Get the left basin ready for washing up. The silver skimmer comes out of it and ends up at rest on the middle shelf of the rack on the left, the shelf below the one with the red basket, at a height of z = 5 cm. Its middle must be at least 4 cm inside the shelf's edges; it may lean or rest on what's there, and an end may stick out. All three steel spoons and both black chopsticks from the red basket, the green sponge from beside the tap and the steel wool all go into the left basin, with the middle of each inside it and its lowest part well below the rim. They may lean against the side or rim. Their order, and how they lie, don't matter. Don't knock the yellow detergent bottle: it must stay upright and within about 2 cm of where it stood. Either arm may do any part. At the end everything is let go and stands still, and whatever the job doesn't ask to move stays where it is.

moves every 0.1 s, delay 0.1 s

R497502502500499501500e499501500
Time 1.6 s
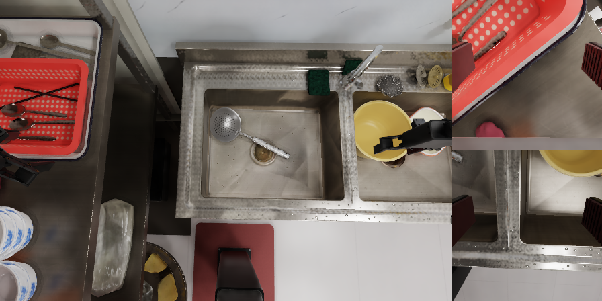C579 R617700288498600499600502499087e643669242 L398647278503598521576511436088e354624259

R491507509500497502500e495502500
R481517517500493504500e490505499
R470526523501490505500e484507498
R462534527501488506500e480509497
R455541528502485506500e476510497
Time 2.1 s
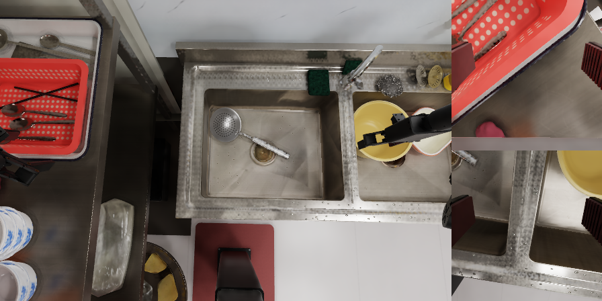C579 R607710295492600500599508512087e638672241 L398647278503598521576512436087e354624259

R449549527503483505500e473511496
R444555525503481504500e470510495
R441559521504480503500e468509495
R440560515505479502500e468509494
R441560509505478501500e468507493
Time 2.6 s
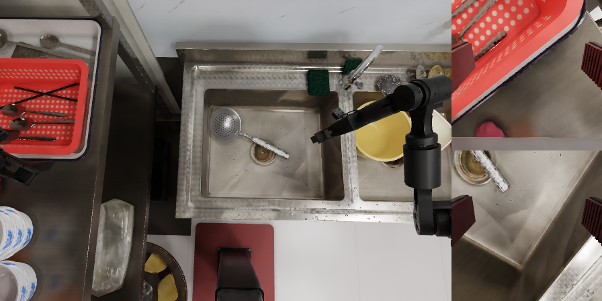C579 R578738309483599503587513548087e623678239 L398647278503598521576512436087e354624259

R443558505506477500500e469505493
R446554500507477498500e471504493
R452548496507479498500e474503493
R459540494507481498500e477502493
R467531494506484498500e481501495
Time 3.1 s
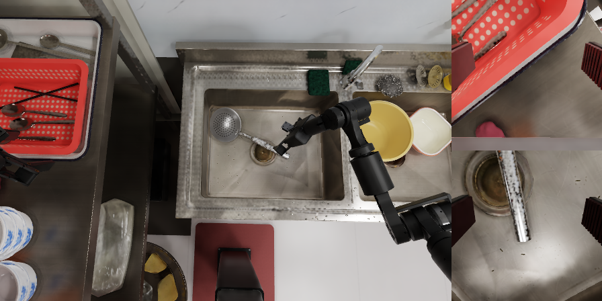C579 R549766311482598508559504581087e609680235 L398647278503598521576512436087e354624259

R476523495504488498500e486499497
R487513498502493499500e491499499
R497504500e497499500
R502501502
R503500502
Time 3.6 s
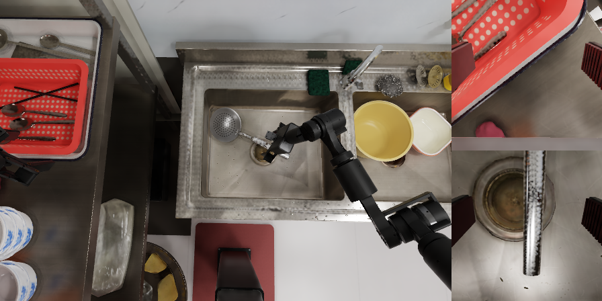C579 R540774309482598511545498589087e603681234 L398647278503598521576512436087e354624259

R503500502
R503500502
R503500502
R502500502
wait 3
R500506502500501500460
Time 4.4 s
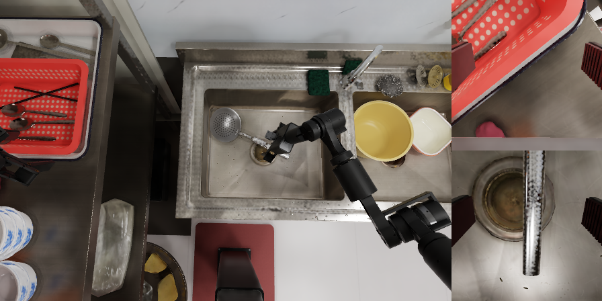C579 R540774309482598511545498589087e603680234 L398647278503598521576512436087e354624259

R500511504500501499460
R500513504500501499466
R499513504500501500485
R499514503
R498513502
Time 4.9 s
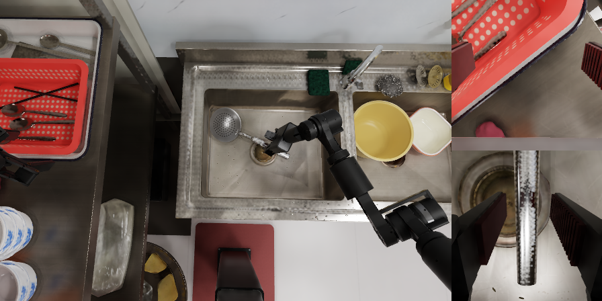C579 R540780311484598511547498588040e601679235 L398647278503598521576512436087e354624259

R498512502
R498512501
R498512501
R498509501
R498506501
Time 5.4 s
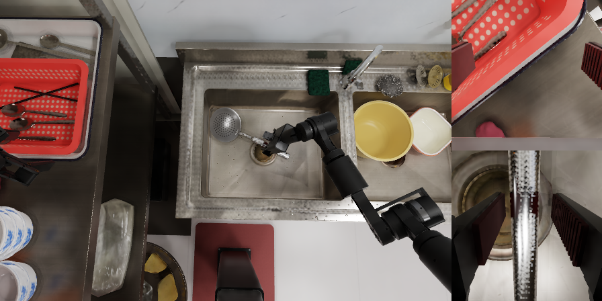C579 R539786312484598511547498588042e598678236 L398647278503598521576512436087e354624259

R499503500500501500460
R500501500500501500460
R500500500500500500470
R500500500500500500476
R500500500500500500477
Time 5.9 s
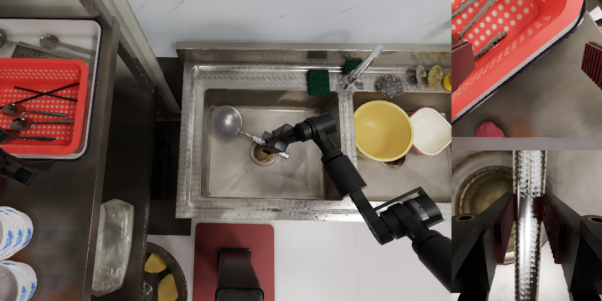C579 R539787312484598511548498588025e598678236 L398647278503598521576512436087e354624259

R500500500500500500477
R507479492
R515458485
R517451486
R514447492
R507451496500493500490
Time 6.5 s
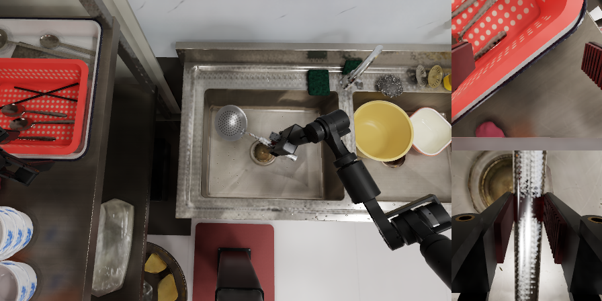C579 R544771307484598511548498588025e606681233 L398647278503598521576512436087e354624259

R502453501501487500490
R499456506501485500490
R496458508500483500490
R493458511500483500490
R491458513500483500490
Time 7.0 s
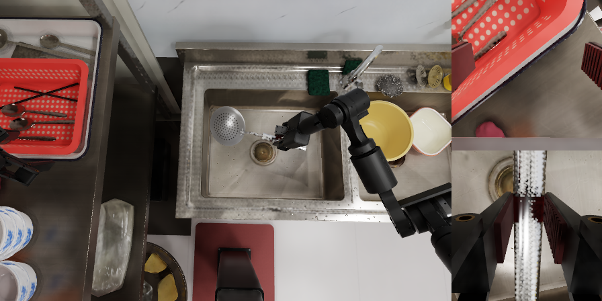C579 R544748308482598507523498597025e610675241 L398647278503598521576512436087e354624259

R488460515500482500490
R486461516500482501490
R485462516500483500490
R484462517500484500490
R482462517500483500490
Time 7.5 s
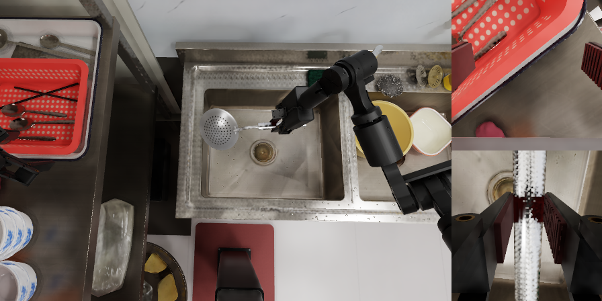C579 R538728316481598500488497599025e603659255 L398647278503598521576512436087e354624259

R481463517500483500490
R481463517500483500490
R480464516500483500490
R487478510500492500490
R495492503
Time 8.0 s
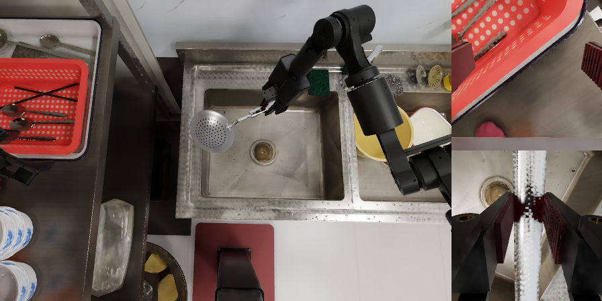C579 R529710325481598495457497590024e590636264 L398647278503598521576512436087e354624259

hold
hold
hold
hold
hold
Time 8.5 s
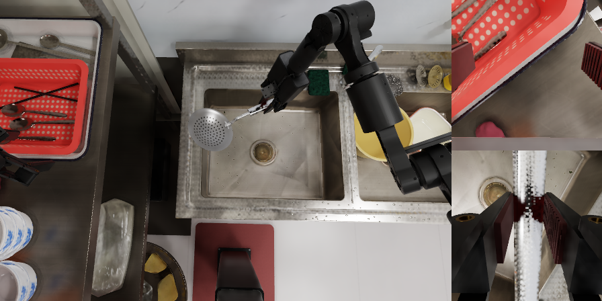C579 R529709325482598494458497590024e589633264 L398647278503598521576512436087e354624259

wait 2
L503500501500502501500e502498502
L513499503500506503500e508493507
L524498505501511506500e515485512
L532498506501515508500e521479516
L536497506501516510500e525474517
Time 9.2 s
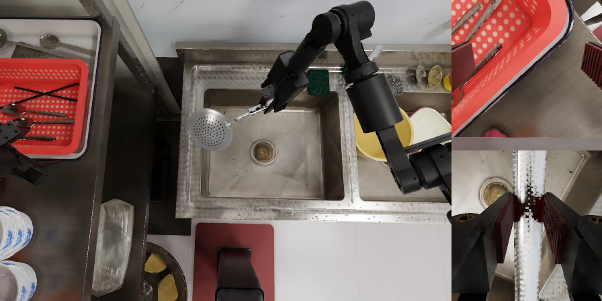C579 R529709325482598494458497591024e589633264 L405646279500598522567516427087e358620262

L536497505502516511500e527469516
L533497505502516512500e527469513
L527497504502513511500e525470510
L519497503502509509500e519476507
L511498502501506506500e511485503
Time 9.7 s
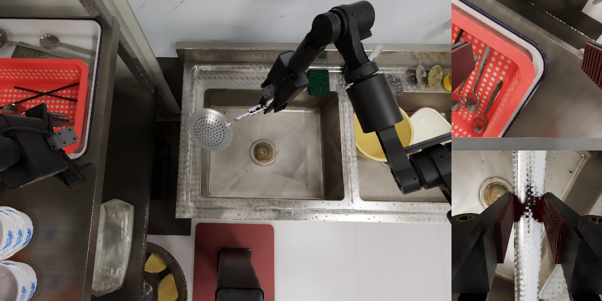C579 R529709325482598494458497591024e589633264 L421645281487596526540529413087e371606269

L505499501501502502500e504494501
hold
hold
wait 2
L504503502500501501500e503501501
L517511505500504503500e515501506
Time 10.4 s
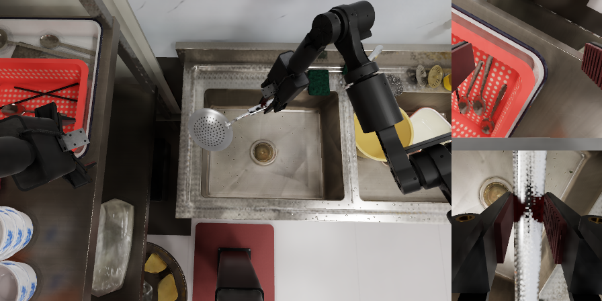C579 R529709325482598494458497591025e589633264 L423645282484595528536532412087e375603270

L533521509500507505500e530503511
L548531511501510507500e545504513
L559540511503513510500e558505513
L566546510505517512500e567507511
L569550506507520513500e571509505
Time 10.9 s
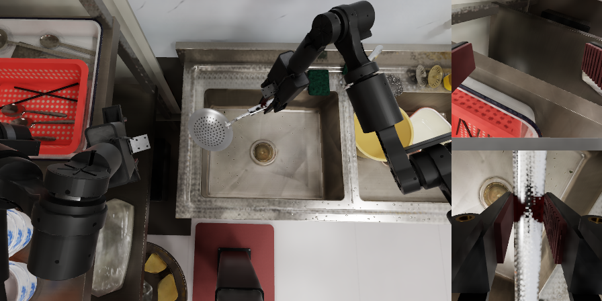C579 R529709325482598494458497591024e589633264 L446660287478591535516538409087e395605274

L570552502509522512500e573510499
L566550497510523511500e569511493
L560545494509522510500e563512489
L551537492508520509500e553511487
L538528492507516507500e540508487
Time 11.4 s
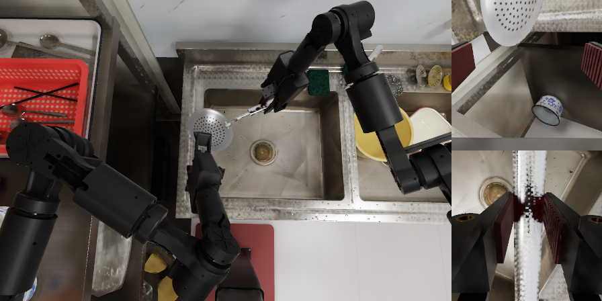C579 R529709325482598494458497591024e589633264 L479684286479579557472551419087e427609272

L523517493504510504500e524505491
L509506497502504501500e509502496
L502501499
hold
hold
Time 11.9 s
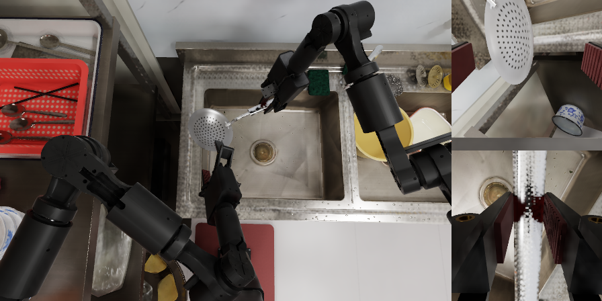C579 R529709325482598494458497591024e589633264 L488690284483575564460554426087e437612269

hold
L497510508e495505502
L490530521e484514505
L487535523e482516505
L491519511e491508503
L497505502
hold
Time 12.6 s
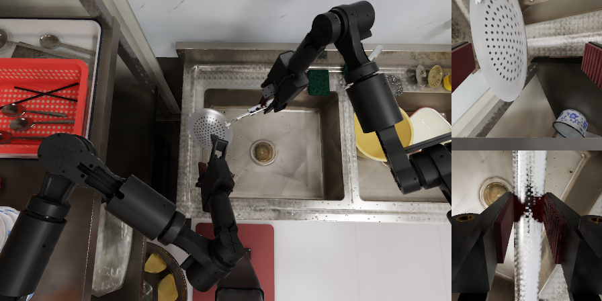C579 R529709325482598494458497591024e589633264 L485700291483575564460554426087e432616270

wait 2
L500500500499500500460
L500501500499500500460
L500500500500500500460
L500500500500500500460
L500500500500500500462
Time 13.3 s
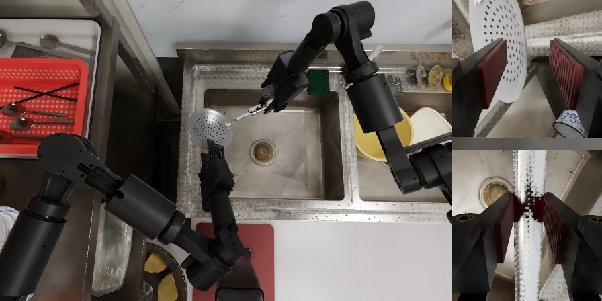C579 R529709325482598494458497591024e589633264 L485701291483575564460554426032e432616270

L500500500500500500476
L500500500500500500494
hold
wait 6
R500500500500500500527
R500500500500500500527
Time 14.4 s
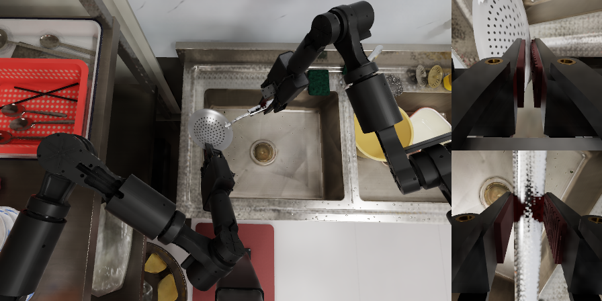C579 R529710325482598494457498590025e589633264 L485700291484575564461555426005e432616270

R500500500500500500524
R500500500500500500508
hold
hold
hold
R504478501500500500521
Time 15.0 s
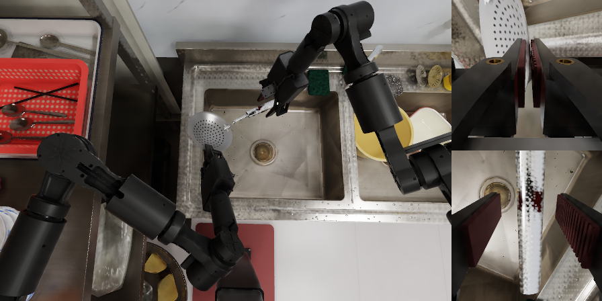C579 R529710325482598494458498591049e589633264 L485701291484575564460554426004e432616270

R508456503500500500521
R517453500500500501531
R524458494500500501520
R532465491500500500513
R536470490500500500505
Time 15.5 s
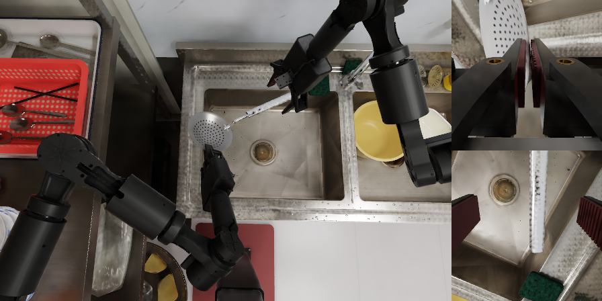C579 R537690323482598494457498590083e595629267 L485701291484575564460554426004e432616270

R537471490
R538472489
R538472489
R539472489
R523484494
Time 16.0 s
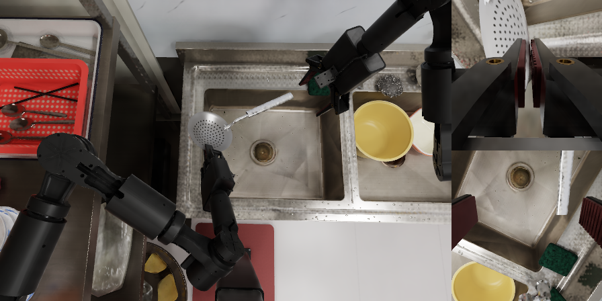C579 R555674316481598494457498590084e609631269 L485701291484575564460554426004e432616270

R507496499
hold
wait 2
L494504499499498500496e500498500
L478513495497492500496e497492502
L456521491496483501496e493484503
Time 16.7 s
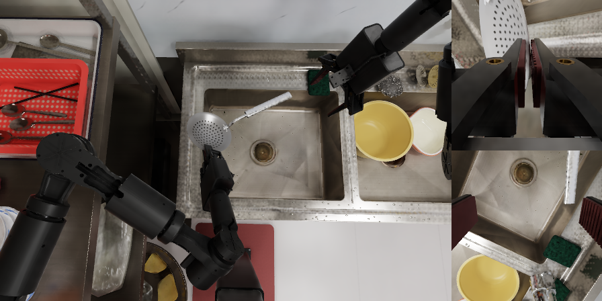C579 R559671315481598494458497591084e612631269 L483702290482576562463553424004e431615271

L437525487495476502496e490478503
L426525481495472502496e486475504
L423521476496468502496e484475503
L428514475497469502496e485476502
L443508477499474502496e487481501
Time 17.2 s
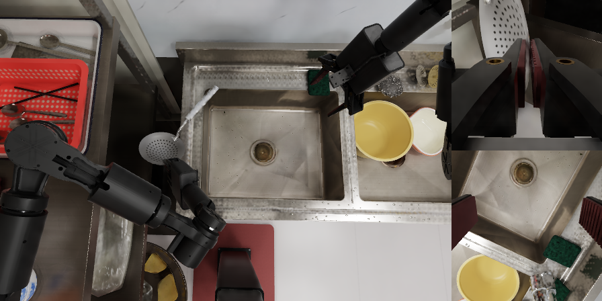C579 R559671315481598494458497591084e612631269 L448715281455580539505546412004e426605272

L465503484500483502496e492488500
L487501494499494501496e496495500
L497500499
hold
hold
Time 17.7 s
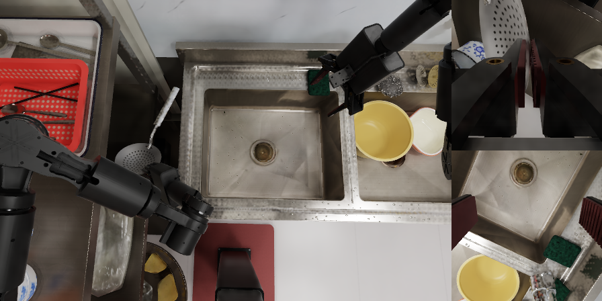C579 R559672315481598494458497591084e612631269 L436716276446579529522546414004e423601273

hold
L496511497499497500496e503504500
L484540491498488502496e512516499
L469570487498479504496e523530498
L458586490501475504496e527540495
L455585500505476504496e527543493
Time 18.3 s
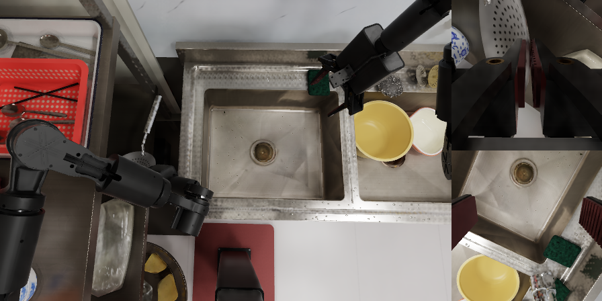C579 R559672315481598494458497591084e612631269 L427736273440578515539546420004e428607272

L459570510507482503496e522539492
L473543511506489501496e514525494
L489517504503496500496e505510497
L497503501
hold
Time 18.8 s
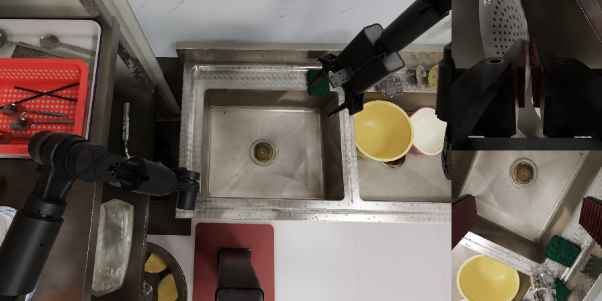C579 R559672315481598494458497591084e612631269 L413761276435576507555553436004e436621269

hold
hold
L500506500
L500512500
L500509499
L500506499
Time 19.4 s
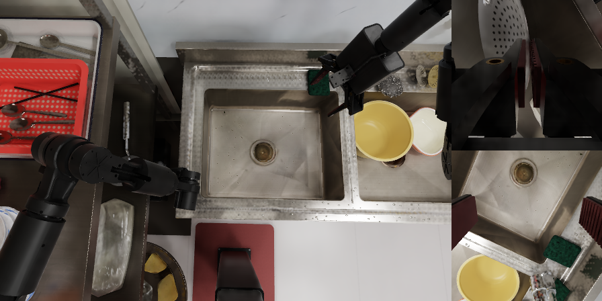C579 R559672315481598494458497591084e612631269 L413763276435576507556554437004e436623269

L500506499
L500504499499501500530
L500502499498501500530
L500501499499500500525
L500500500500500500507
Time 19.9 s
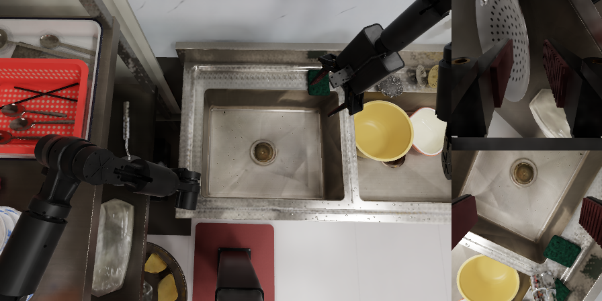C579 R559672315481598494458497591084e612631269 L413765276435576507555553435030e437624268

hold
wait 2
L508490499
L517481499
L527470499
L533463498
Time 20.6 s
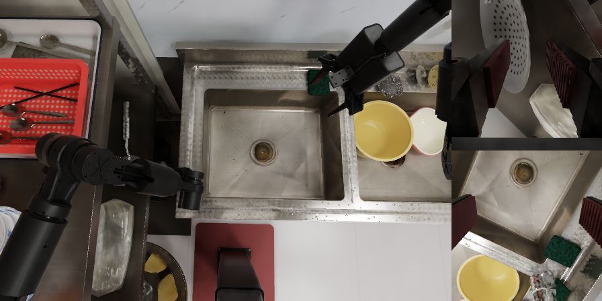C579 R559672315481598494458497591084e612631269 L417760276434575507555554436033e438621268

L536458500499502498493
L535455501499504497493
L532452504498507494495
L528449507496509492500
L522447510496509491500
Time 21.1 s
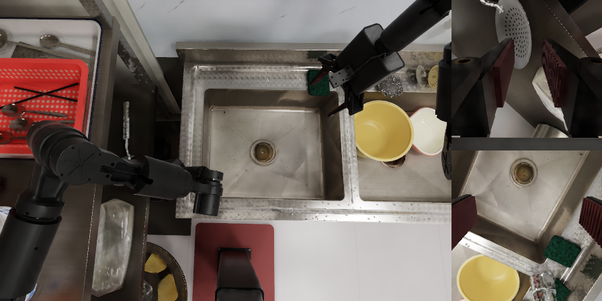C579 R559672315481598494458497591084e612631269 L434737275440579509552548429025e439603267

L518446512496509491500
L514445514497509491500
L511445516497509491500
L507445519496509491500
L504446519496508491500
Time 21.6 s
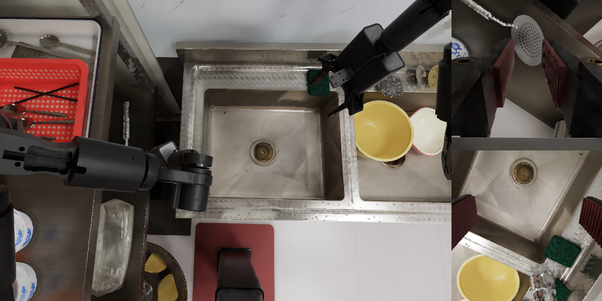C579 R559672315481598494458497591084e612631269 L442710282454588511544533416025e421581268

L501446520497508491500
L499446521497508491500
L497446522496508491500
L495447522496508491500
L493448523497508490500
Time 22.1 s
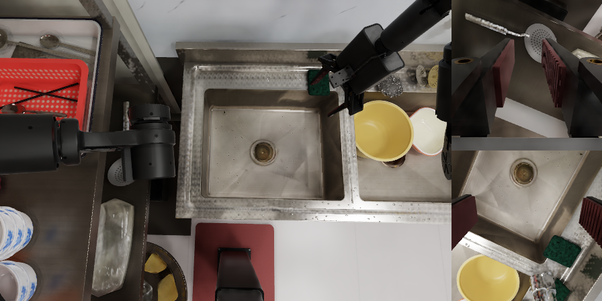C579 R559672315481598494458497591084e612631269 L441682292469595509531519407025e397569264

L492448523497508491500
L490449523496507491500
L490449524496507491500
L488450524496508491500
L488450524496508491500
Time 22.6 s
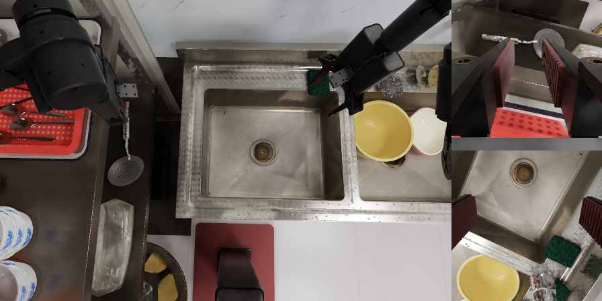C579 R559672315481598494458497591084e612631269 L436655304486599505516507401025e382566259

L486451525496507491500
L486451525496507491500
L492472514498503495500
L499492505
hold
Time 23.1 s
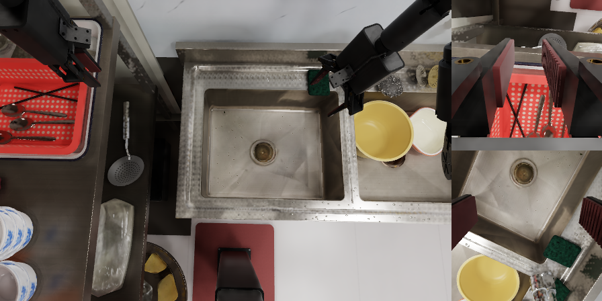C579 R559672315481598494458497591084e612631269 L431635314499600500505500400025e380565258

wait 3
L490504502e491505500
L463516507499501499500e471517499
L431531511499501498500e449531494
L408539509e436539486
L399539502e435540477
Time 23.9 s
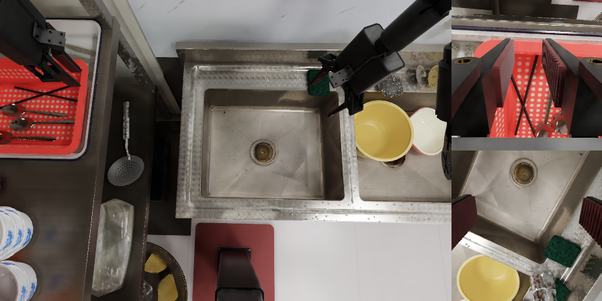C579 R559672315481598494458497591084e612631269 L412643318500600499502499400025e369573257

L409533495501497501500e446533473
L439521493501496501500e464521478
L474508496e485509490
L494502499
hold
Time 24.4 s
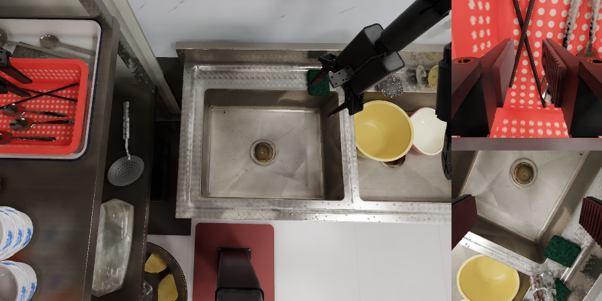C579 R559672315481598494458497591084e612631269 L381654317499600499505499400025e349585249

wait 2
L503510502e499502500
L508529504e498506501
L508534503e498507501
L503519500e499504500
L500505499
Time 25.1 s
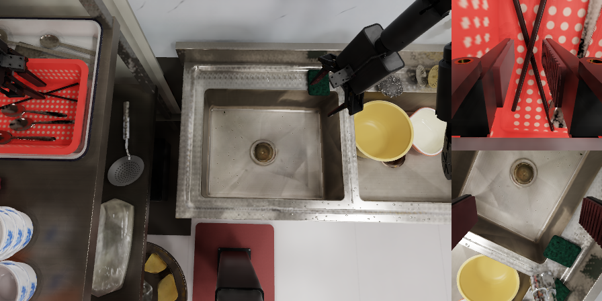C579 R559672315481598494458497591084e612631269 L384663319499600500504500400025e349587249

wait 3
L500501500
L500502500
L500502500
L499503500
L499502500
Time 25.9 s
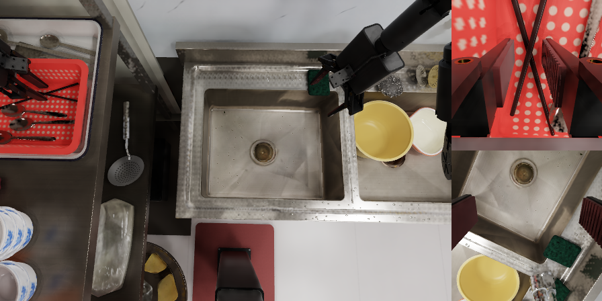C579 R559672315481598494458497591084e612631269 L384664319499600500504500400025e348587249

L500502500
L500502500
L500503500
L500503500
L499502500
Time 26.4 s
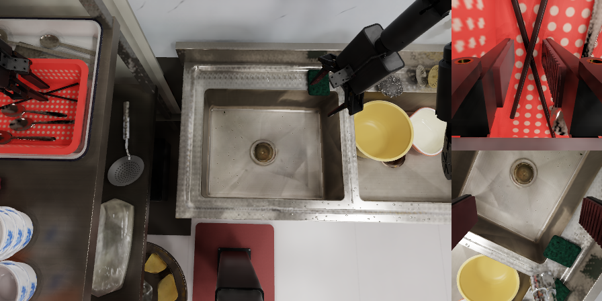C579 R559672315481598494458497591084e612631269 L384665319499600500504500400025e348587249

L499502500
L500503500
L500503500
L500500500
hold
L499500500
L499499500
hold
L500499500
L500498500
L500499500500500500475
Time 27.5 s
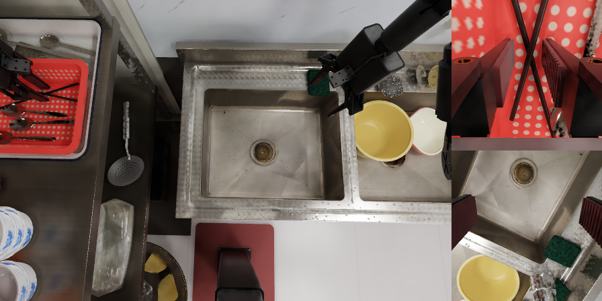C579 R559672315481598494458497591084e612631269 L383666319499600500505500400025e348588249

L500500500500500500475
L500500500500500500486
hold
hold
hold
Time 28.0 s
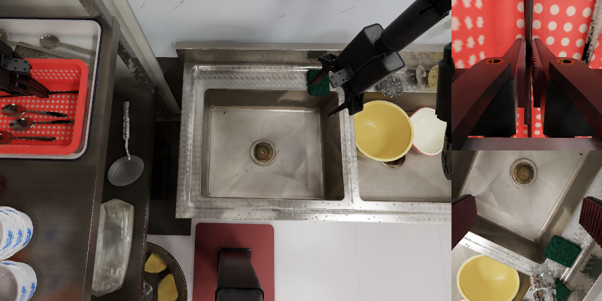C579 R559672315481598494458497591084e612631269 L383666319499600500505500400005e349587249

L501479500
L502458500
L506450501
L509450501
L517453501
L524456501
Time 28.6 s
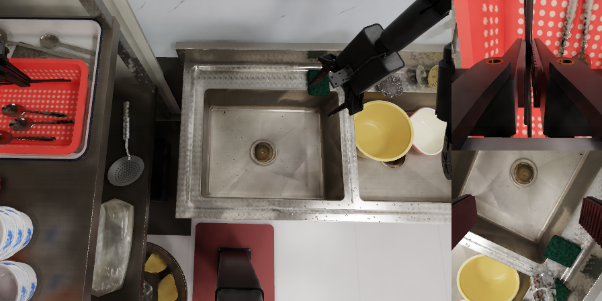C579 R559672315481598494458497591084e612631269 L385646318499600499505499400005e354582252

L516475501
L506492501
hold
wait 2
L509501504501503501496e505498503
L536503516504513502496e520493511
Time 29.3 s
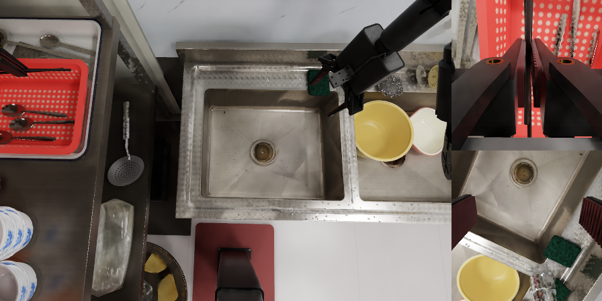C579 R559672315481598494458497591084e612631269 L391636319499600500504500400005e362577255

L572507527506524504496e540488519
L603514529508533506496e559485524
L625523522509540507496e572486523
L635532509508542507496e579489519
L631538494506541507496e580494512
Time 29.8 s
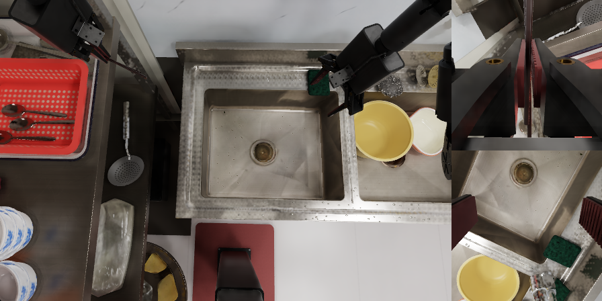C579 R559672315481598494458497591084e612631269 L438643330496599516451511414005e385572262

L616540482504537506496e573498506
L589536477503528504496e556501501
L554524482502517503496e534501499
L521510492501507502496e515501499
L504503498
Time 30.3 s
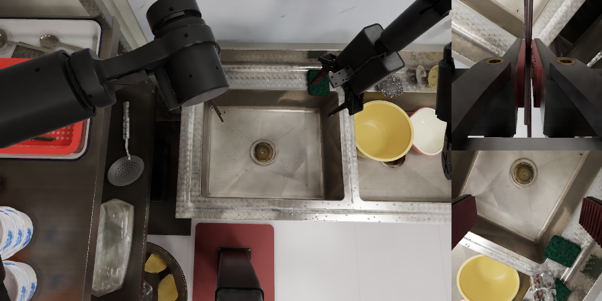C579 R559672315481598494458497591084e612631269 L484659321498597523414510450005e414571264

hold
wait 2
L503511501498500499496e504505502
L512541501496497499496e516516506
L522580500493494499496e533533510
L528614496491493499496e546551511
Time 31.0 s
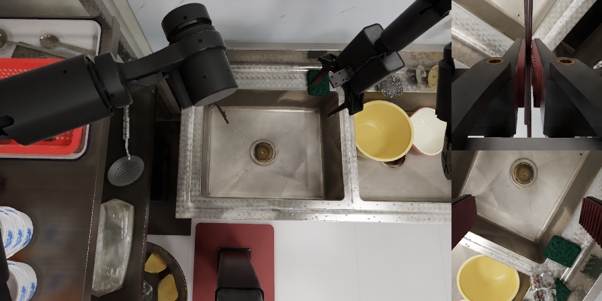C579 R559672315481598494458497591084e612631269 L488671322499598520416510447005e420577265

L529639491492491498496e553567507
L528652483493491498496e555580499
L527653474496493497496e553588489
L529645465499494496496e546589478
L528625459500497495496e538582470
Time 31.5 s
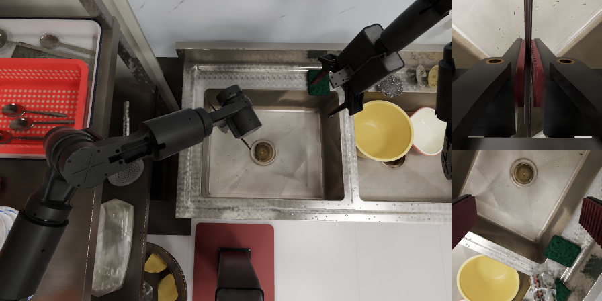C579 R559672315481598494458497591084e612631269 L504743314503600509425508434005e444611265

L527601457501499494496e528569467
L525573461501500495496e520552470
L515542473500500497496e512531479
L506516488e504511492
L501503497
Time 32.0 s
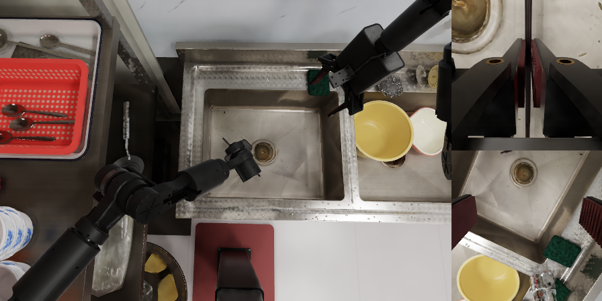C579 R559672315481598494458497591084e612631269 L514782297510599510428514432004e456640251

hold
hold
hold
L501506501
L500512501
L500512499
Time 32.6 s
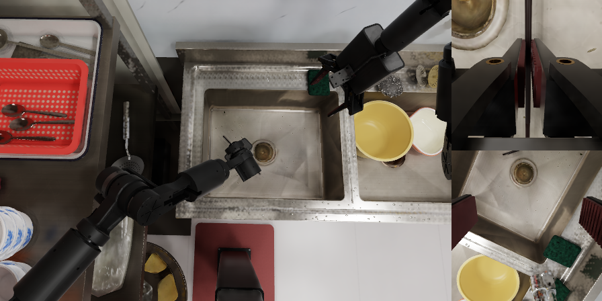C579 R559672315481598494458497591084e612631269 L514783299511599512428516433004e456642250

L501506498500500500522
L501502498500500500522
L500501499500500500519
L500500500500500500505
hold
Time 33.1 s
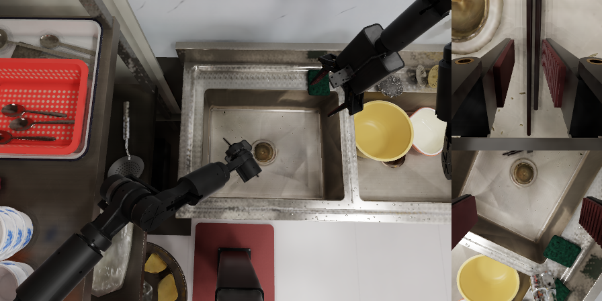C579 R559672315481598494458497591084e612631269 L514786298511599511428516433025e456646248

hold
hold
L499478500
L497455501
L496443505
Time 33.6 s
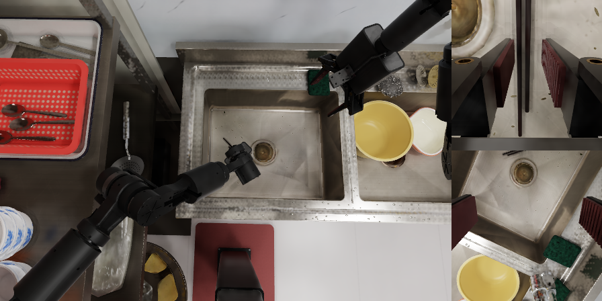C579 R559672315481598494458497591084e612631269 L514781296510599510428514432025e456638251

L496440511
L493444504
L493444505
L490444504500498500500
L489445504500495500500
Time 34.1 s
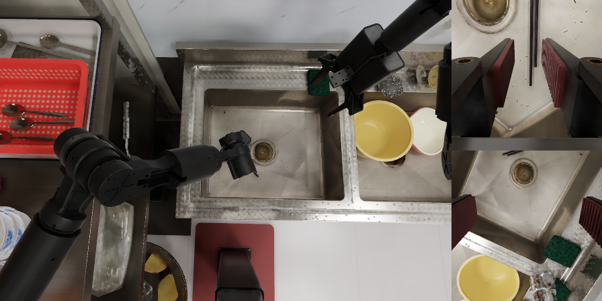C579 R559672315481598494458497591084e612631269 L510753298510599511428515432025e452605260

L488446504499494500500
L487446503499493500500e479458501
L485446503499493500500
L483447503499494501500
L482447504499493500500
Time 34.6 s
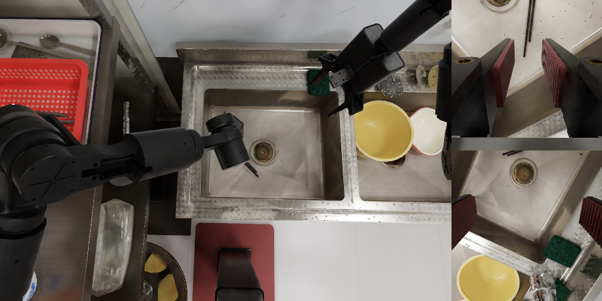C579 R559672315481598494458497591084e612631269 L502726299508599510437512423025e443582261

L480449502499493500500
L478449503499492500500
L477450502499492500500
L475452502499493500500
L474452502498493501500
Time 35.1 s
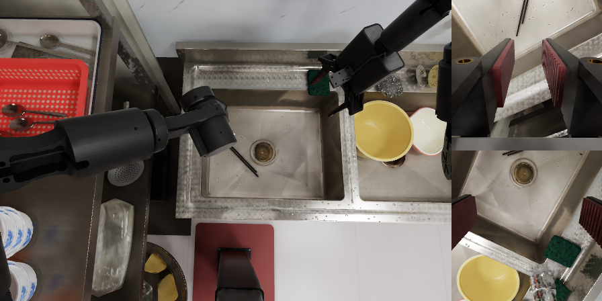C579 R559672315481598494458497591084e612631269 L491700300506599508448510415025e429565257

L472453502498493501500
L471454503499493500500
L469455503499492500500
L467456502499492500500
L466458501499493500500
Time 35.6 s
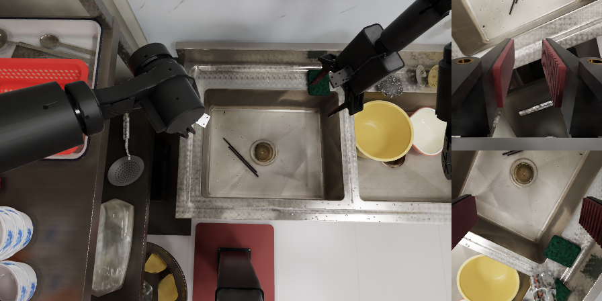C579 R559672315481598494458497591084e612631269 L475676301503600506459506409025e414553252

L465459501499493500500
L464460502499492500500
L463461501498492500500e467494491
L461462501498492500500e467496491
L461463502499493500500
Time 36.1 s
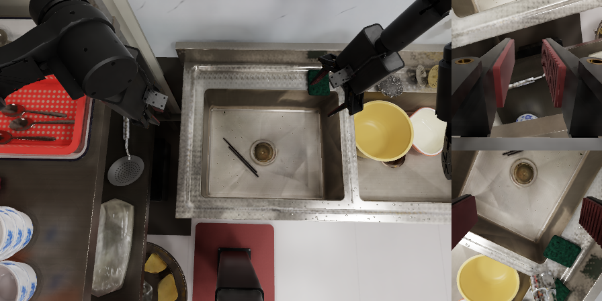C579 R559672315481598494458497591084e612631269 L456656301501600503472503404025e398547247

L461464502499493501500
L460465501499493501500
L458466501499492500500
L457467501499492500500
L476481501499496500500
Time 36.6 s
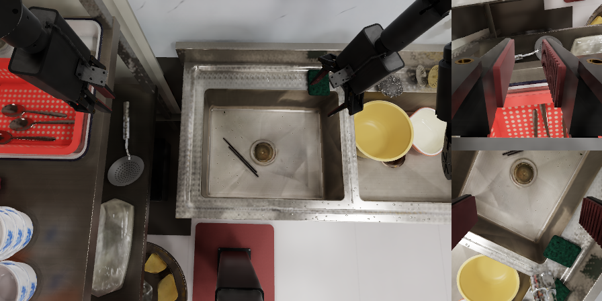C579 R559672315481598494458497591084e612631269 L434638302499600500486500401025e385545242

L494495500
hold
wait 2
L495502501e494503501
L481507503499501500500e480513505
L464514505499503499500e464525509
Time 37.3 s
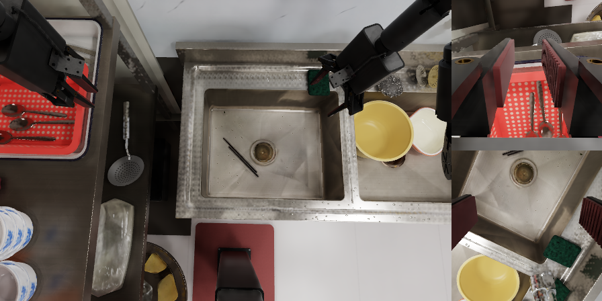C579 R559672315481598494458497591084e612631269 L428635303499600500488500401025e379547241

L449521506498503499500e450537509
L437525506e444547506
L429529506e442553499
L428530503501498499500e445554491
L433527499501497499500e452549486
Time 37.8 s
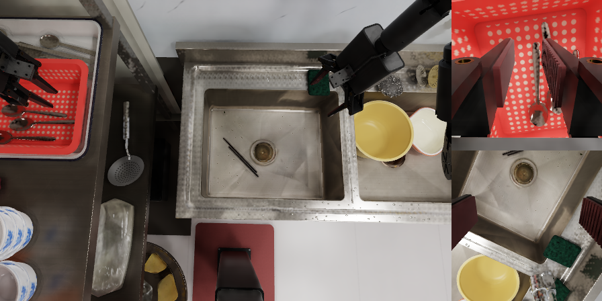C579 R559672315481598494458497591084e612631269 L398647307499600499485499401025e356567244

L445522496501497499500e465540485
L465515496501497500500e479525489
L487506498e492510495
L498501500
hold
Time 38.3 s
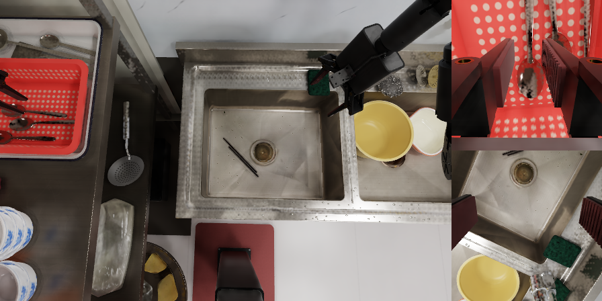C579 R559672315481598494458497591084e612631269 L378655307500600500488500401025e341582240

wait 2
L502505500500499500495
L505510499500499500495
L506513498
L506513499500499500500
L506513499
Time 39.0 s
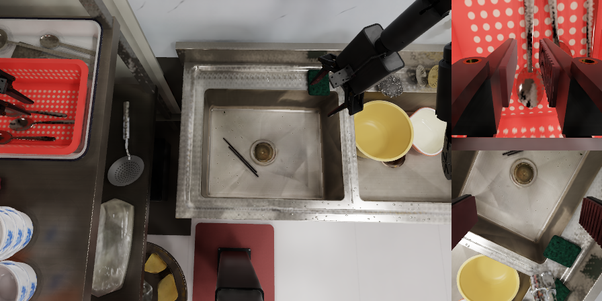C579 R559672315481598494458497591084e612631269 L381658306500600500489500401020e341582240

L506513499499499500500
L503512499
L500511499
L499509499
L500507500
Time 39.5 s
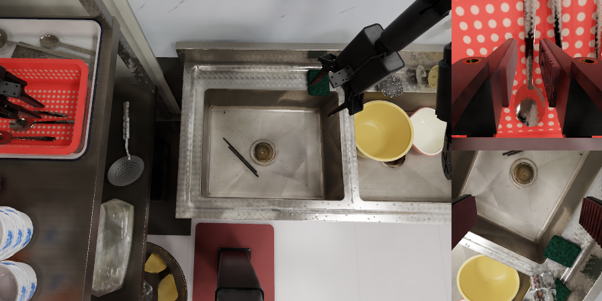C579 R559672315481598494458497591084e612631269 L383664306500600500490500401020e341583240

L500503500500500500481
L500501500500500500481
L500500500500500500491
L500500500500500500492
L500500500500500500492
hold
L501479500
L501458500
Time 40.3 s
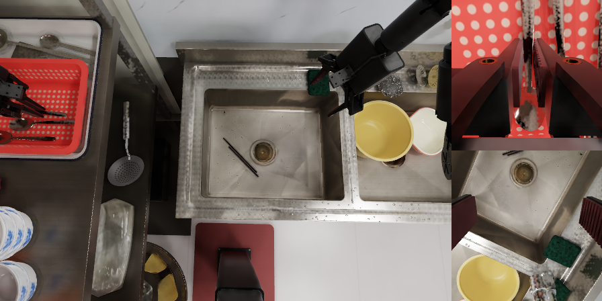C579 R559672315481598494458497591084e612631269 L382664306499600499490499400009e341583240

L505450501
L508450501
L517453501
L524456502
L516475501
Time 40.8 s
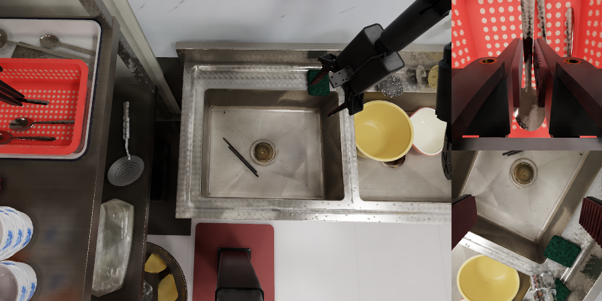C579 R559672315481598494458497591084e612631269 L387641305499600499490499400009e347574242

L505492501
hold
hold
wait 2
L506500503501502500492e503498501
L524499511503508501492e513491506
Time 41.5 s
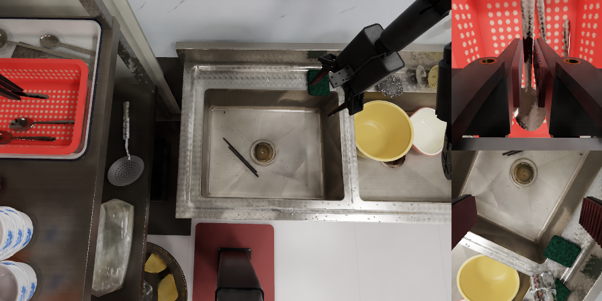C579 R559672315481598494458497591084e612631269 L390636306499600500490500401009e353569243

L550501520506517503492e529483514
L577507523507525504492e544479520
L601518518506532503492e557480526
L619533506504537502492e566486529
L629547488501539501492e573494530
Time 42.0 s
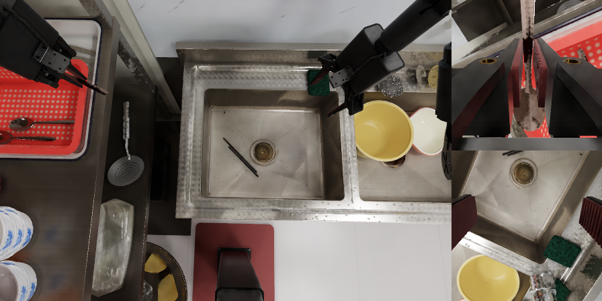C579 R559672315481598494458497591084e612631269 L427641315499599511449509414009e371562251

L628559468497538500492e574504528
L618565451495535498492e570512524
L599561442494530496492e559517518
L573549445494523497492e545516512
L542530463496514498492e529511507
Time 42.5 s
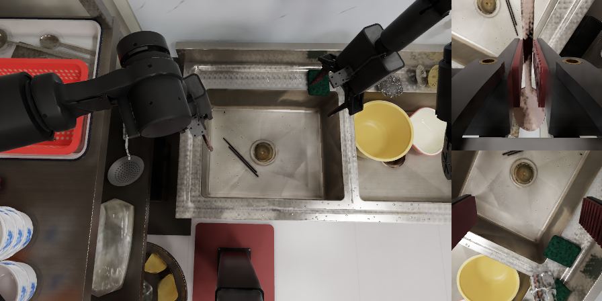C579 R559672315481598494458497591084e612631269 L485669294508600503409509460009e404565262

L516513484498506499492e511505503
L503503497
hold
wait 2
L503511502499498501492e508504502
L510545510498491502492e525519508
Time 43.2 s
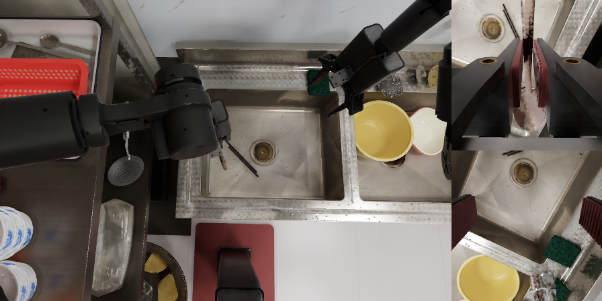C579 R559672315481598494458497591084e612631269 L493675287509600499406509468009e412570264

L515589516496485503492e544540514
L513628517496482505492e559562515
L508652511498480506492e565581509
L503660500501483506492e563594498
L501653484503488504492e556596485
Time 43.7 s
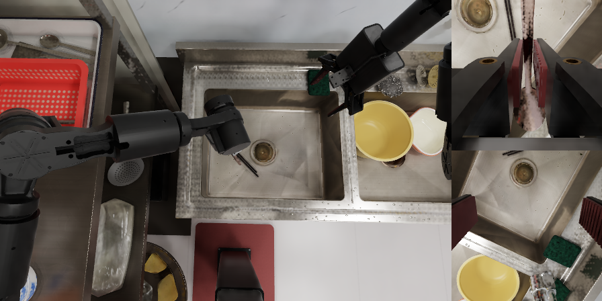C579 R559672315481598494458497591084e612631269 L500731295504600498420503440009e435595267

L504631472503492502492e545588476
L506597470503496500492e531569473
L505559476e518543480
L502523488e507518491
L500505497
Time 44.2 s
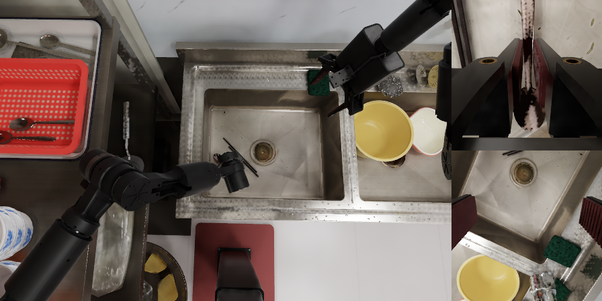C579 R559672315481598494458497591084e612631269 L502782283503600503427504432009e453630258

hold
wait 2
L500506501
L500512501
L499514499
L499509497500500500518
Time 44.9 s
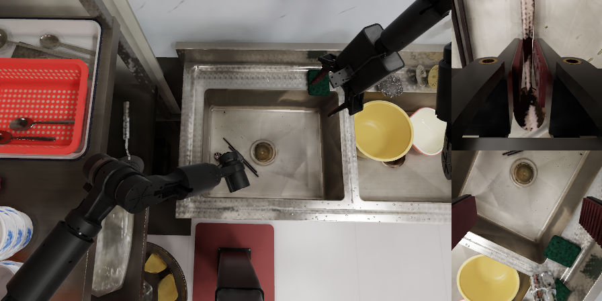C579 R559672315481598494458497591084e612631269 L503785285503600504427505432009e453633256

L499503499500500500518
L500500499500500500516
hold
hold
hold
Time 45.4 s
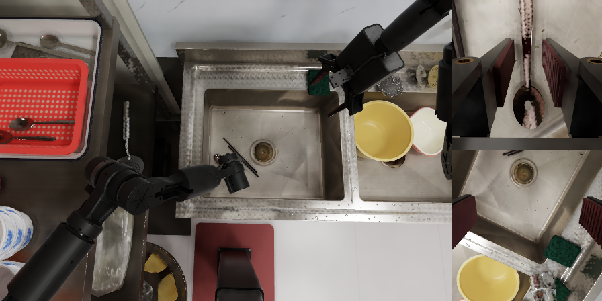C579 R559672315481598494458497591084e612631269 L502786284503600503427505431025e453633256

hold
L499477501
L498453502
L497443504
L496442506
L494442504
L494443505
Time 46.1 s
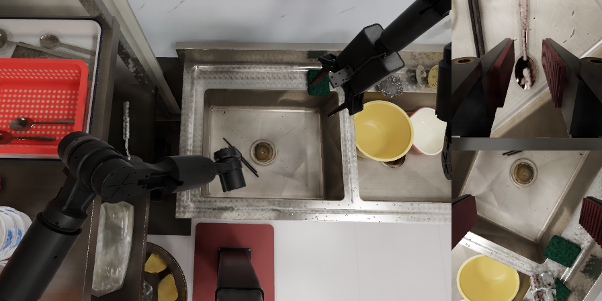C579 R559672315481598494458497591084e612631269 L499764285502600503427504432025e451611261

L493442504500496500500
L491443504500492500500
L489444504500491500500e477455500
L488444504500491499500e475458499
L487445504499491499500
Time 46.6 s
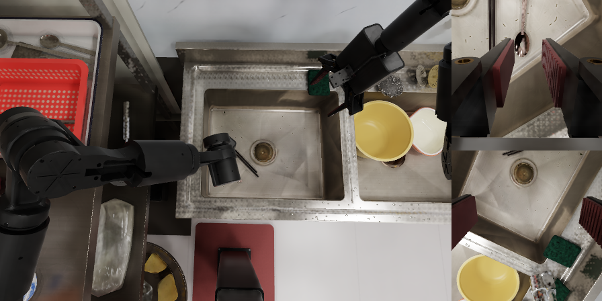C579 R559672315481598494458497591084e612631269 L494735286502600503435504424025e442586263

L485445504499491500500
L483446504500491500500
L482447504500491500500
L480447505500491500500
L479448504500491499500
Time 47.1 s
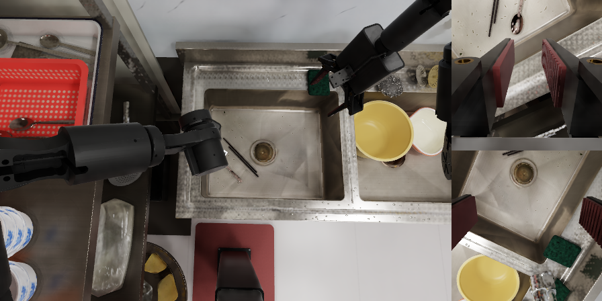C579 R559672315481598494458497591084e612631269 L485708288501600502449502414025e428567259

L477449504500491499500
L475450504500490500500
L473451504500490500500
L472451505500491500500
L471452505500491499500
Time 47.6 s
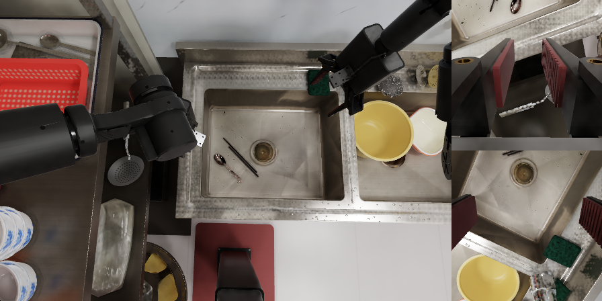C579 R559672315481598494458497591084e612631269 L472682290500600502465502406025e411553253

L469453505500491499500
L468455505500490500500
L467456504499490500500
L465457504499491499500
L464459505500491499500
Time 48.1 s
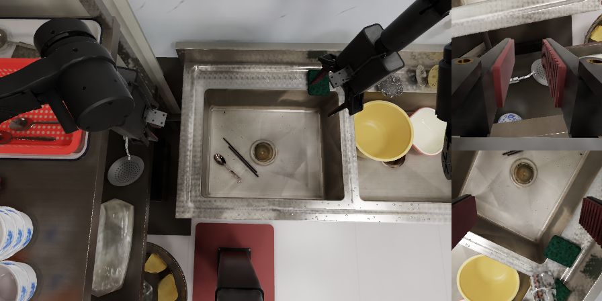C579 R559672315481598494458497591084e612631269 L454659292499600501481500402025e394546245

L463460505500490500500
L462460505500490500500
L461462505500491500500
L459463505500491499500
L477478503500494499500
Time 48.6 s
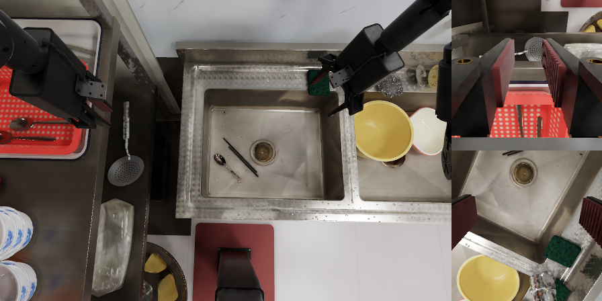C579 R559672315481598494458497591084e612631269 L434638295499600500499500400025e380545239

L495494501
hold
hold
L495502500500501500500e495504502
L480509502499503500500e479517508
L462518504498504500500e461533513
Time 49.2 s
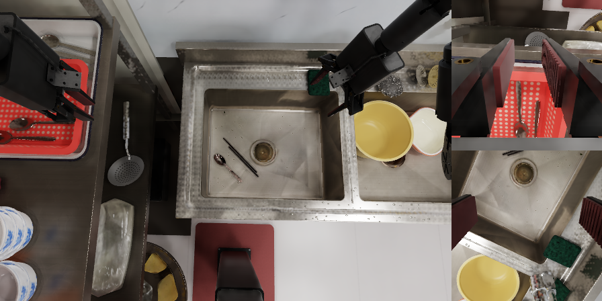C579 R559672315481598494458497591084e612631269 L428635296500600500502500400025e373548238

L446526506497503499500e447548512
L434531506e441559506
L428533505500499499500e441563496
L430531502502497499500e448560488
L441525498502495500500e461549484
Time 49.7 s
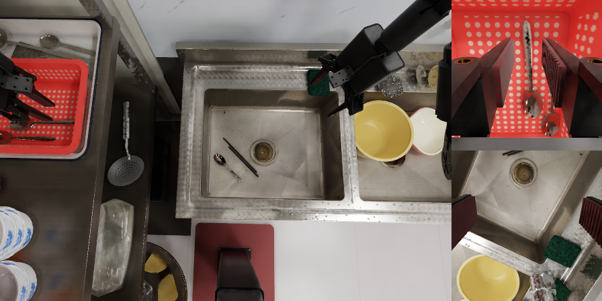C579 R559672315481598494458497591084e612631269 L396649300499600499498499400025e349571242

L463516497501496500500e477531488
L486507498e491513495
L497502499
hold
hold
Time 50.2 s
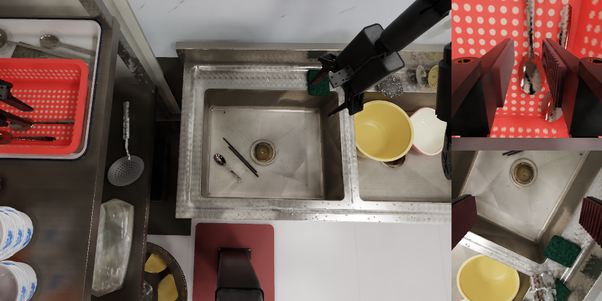C579 R559672315481598494458497591084e612631269 L383654300499600500503500400025e339584238

hold
L503505500
L505511499500499500500
L505513499
L505513499500499500500
L505514498499498500500
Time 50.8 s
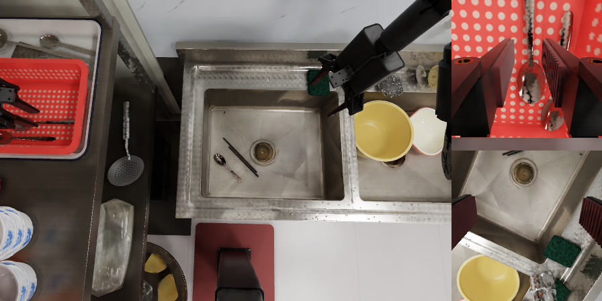C579 R559672315481598494458497591084e612631269 L385658300499600500503500400025e339585238

L504513498
L502511499
L501511500
L500509500
L499506499
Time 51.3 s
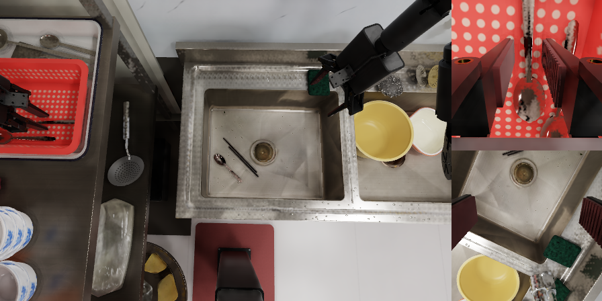C579 R559672315481598494458497591084e612631269 L387664299499600500505500400025e339585238

L500503500500500500475
L500501500500500500475
L500500500500499500486
L500500500500499500492
L500500500500500500492
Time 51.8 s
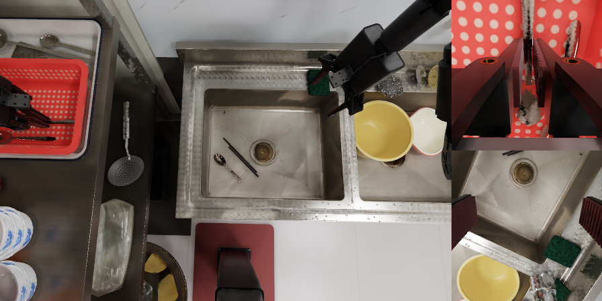C579 R559672315481598494458497591084e612631269 L387665299499600500505500400009e339585238

L500501500500500500492
L501479500
L501458500
L505450501
L508450501
L517453501
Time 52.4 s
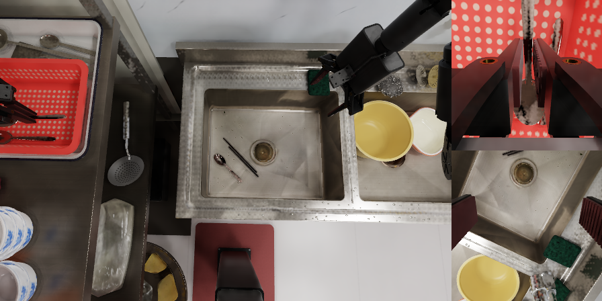C579 R559672315481598494458497591084e612631269 L387650298499600498506499400009e342581239

L524456502
L515475501
L505493501
hold
hold
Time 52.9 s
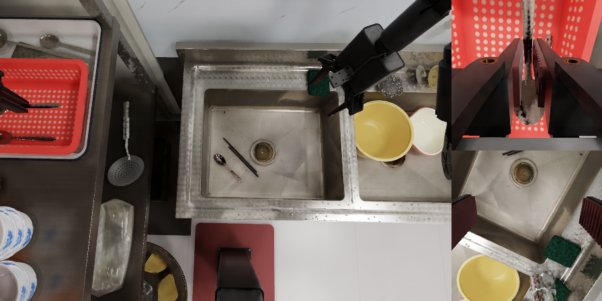C579 R559672315481598494458497591084e612631269 L394636299499600500505500400009e350571242

L508497504502503500492e502498501
L531490513506511500492e514488506
L562484521510522501492e530477512
L591484522512531501492e544471517
L614490513512537501492e555471520
L623499498510538501492e560476520
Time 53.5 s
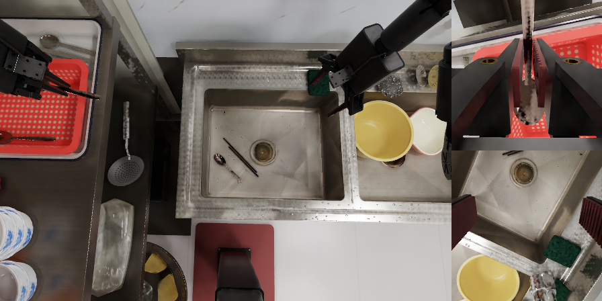C579 R559672315481598494458497591084e612631269 L424630306502599515469514406009e362563246

L617508484507536500492e558484518
L596512476504530500492e548491514
L560510480502518500492e531496509
L524506491500507500492e513499503
L505502498
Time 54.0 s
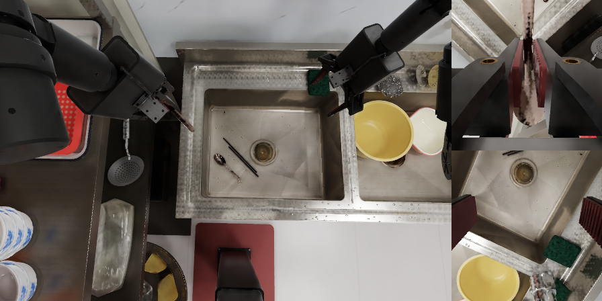C579 R559672315481598494458497591084e612631269 L470633298512597521428523434009e385556253

hold
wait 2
L504506502e504501502
L513524509497498500492e516504509
L525550517494496501492e533511517
L532578523493495503492e549521525
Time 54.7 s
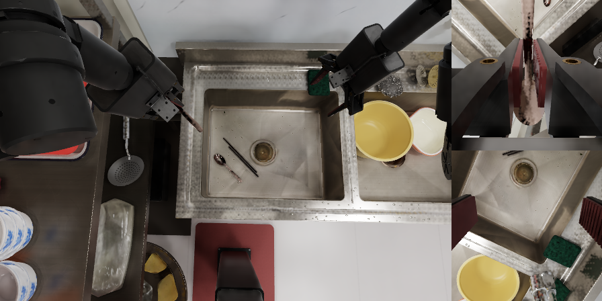C579 R559672315481598494458497591084e612631269 L475640301512598518429521433009e391559255

L536603525493495503492e561533529
L536626523493495504492e568548529
L531643517494496505492e573564526
L527654505496497505492e572577518
L524658490498500504492e567586507
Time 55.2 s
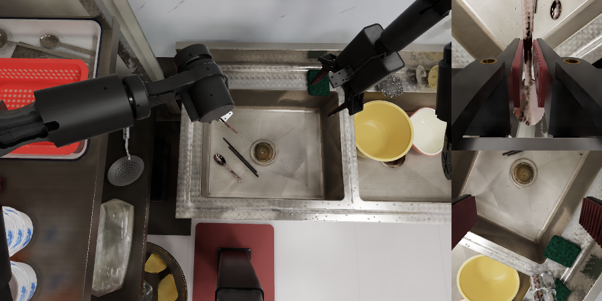C579 R559672315481598494458497591084e612631269 L494699312506599508434510425009e423581266

L523651477499503502492e560590495
L522637465500505501492e550587484
L522617457501506499492e540578477
L520594453500506498492e529565474
L517567459500505498492e521548476
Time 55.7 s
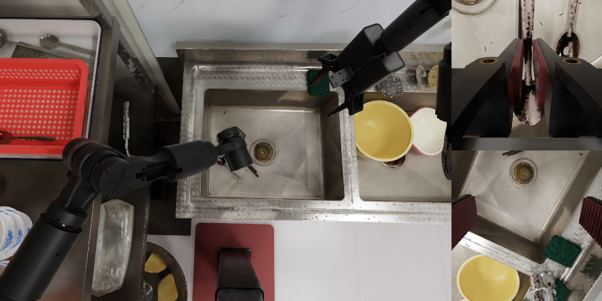C579 R559672315481598494458497591084e612631269 L505768299506600508430510430009e449621262

L511539473500504498492e511528484
L504515488e504511493
L500503498
hold
hold
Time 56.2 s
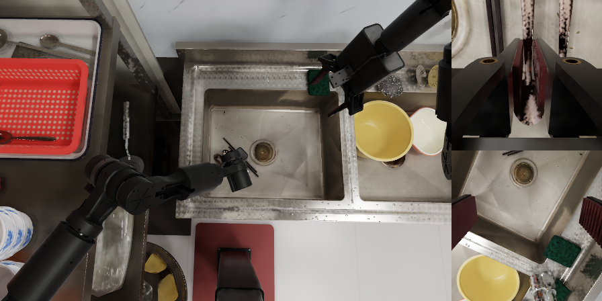C579 R559672315481598494458497591084e612631269 L509783289508599508427511433009e454634256

hold
L500506500
L500512500
L500513500
L500507498499499500518
L500502499499499500518
L501500500500500500516
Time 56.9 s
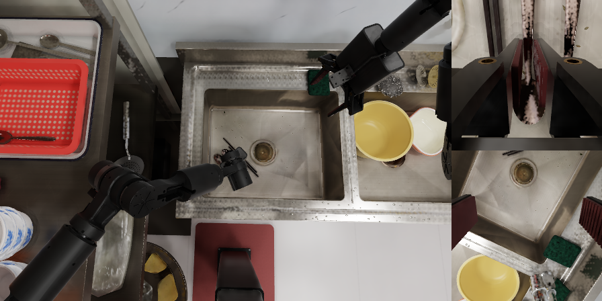C579 R559672315481598494458497591084e612631269 L509786291508599508427512433016e454638254

L500500499500500500505
hold
hold
hold
L499476501
L498453502
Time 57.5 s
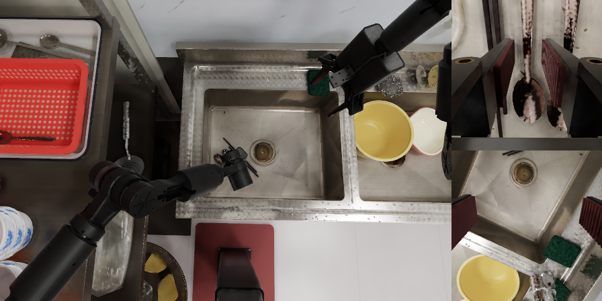C579 R559672315481598494458497591084e612631269 L509785289508599507427511432025e453635255

L497442505
L496439508
L494441505
L493441504
L491442504500496500500
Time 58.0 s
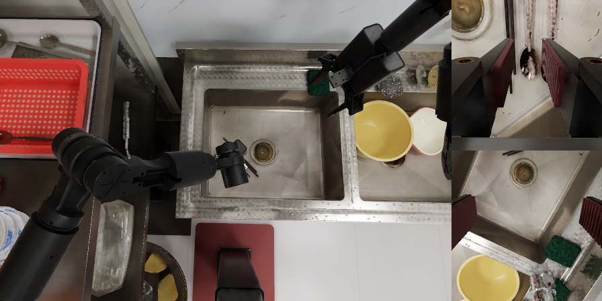C579 R559672315481598494458497591084e612631269 L506757291508599508427511432025e450607262

L489443503500493500500
L488442504500492500500
L486443503499492501500e477458499
L485444502499492501500e474461497
L484445501499491500500
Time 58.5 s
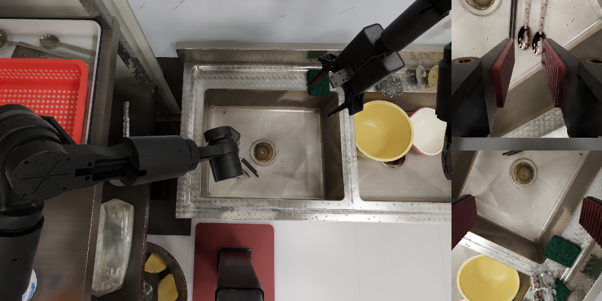C579 R559672315481598494458497591084e612631269 L499728292505600507437509423025e441582262

L481445502499491500500
L479446501499492500500
L477446502499491500500
L476448501499491500500
L474449500499491500500
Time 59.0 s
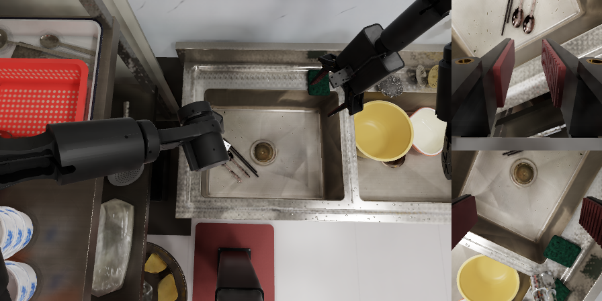C579 R559672315481598494458497591084e612631269 L487701292503600506450506413025e426564258

L473450500499491500500
L471450501499491500500
L469451501499491500500
L467454500499491500500
L466455499499491500500
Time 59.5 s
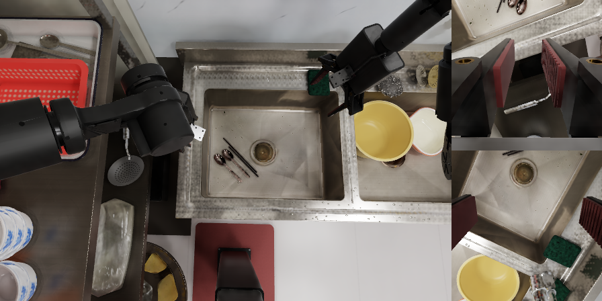C579 R559672315481598494458497591084e612631269 L472675292502600504465504406025e408552252

L465456499499492500500
L464456499500492500500
L462457499500491500500
L461459499499491500500
L460461499499491500500
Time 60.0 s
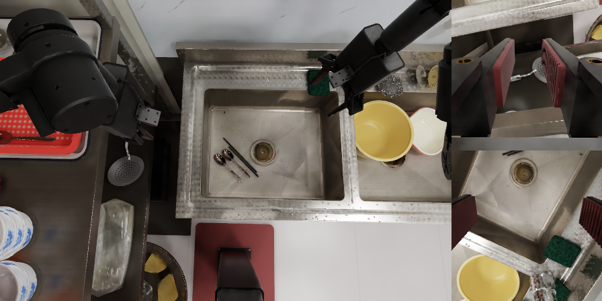C579 R559672315481598494458497591084e612631269 L453653291500600502480502402025e390546244

L459462499499491500500
L458463498499491500500
L457464498499491500500
L476479499499495500500
L495494500
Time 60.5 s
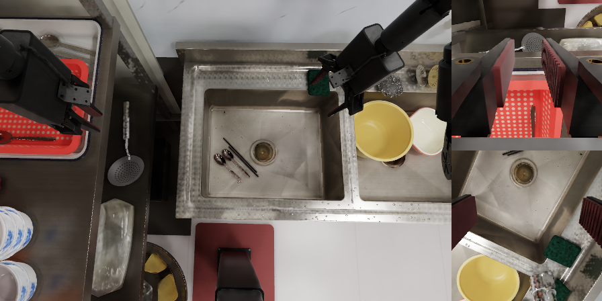C579 R559672315481598494458497591084e612631269 L432635291499600500496500400025e375546237

hold
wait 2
L495502501500501500500e492505502
L481508503499503499500e478518508
L464515506498506499500e461534512
L447521509498506498500e449550512
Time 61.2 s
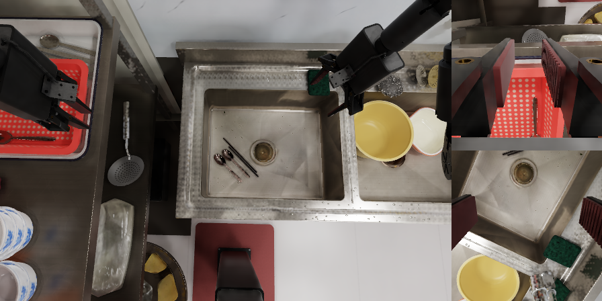C579 R559672315481598494458497591084e612631269 L425636292499600499493499400025e368551238

L431526511499503498500e440562505
L420529508500500498500e440569495
L415530502501496499500e444569484
L418529496502493500500e454561476
L431524491501493500500e466548474
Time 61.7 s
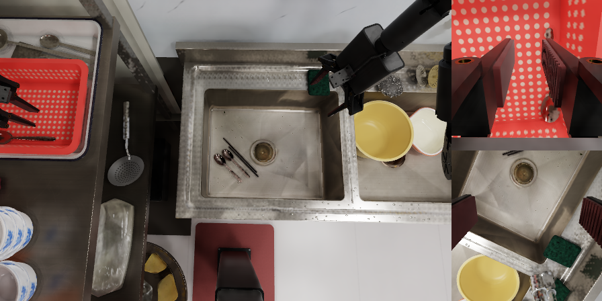C579 R559672315481598494458497591084e612631269 L387649297500600499491499400025e342580239

L456515491500495500500e480528482
L482506496e492511492
L497502499
hold
hold
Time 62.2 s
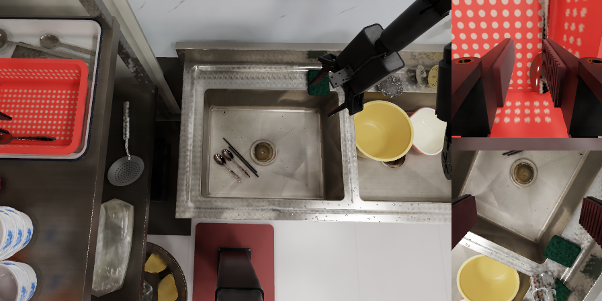C579 R559672315481598494458497591084e612631269 L371654295500600500496499400025e333593232

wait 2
L502504497500499500493
L504509494500498500493
L504512493500499500494
L504512493
L504512493500499500500
L505512493
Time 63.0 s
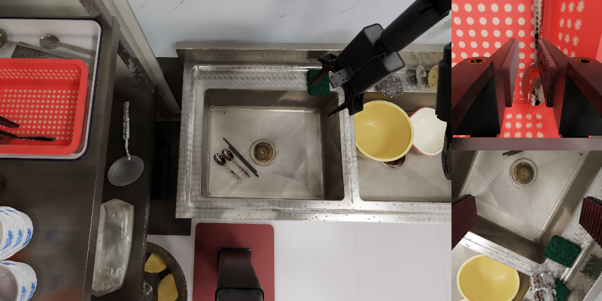C579 R559672315481598494458497591084e612631269 L373659292500600500498500400017e332595231

L504509494
L501509497
L500510499
L500508499
L500506500
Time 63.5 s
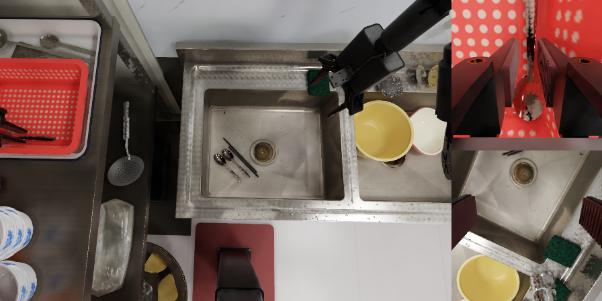C579 R559672315481598494458497591084e612631269 L375664290500600500499500400017e330597229

L499503500500499500483
L499501500500499500483
L500500500500500500493
L500500500500500500494
L500500500500500500494
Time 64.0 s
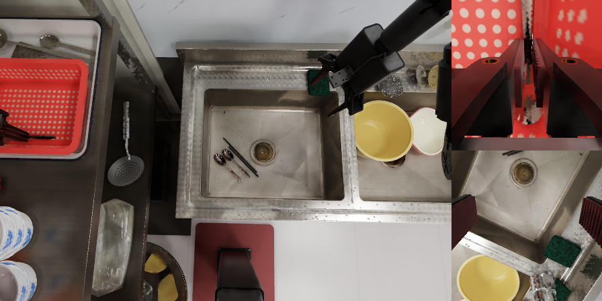C579 R559672315481598494458497591084e612631269 L375665290500600500499500400007e331597229

L501479500
L501459500
L505450501
L509450501
L517453501
L524456501
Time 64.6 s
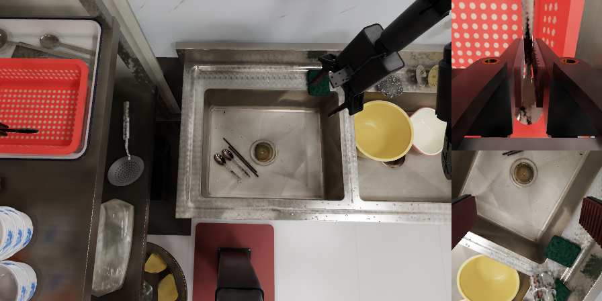C579 R559672315481598494458497591084e612631269 L377645289499600499500499400007e335590234

L515475501
L505492501
hold
hold
L504499503500501500494e503496502
L515497510501504501494e510489507
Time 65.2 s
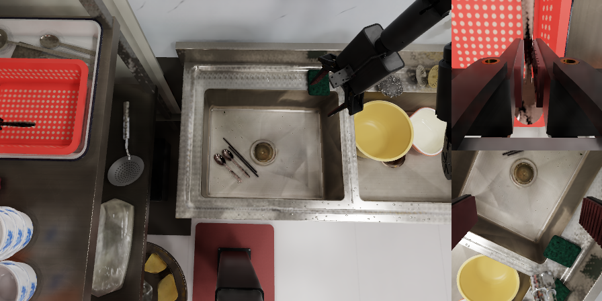C579 R559672315481598494458497591084e612631269 L382636290499600500499500400007e340583237

L531496519502509501494e518481513
L547498525503513501494e528474519
L563500530503516501494e538471524
L576506531503519500494e548471528
L589515529503522500494e556474530
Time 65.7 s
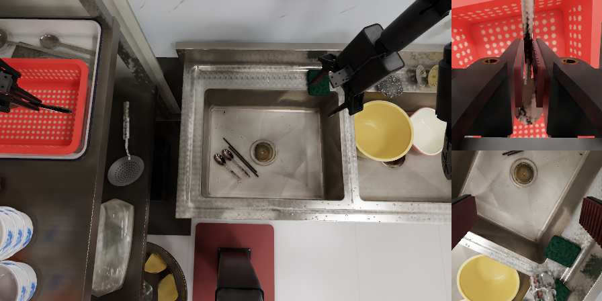C579 R559672315481598494458497591084e612631269 L405635301500600505477505403007e353573245

L597524522502523500494e563480531
L602532514501523499494e568488531
L603539506500523498494e568496528
L599543497499521497494e567502524
L588544489498519497494e559507519
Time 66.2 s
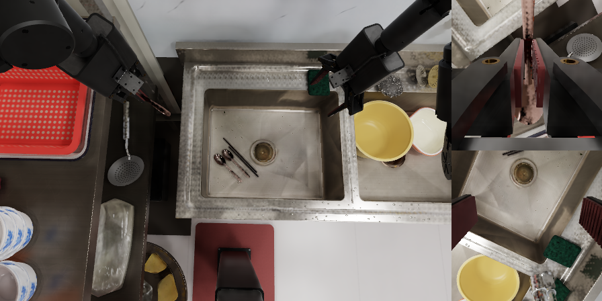C579 R559672315481598494458497591084e612631269 L457650309506600507440509421007e384565259

L573540485498516497494e550510514
L554531485498511498494e537509509
L532519489499507499494e523506505
L513508495e509503502
L503502499
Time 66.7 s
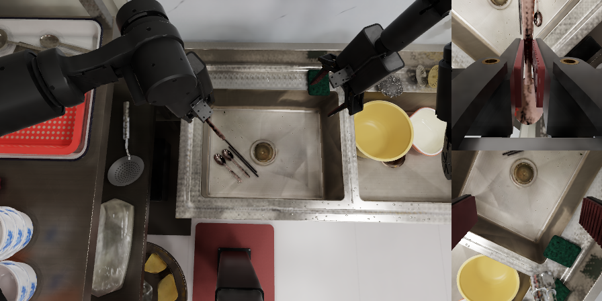C579 R559672315481598494458497591084e612631269 L485665303511599502424509436007e405569264

hold
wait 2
L504508502500499500494e505503502
L512531509499497500494e518512506
L521563517498494501494e535527512
L525595523498492502494e550543514
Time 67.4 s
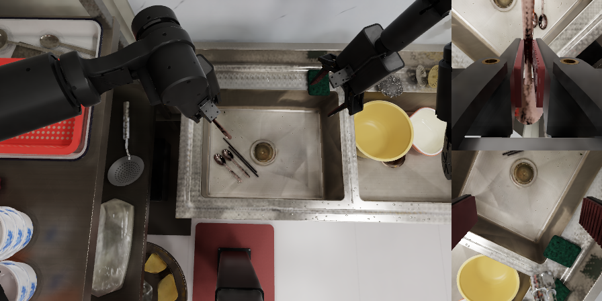C579 R559672315481598494458497591084e612631269 L490674305512599502426510433007e411574265

L527620523499492502494e559559512
L525635519502493502494e562573505
L524641510505496502494e561583495
L525637500507499501494e557588484
L531624487508503498494e549586473
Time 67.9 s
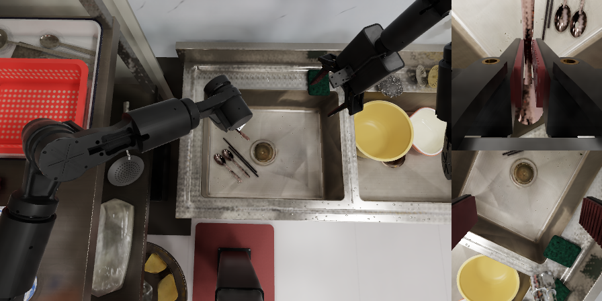C579 R559672315481598494458497591084e612631269 L505737316510599508434512426007e439606267

L535605476508505496494e540578466
L536582469507506496494e531565463
L532558469505506496494e521549467
L522533476502504497494e512529479
L508513488e504511492
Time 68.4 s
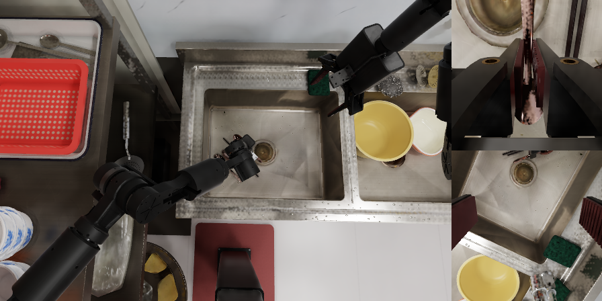C579 R559672315481598494458497591084e612631269 L521781304518597518430525433007e456639252

L502503498
hold
hold
hold
L500506499
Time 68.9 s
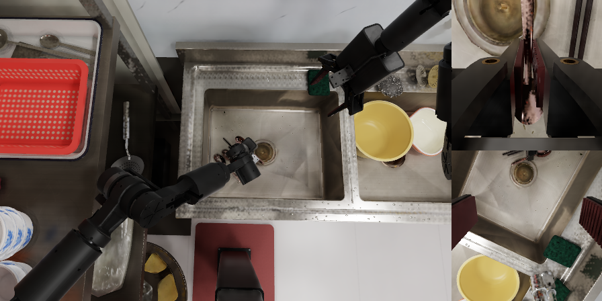C579 R559672315481598494458497591084e612631269 L523782304519596519430527434007e457642249

L500512500
L500509500
L500505498500499500520
L500501499500500500520
L500500500500500500517
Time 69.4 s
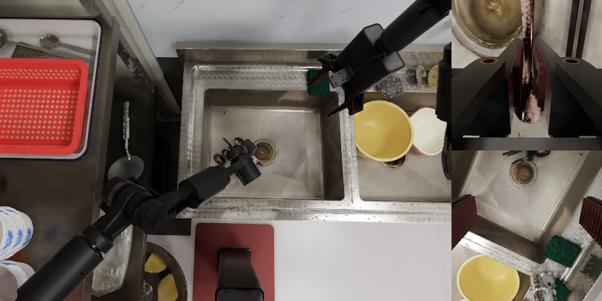C579 R559672315481598494458497591084e612631269 L522786303519596519430527434015e457648246

hold
hold
hold
hold
L499476499500500500525
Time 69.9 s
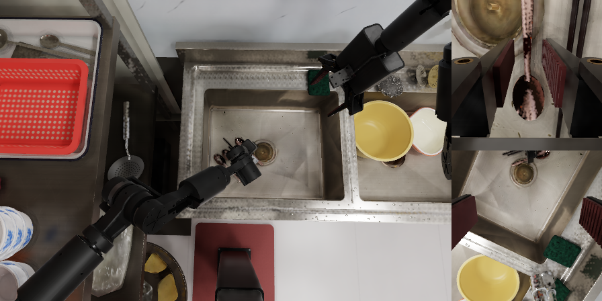C579 R559672315481598494458497591084e612631269 L522786303519596519430526434025e457645247

L498453499500500500525
L494440503501502500517
L494437507
L490440502
L487441499
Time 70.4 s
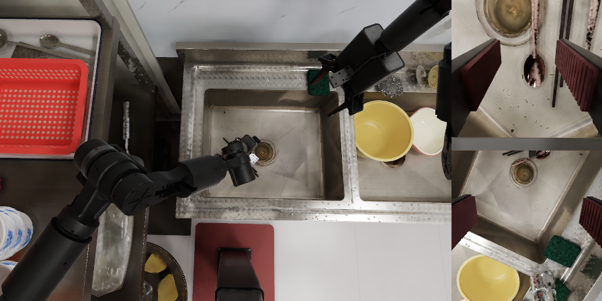C579 R559672315481598494458497591084e612631269 L520763301519597518430526433049e457614257

L484444498
L481445497
L476447494
L473449493
L469453493
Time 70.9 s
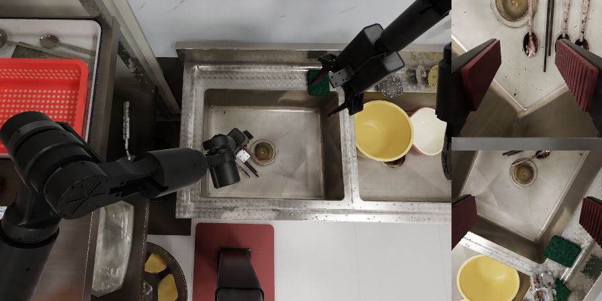C579 R559672315481598494458497591084e612631269 L509735299519596518430526434049e450583256

L466455492
L462458490
L460460489
L458465488
L456467487
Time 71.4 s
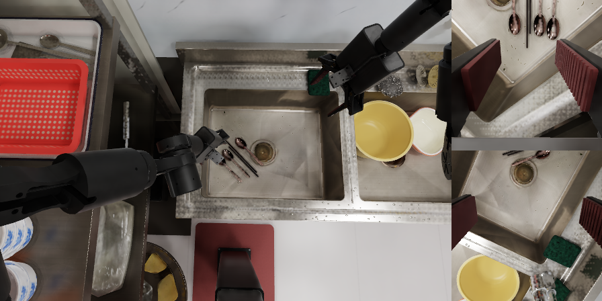C579 R559672315481598494458497591084e612631269 L489714293519596518430526434049e436560251

L474481493
L494493499
L500499501
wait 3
R502509505503499498500e502505499
R510534518509495493500e507516495
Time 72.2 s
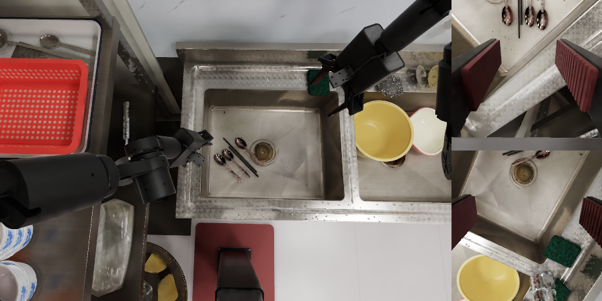C579 R559672316481598495457497590084e613632268 L481707291519596519430527434049e428552248

R520562530515490488500e514530491
R527580535519484483500e521540485
R527586533521478481500e524544480
R521582524520474481500e526544476
R513572510516473483500e525539475
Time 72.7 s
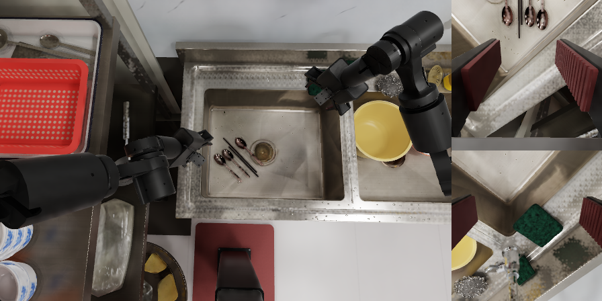C579 R569706331504597524430486570084e621648262 L481707291519596519430527434049e428552248

R504554500512476488500e521529478
R500534496507484493500e515518485
R500514497502494497500e505507494
R501503499
hold
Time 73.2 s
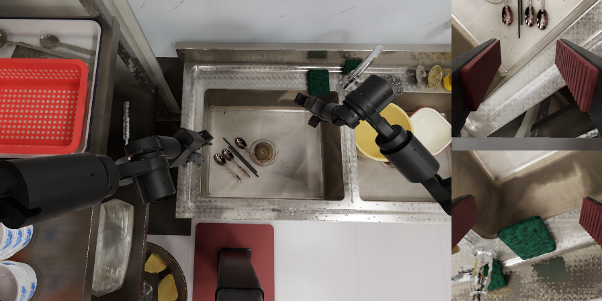C579 R572726331510591540411490545084e629659253 L481707291519596519430527434049e428552248

hold
hold
R503502506502498499500e505502498
R510507518507491497500e516506492
R519511530513483495500e530510484
R523511534516479492500e539511479
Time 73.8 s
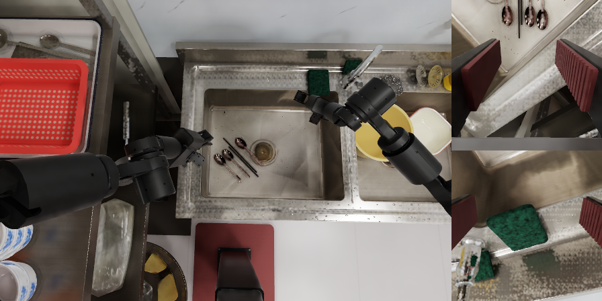C579 R573727338508587548407489534084e633660251 L481707291519596519430527434049e428552248

R523508528516478490500e539508478
R517505519514480490500e534506479
R511503509509487493500e522503486
R505503502503495497500e510501494
R502501500
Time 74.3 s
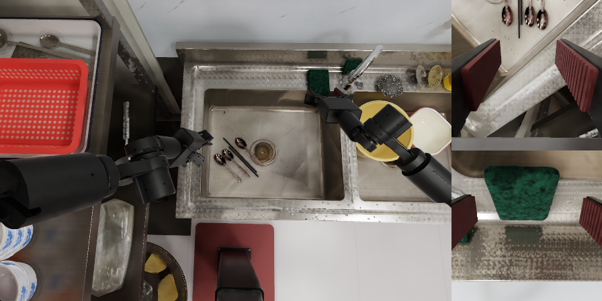C579 R582730348501574568400500501084e648664242 L481707291519596519430527434049e428552248

hold
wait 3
R500503505500501501500
R501507510
R502508512
R502507512500501501500
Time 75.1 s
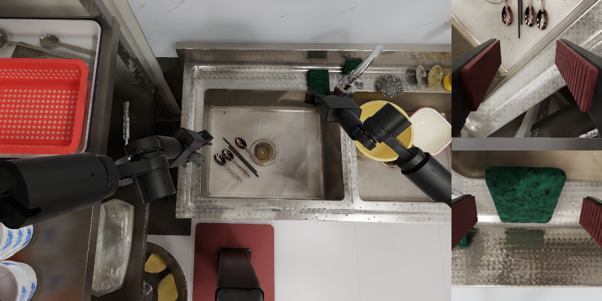C579 R582732351501574568400500501084e647664242 L481707291519596519430527434049e428552248

R502506509
R500507508
R499509510
R500506506
R500506505
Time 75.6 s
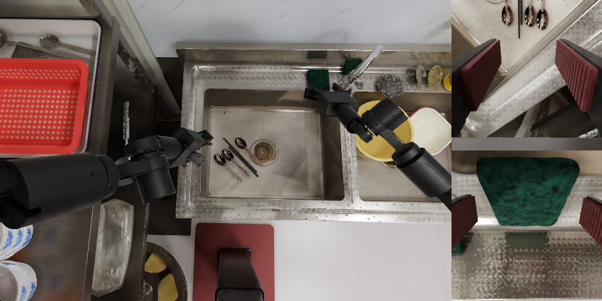C579 R583736356501574568400499503084e645665243 L481707291519596519430527434049e428552248

R500508507
R500509507
R500508507
R499505505
R499503503
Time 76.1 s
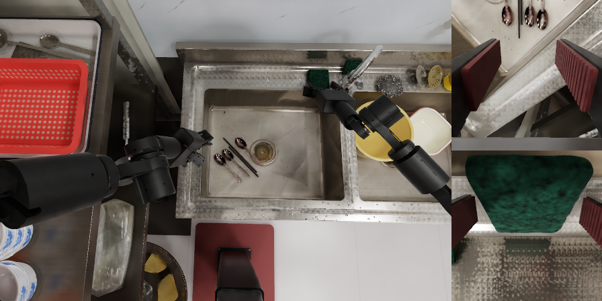C579 R583739359501573568400499503084e642666243 L481707291519596519430527434049e428552248

R499501501501500500474
R500500500500500500474
R501501500500500500480
R500500500500500500494
R500501500500500500494
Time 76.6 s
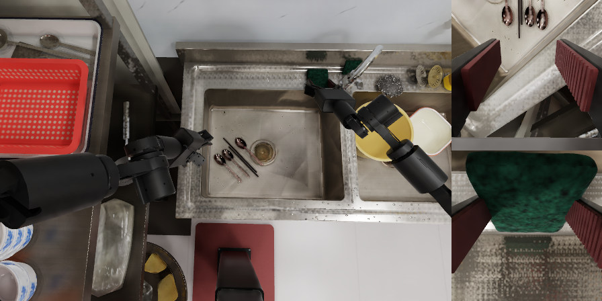C579 R583739360501573569400499502065e642666244 L481707291519596519430527434049e428552248

R500500500500500500494
R496486490500500500504
R489471481
R484467475
R483471471
R489483483
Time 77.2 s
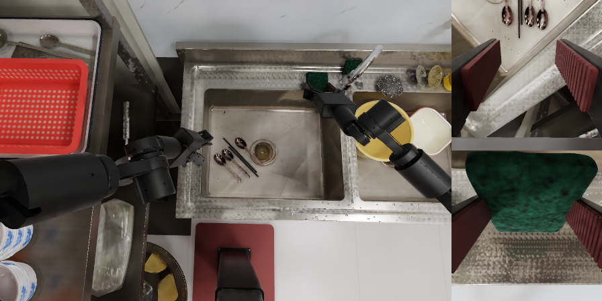C579 R578730351501573568400499503065e644665244 L481707291519596519430527434049e428552248

R497495496
hold
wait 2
R486515483500495499500e502507492
R459540447500484499500e506520476
R452545434500482499500e507522472
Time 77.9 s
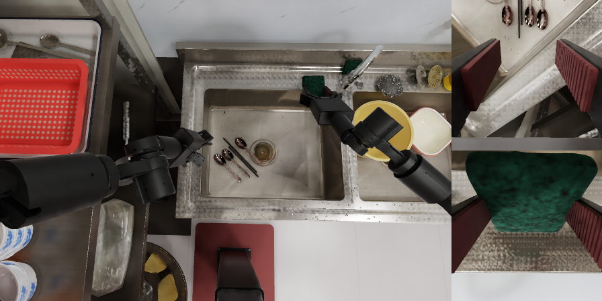C579 R572730344497572569400500496065e644666242 L481707291519596519430527434049e428552248

R476525461499491500500e503512484
R493506490
hold
hold
hold
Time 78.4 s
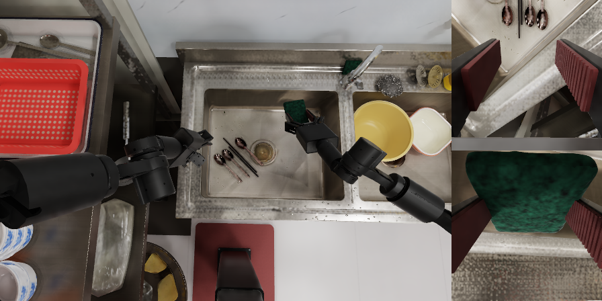C579 R561740330488573567401499484065e645672235 L481707291519596519430527434049e428552248

R503512501500501500500e498504496
R509543503500504501500e494514486
R516578497500506501500e489523475
R520600481499505500500e487527468
R517596469e487524469
R510566471498499498500e491515478
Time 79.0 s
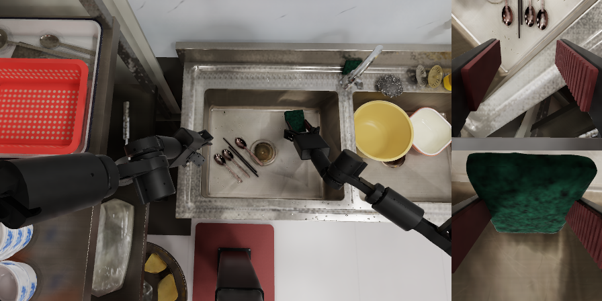C579 R568771328492572569400497491065e641679226 L481707291519596519430527434049e428552248

R503529485e495507490
R500505497
hold
hold
hold
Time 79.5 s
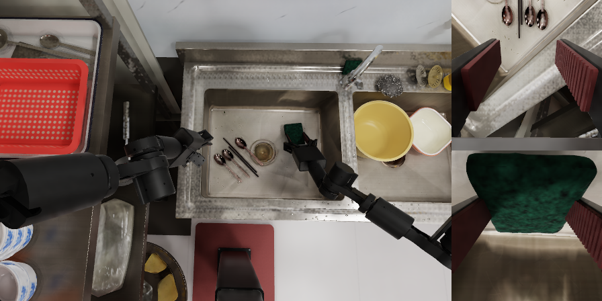C579 R570784321493574567400499491065e639683221 L481707291519596519430527434049e428552248

R499506500
R500512500
R500511500
R500506500500500500521
R499501500500500500521
R500500500500500500517
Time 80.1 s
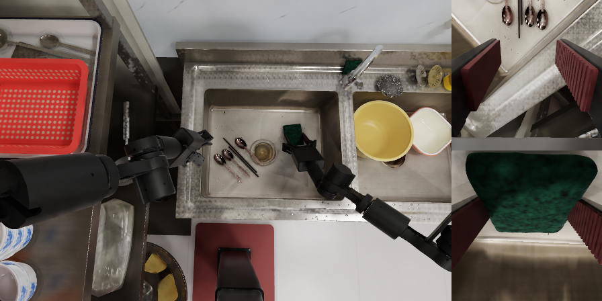C579 R569787322492574567401499490074e637684221 L481707291519596519430527434049e428552248

R500500500500500501506
hold
hold
hold
R501478500
R502455499
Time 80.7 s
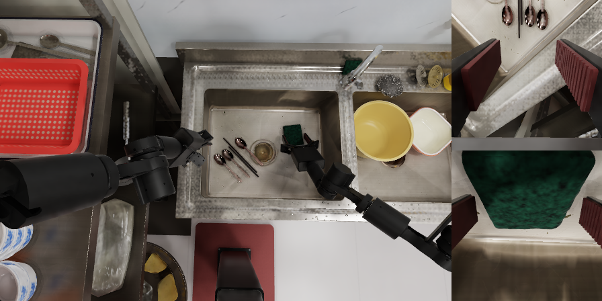C579 R569785322492574567401498490084e638683221 L481707291519596519430527434049e428552248

R504447500
R507446501
R508446500500501500500
R511447500499501500500
R514447500497503500500
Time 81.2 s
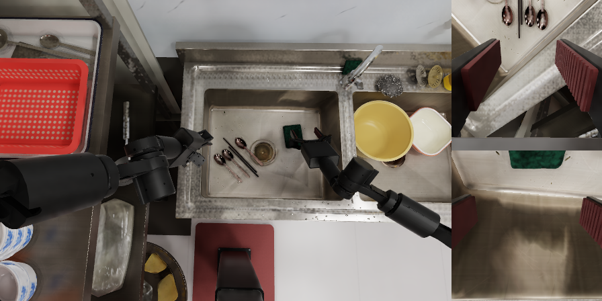C579 R573759321493574567400498491084e650675227 L481707291519596519430527434049e428552248

R517447499496504499500
R519449499495504500500
R522450499495505500500
R526452500495505499500
R529454499495505499500e521456521
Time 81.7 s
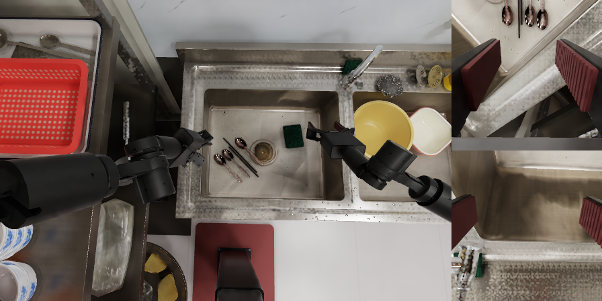C579 R583734319499580560400499500084e660660236 L481707291519596519430527434049e428552248

R532455498496505500500e524450517
R535457497495505500500
R539460498495505499500
R541462498495505499500
R544465497495505499500
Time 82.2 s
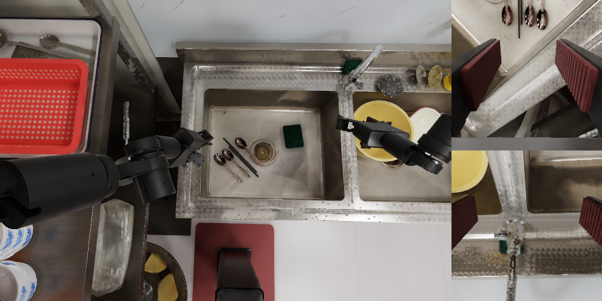C579 R601712317504586551400499510084e671637242 L481707291519596519430527434049e428552248

R545467497495505499500
R527480499498503499500
R511494499e505482497
Re501492499
hold
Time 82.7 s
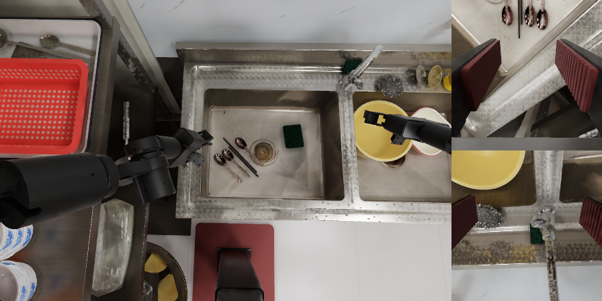C579 R614702315508588546401501515084e679617239 L481707291519596519430527434049e428552248

hold
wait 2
R500502505500500501500e500501500
R504508517499500502500e500506500
R511516531499500502500e499512500
R520524542499501503500e498517500
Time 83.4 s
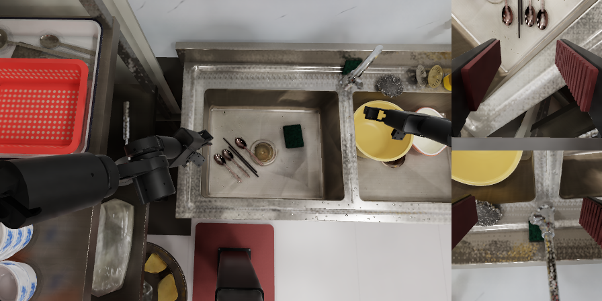C579 R615704321506589546401499514084e679618239 L481707291519596519430527434049e428552248

R531531548e498520499
R543536549e497521498
R550538543500502499500e497521497
R553537534501502498500e498519497
R547531524501502498500e499515496
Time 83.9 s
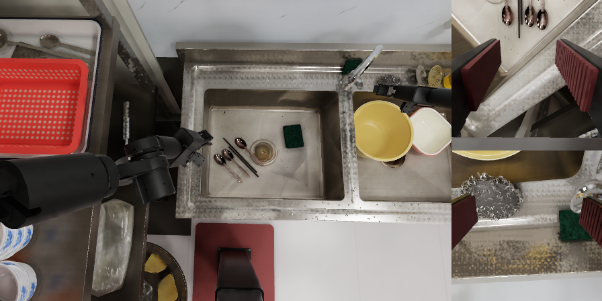C579 R635720344505589546401498513084e678627238 L481707291519596519430527434049e428552248

R531520512e499509498
R513508504e499503500
R503502500
hold
hold
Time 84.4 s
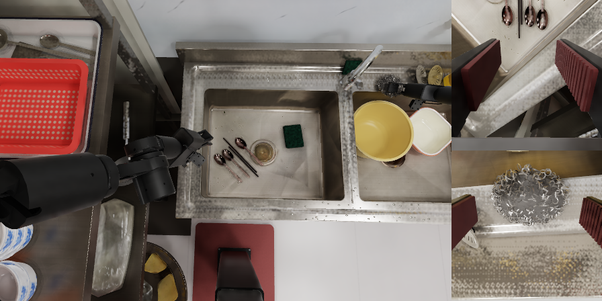C579 R647728348508588546401501515084e678631237 L481707291519596519430527434049e428552248

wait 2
R500505504
R500510507
R500511508
R500511508
R500508506
R500509505
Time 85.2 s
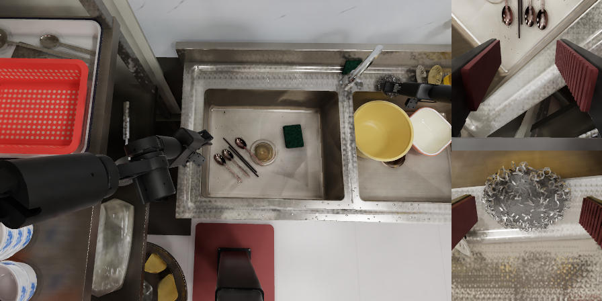C579 R646732351507589546401500515084e675636239 L481707291519596519430527434049e428552248

R500511506
R500507504
R500507504
R501510505e494501505
R500510505e494500505
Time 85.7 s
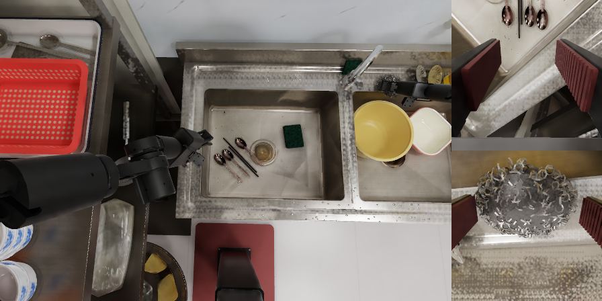C579 R647737354507588546401500515084e673639240 L481707291519596519430527434049e428552248

R500508505
R500506504
R500504502
R500502501500500500474
R500501500500500499474
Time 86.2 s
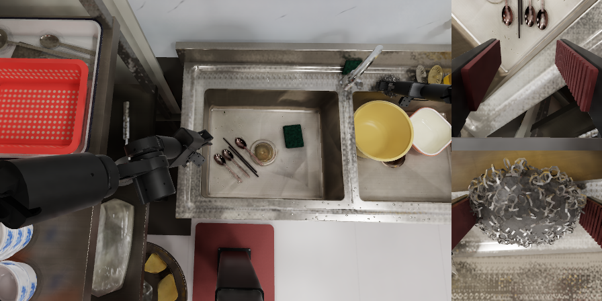C579 R647740355507588546401500515082e671640241 L481707291519596519430527434049e428552248

R500500500500500499480
R500500500500500500490
R500500500500500500490
R500500500500500500490
R500484495
R500468491
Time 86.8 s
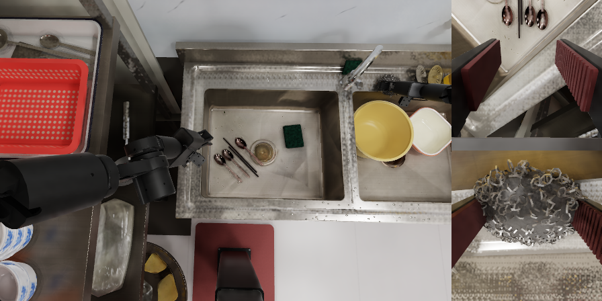C579 R647739355508588546401501515070e671639241 L481707291519596519430527434049e428552248

R502464484
R502465478e522459491
R502470472e521455488
R502473469
R503484481
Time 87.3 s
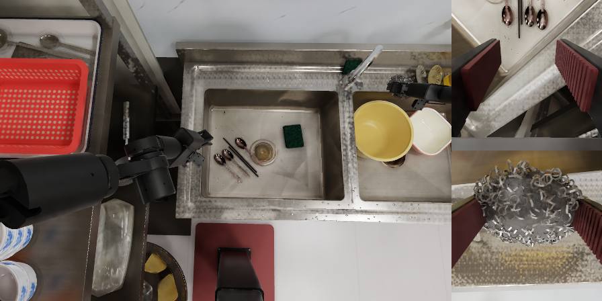C579 R646722345507588547401500516070e680623237 L481707291519596519430527434049e428552248

R503495494
hold
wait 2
R491506494499500500490e498505502
R467520479495500501490e491515508
R437532462492498501490e482527516
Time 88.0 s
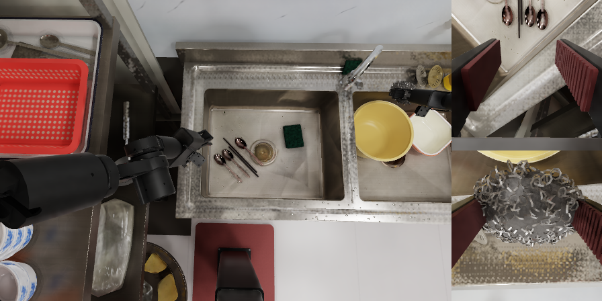C579 R644722339508589544401501516070e681619237 L481707291519596519430527434049e428552248

R410530453493495500490e471534524
R393521450496492498490e459534530
R390505454500490497490e451528533
R400489462505489497490e449519531
R421482473507490498490e457510524
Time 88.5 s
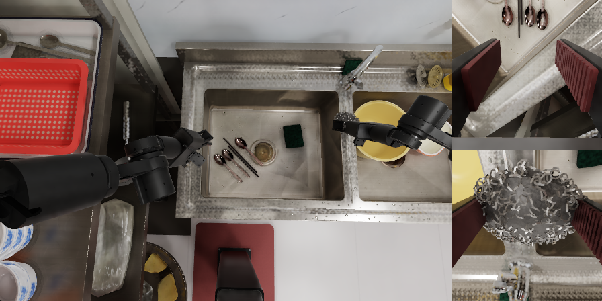C579 R597732316507592539400504508070e665633249 L481707291519596519430527434049e428552248

R450486484505492499490e472504515
R479493494502496500490e489501506
R496498499
hold
hold
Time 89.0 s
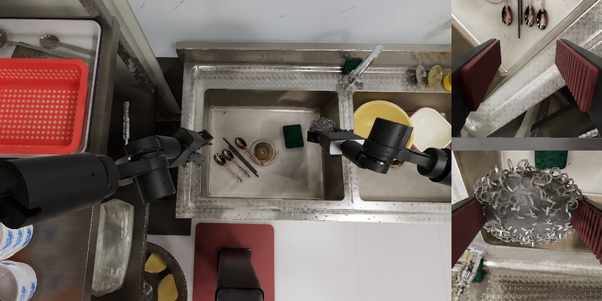C579 R579727311504589545400505499070e653636255 L481707291519596519430527434049e428552248

hold
R498513499500502500490e495506500
R492548493499505502490e486521499
R486587482499506502490e476536496
R484610468500503501490e467545493
R482612456500498501490e465546489
R482592455500495501490e469539488
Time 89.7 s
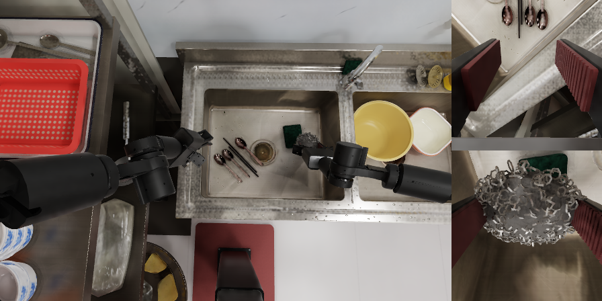C579 R574763303505589545400501508070e644648254 L481707291519596519430527434049e428552248

R488558467501495500490e478525491
R494523484e491510496
R498505496
hold
hold
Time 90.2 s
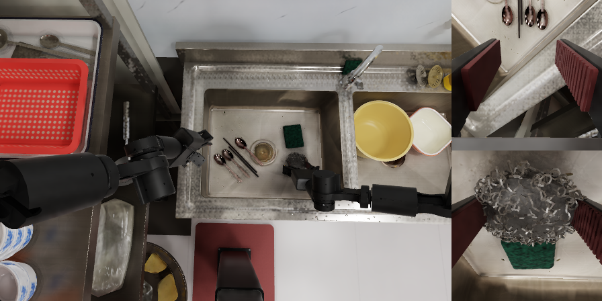C579 R570784292502589545400501503070e635659251 L481707291519596519430527434049e428552248

hold
R500506500
R500512500
R500510499
R500504499499500500517
R500501500500500500517
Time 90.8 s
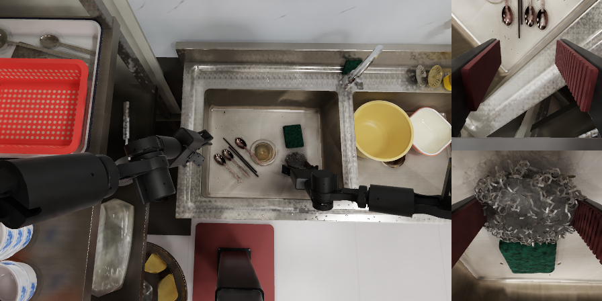C579 R570787293502589546400501503070e634660250 L481707291519596519430527434049e428552248

R500500501500500500514
R500500500500500500506
hold
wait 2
R501477500
R501454500
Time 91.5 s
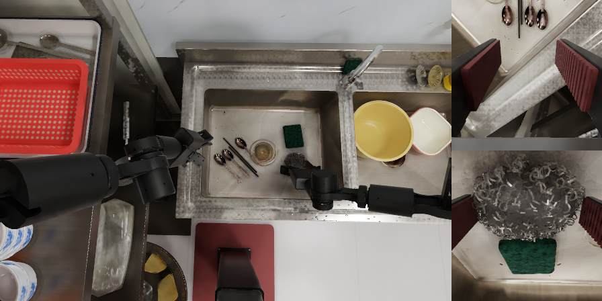C579 R570786292502589545400501503084e635659251 L481707291519596519430527434049e428552248

R502444502
R503443502
R506444501
R508444501
R510444501
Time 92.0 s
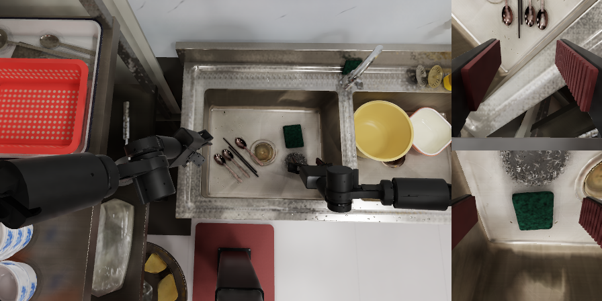C579 R572758292503589545400501503084e643643257 L481707291519596519430527434049e428552248

R512444501
R515446499
R518446499e520451502
R524448499e524446497
R528450499
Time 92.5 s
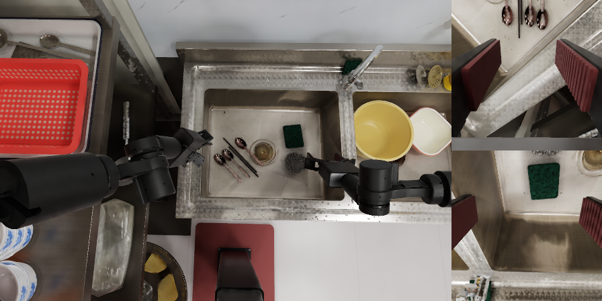C579 R580730291502589545400501503084e652623259 L481707291519596519430527434049e428552248

R517471500
R509490502
hold
hold
hold
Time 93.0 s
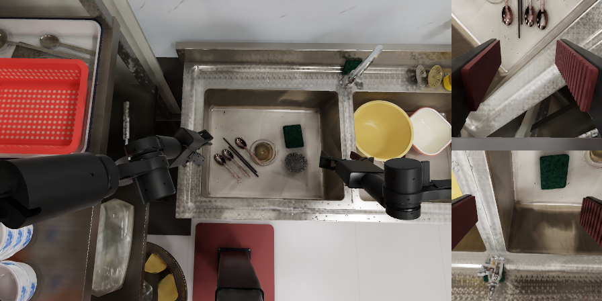C579 R586720290503589546400501503084e655604258 L481707291519596519430527434049e428552248

hold
hold
hold
hold
hold
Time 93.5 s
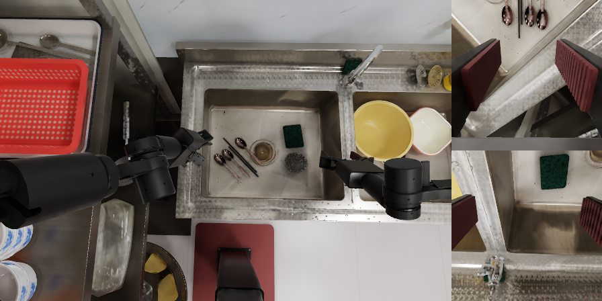C579 R586720290503589546400501503084e655604258 L481707291519596519430527434049e428552248

hold
hold
hold
hold
hold
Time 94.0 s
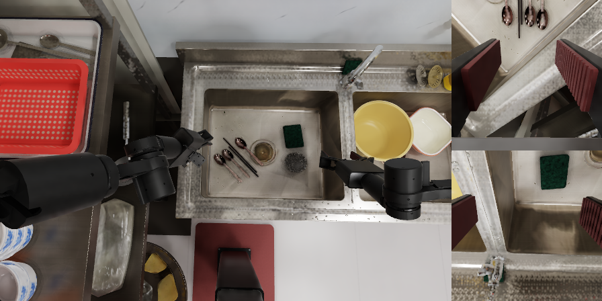C579 R586720290503589546400501503084e655604258 L481707291519596519430527434049e428552248

hold
hold
hold
hold
hold
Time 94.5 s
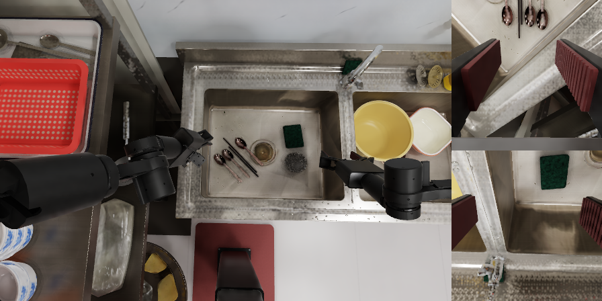C579 R586720290503589546400501503084e655604258 L481707291519596519430527434049e428552248

done
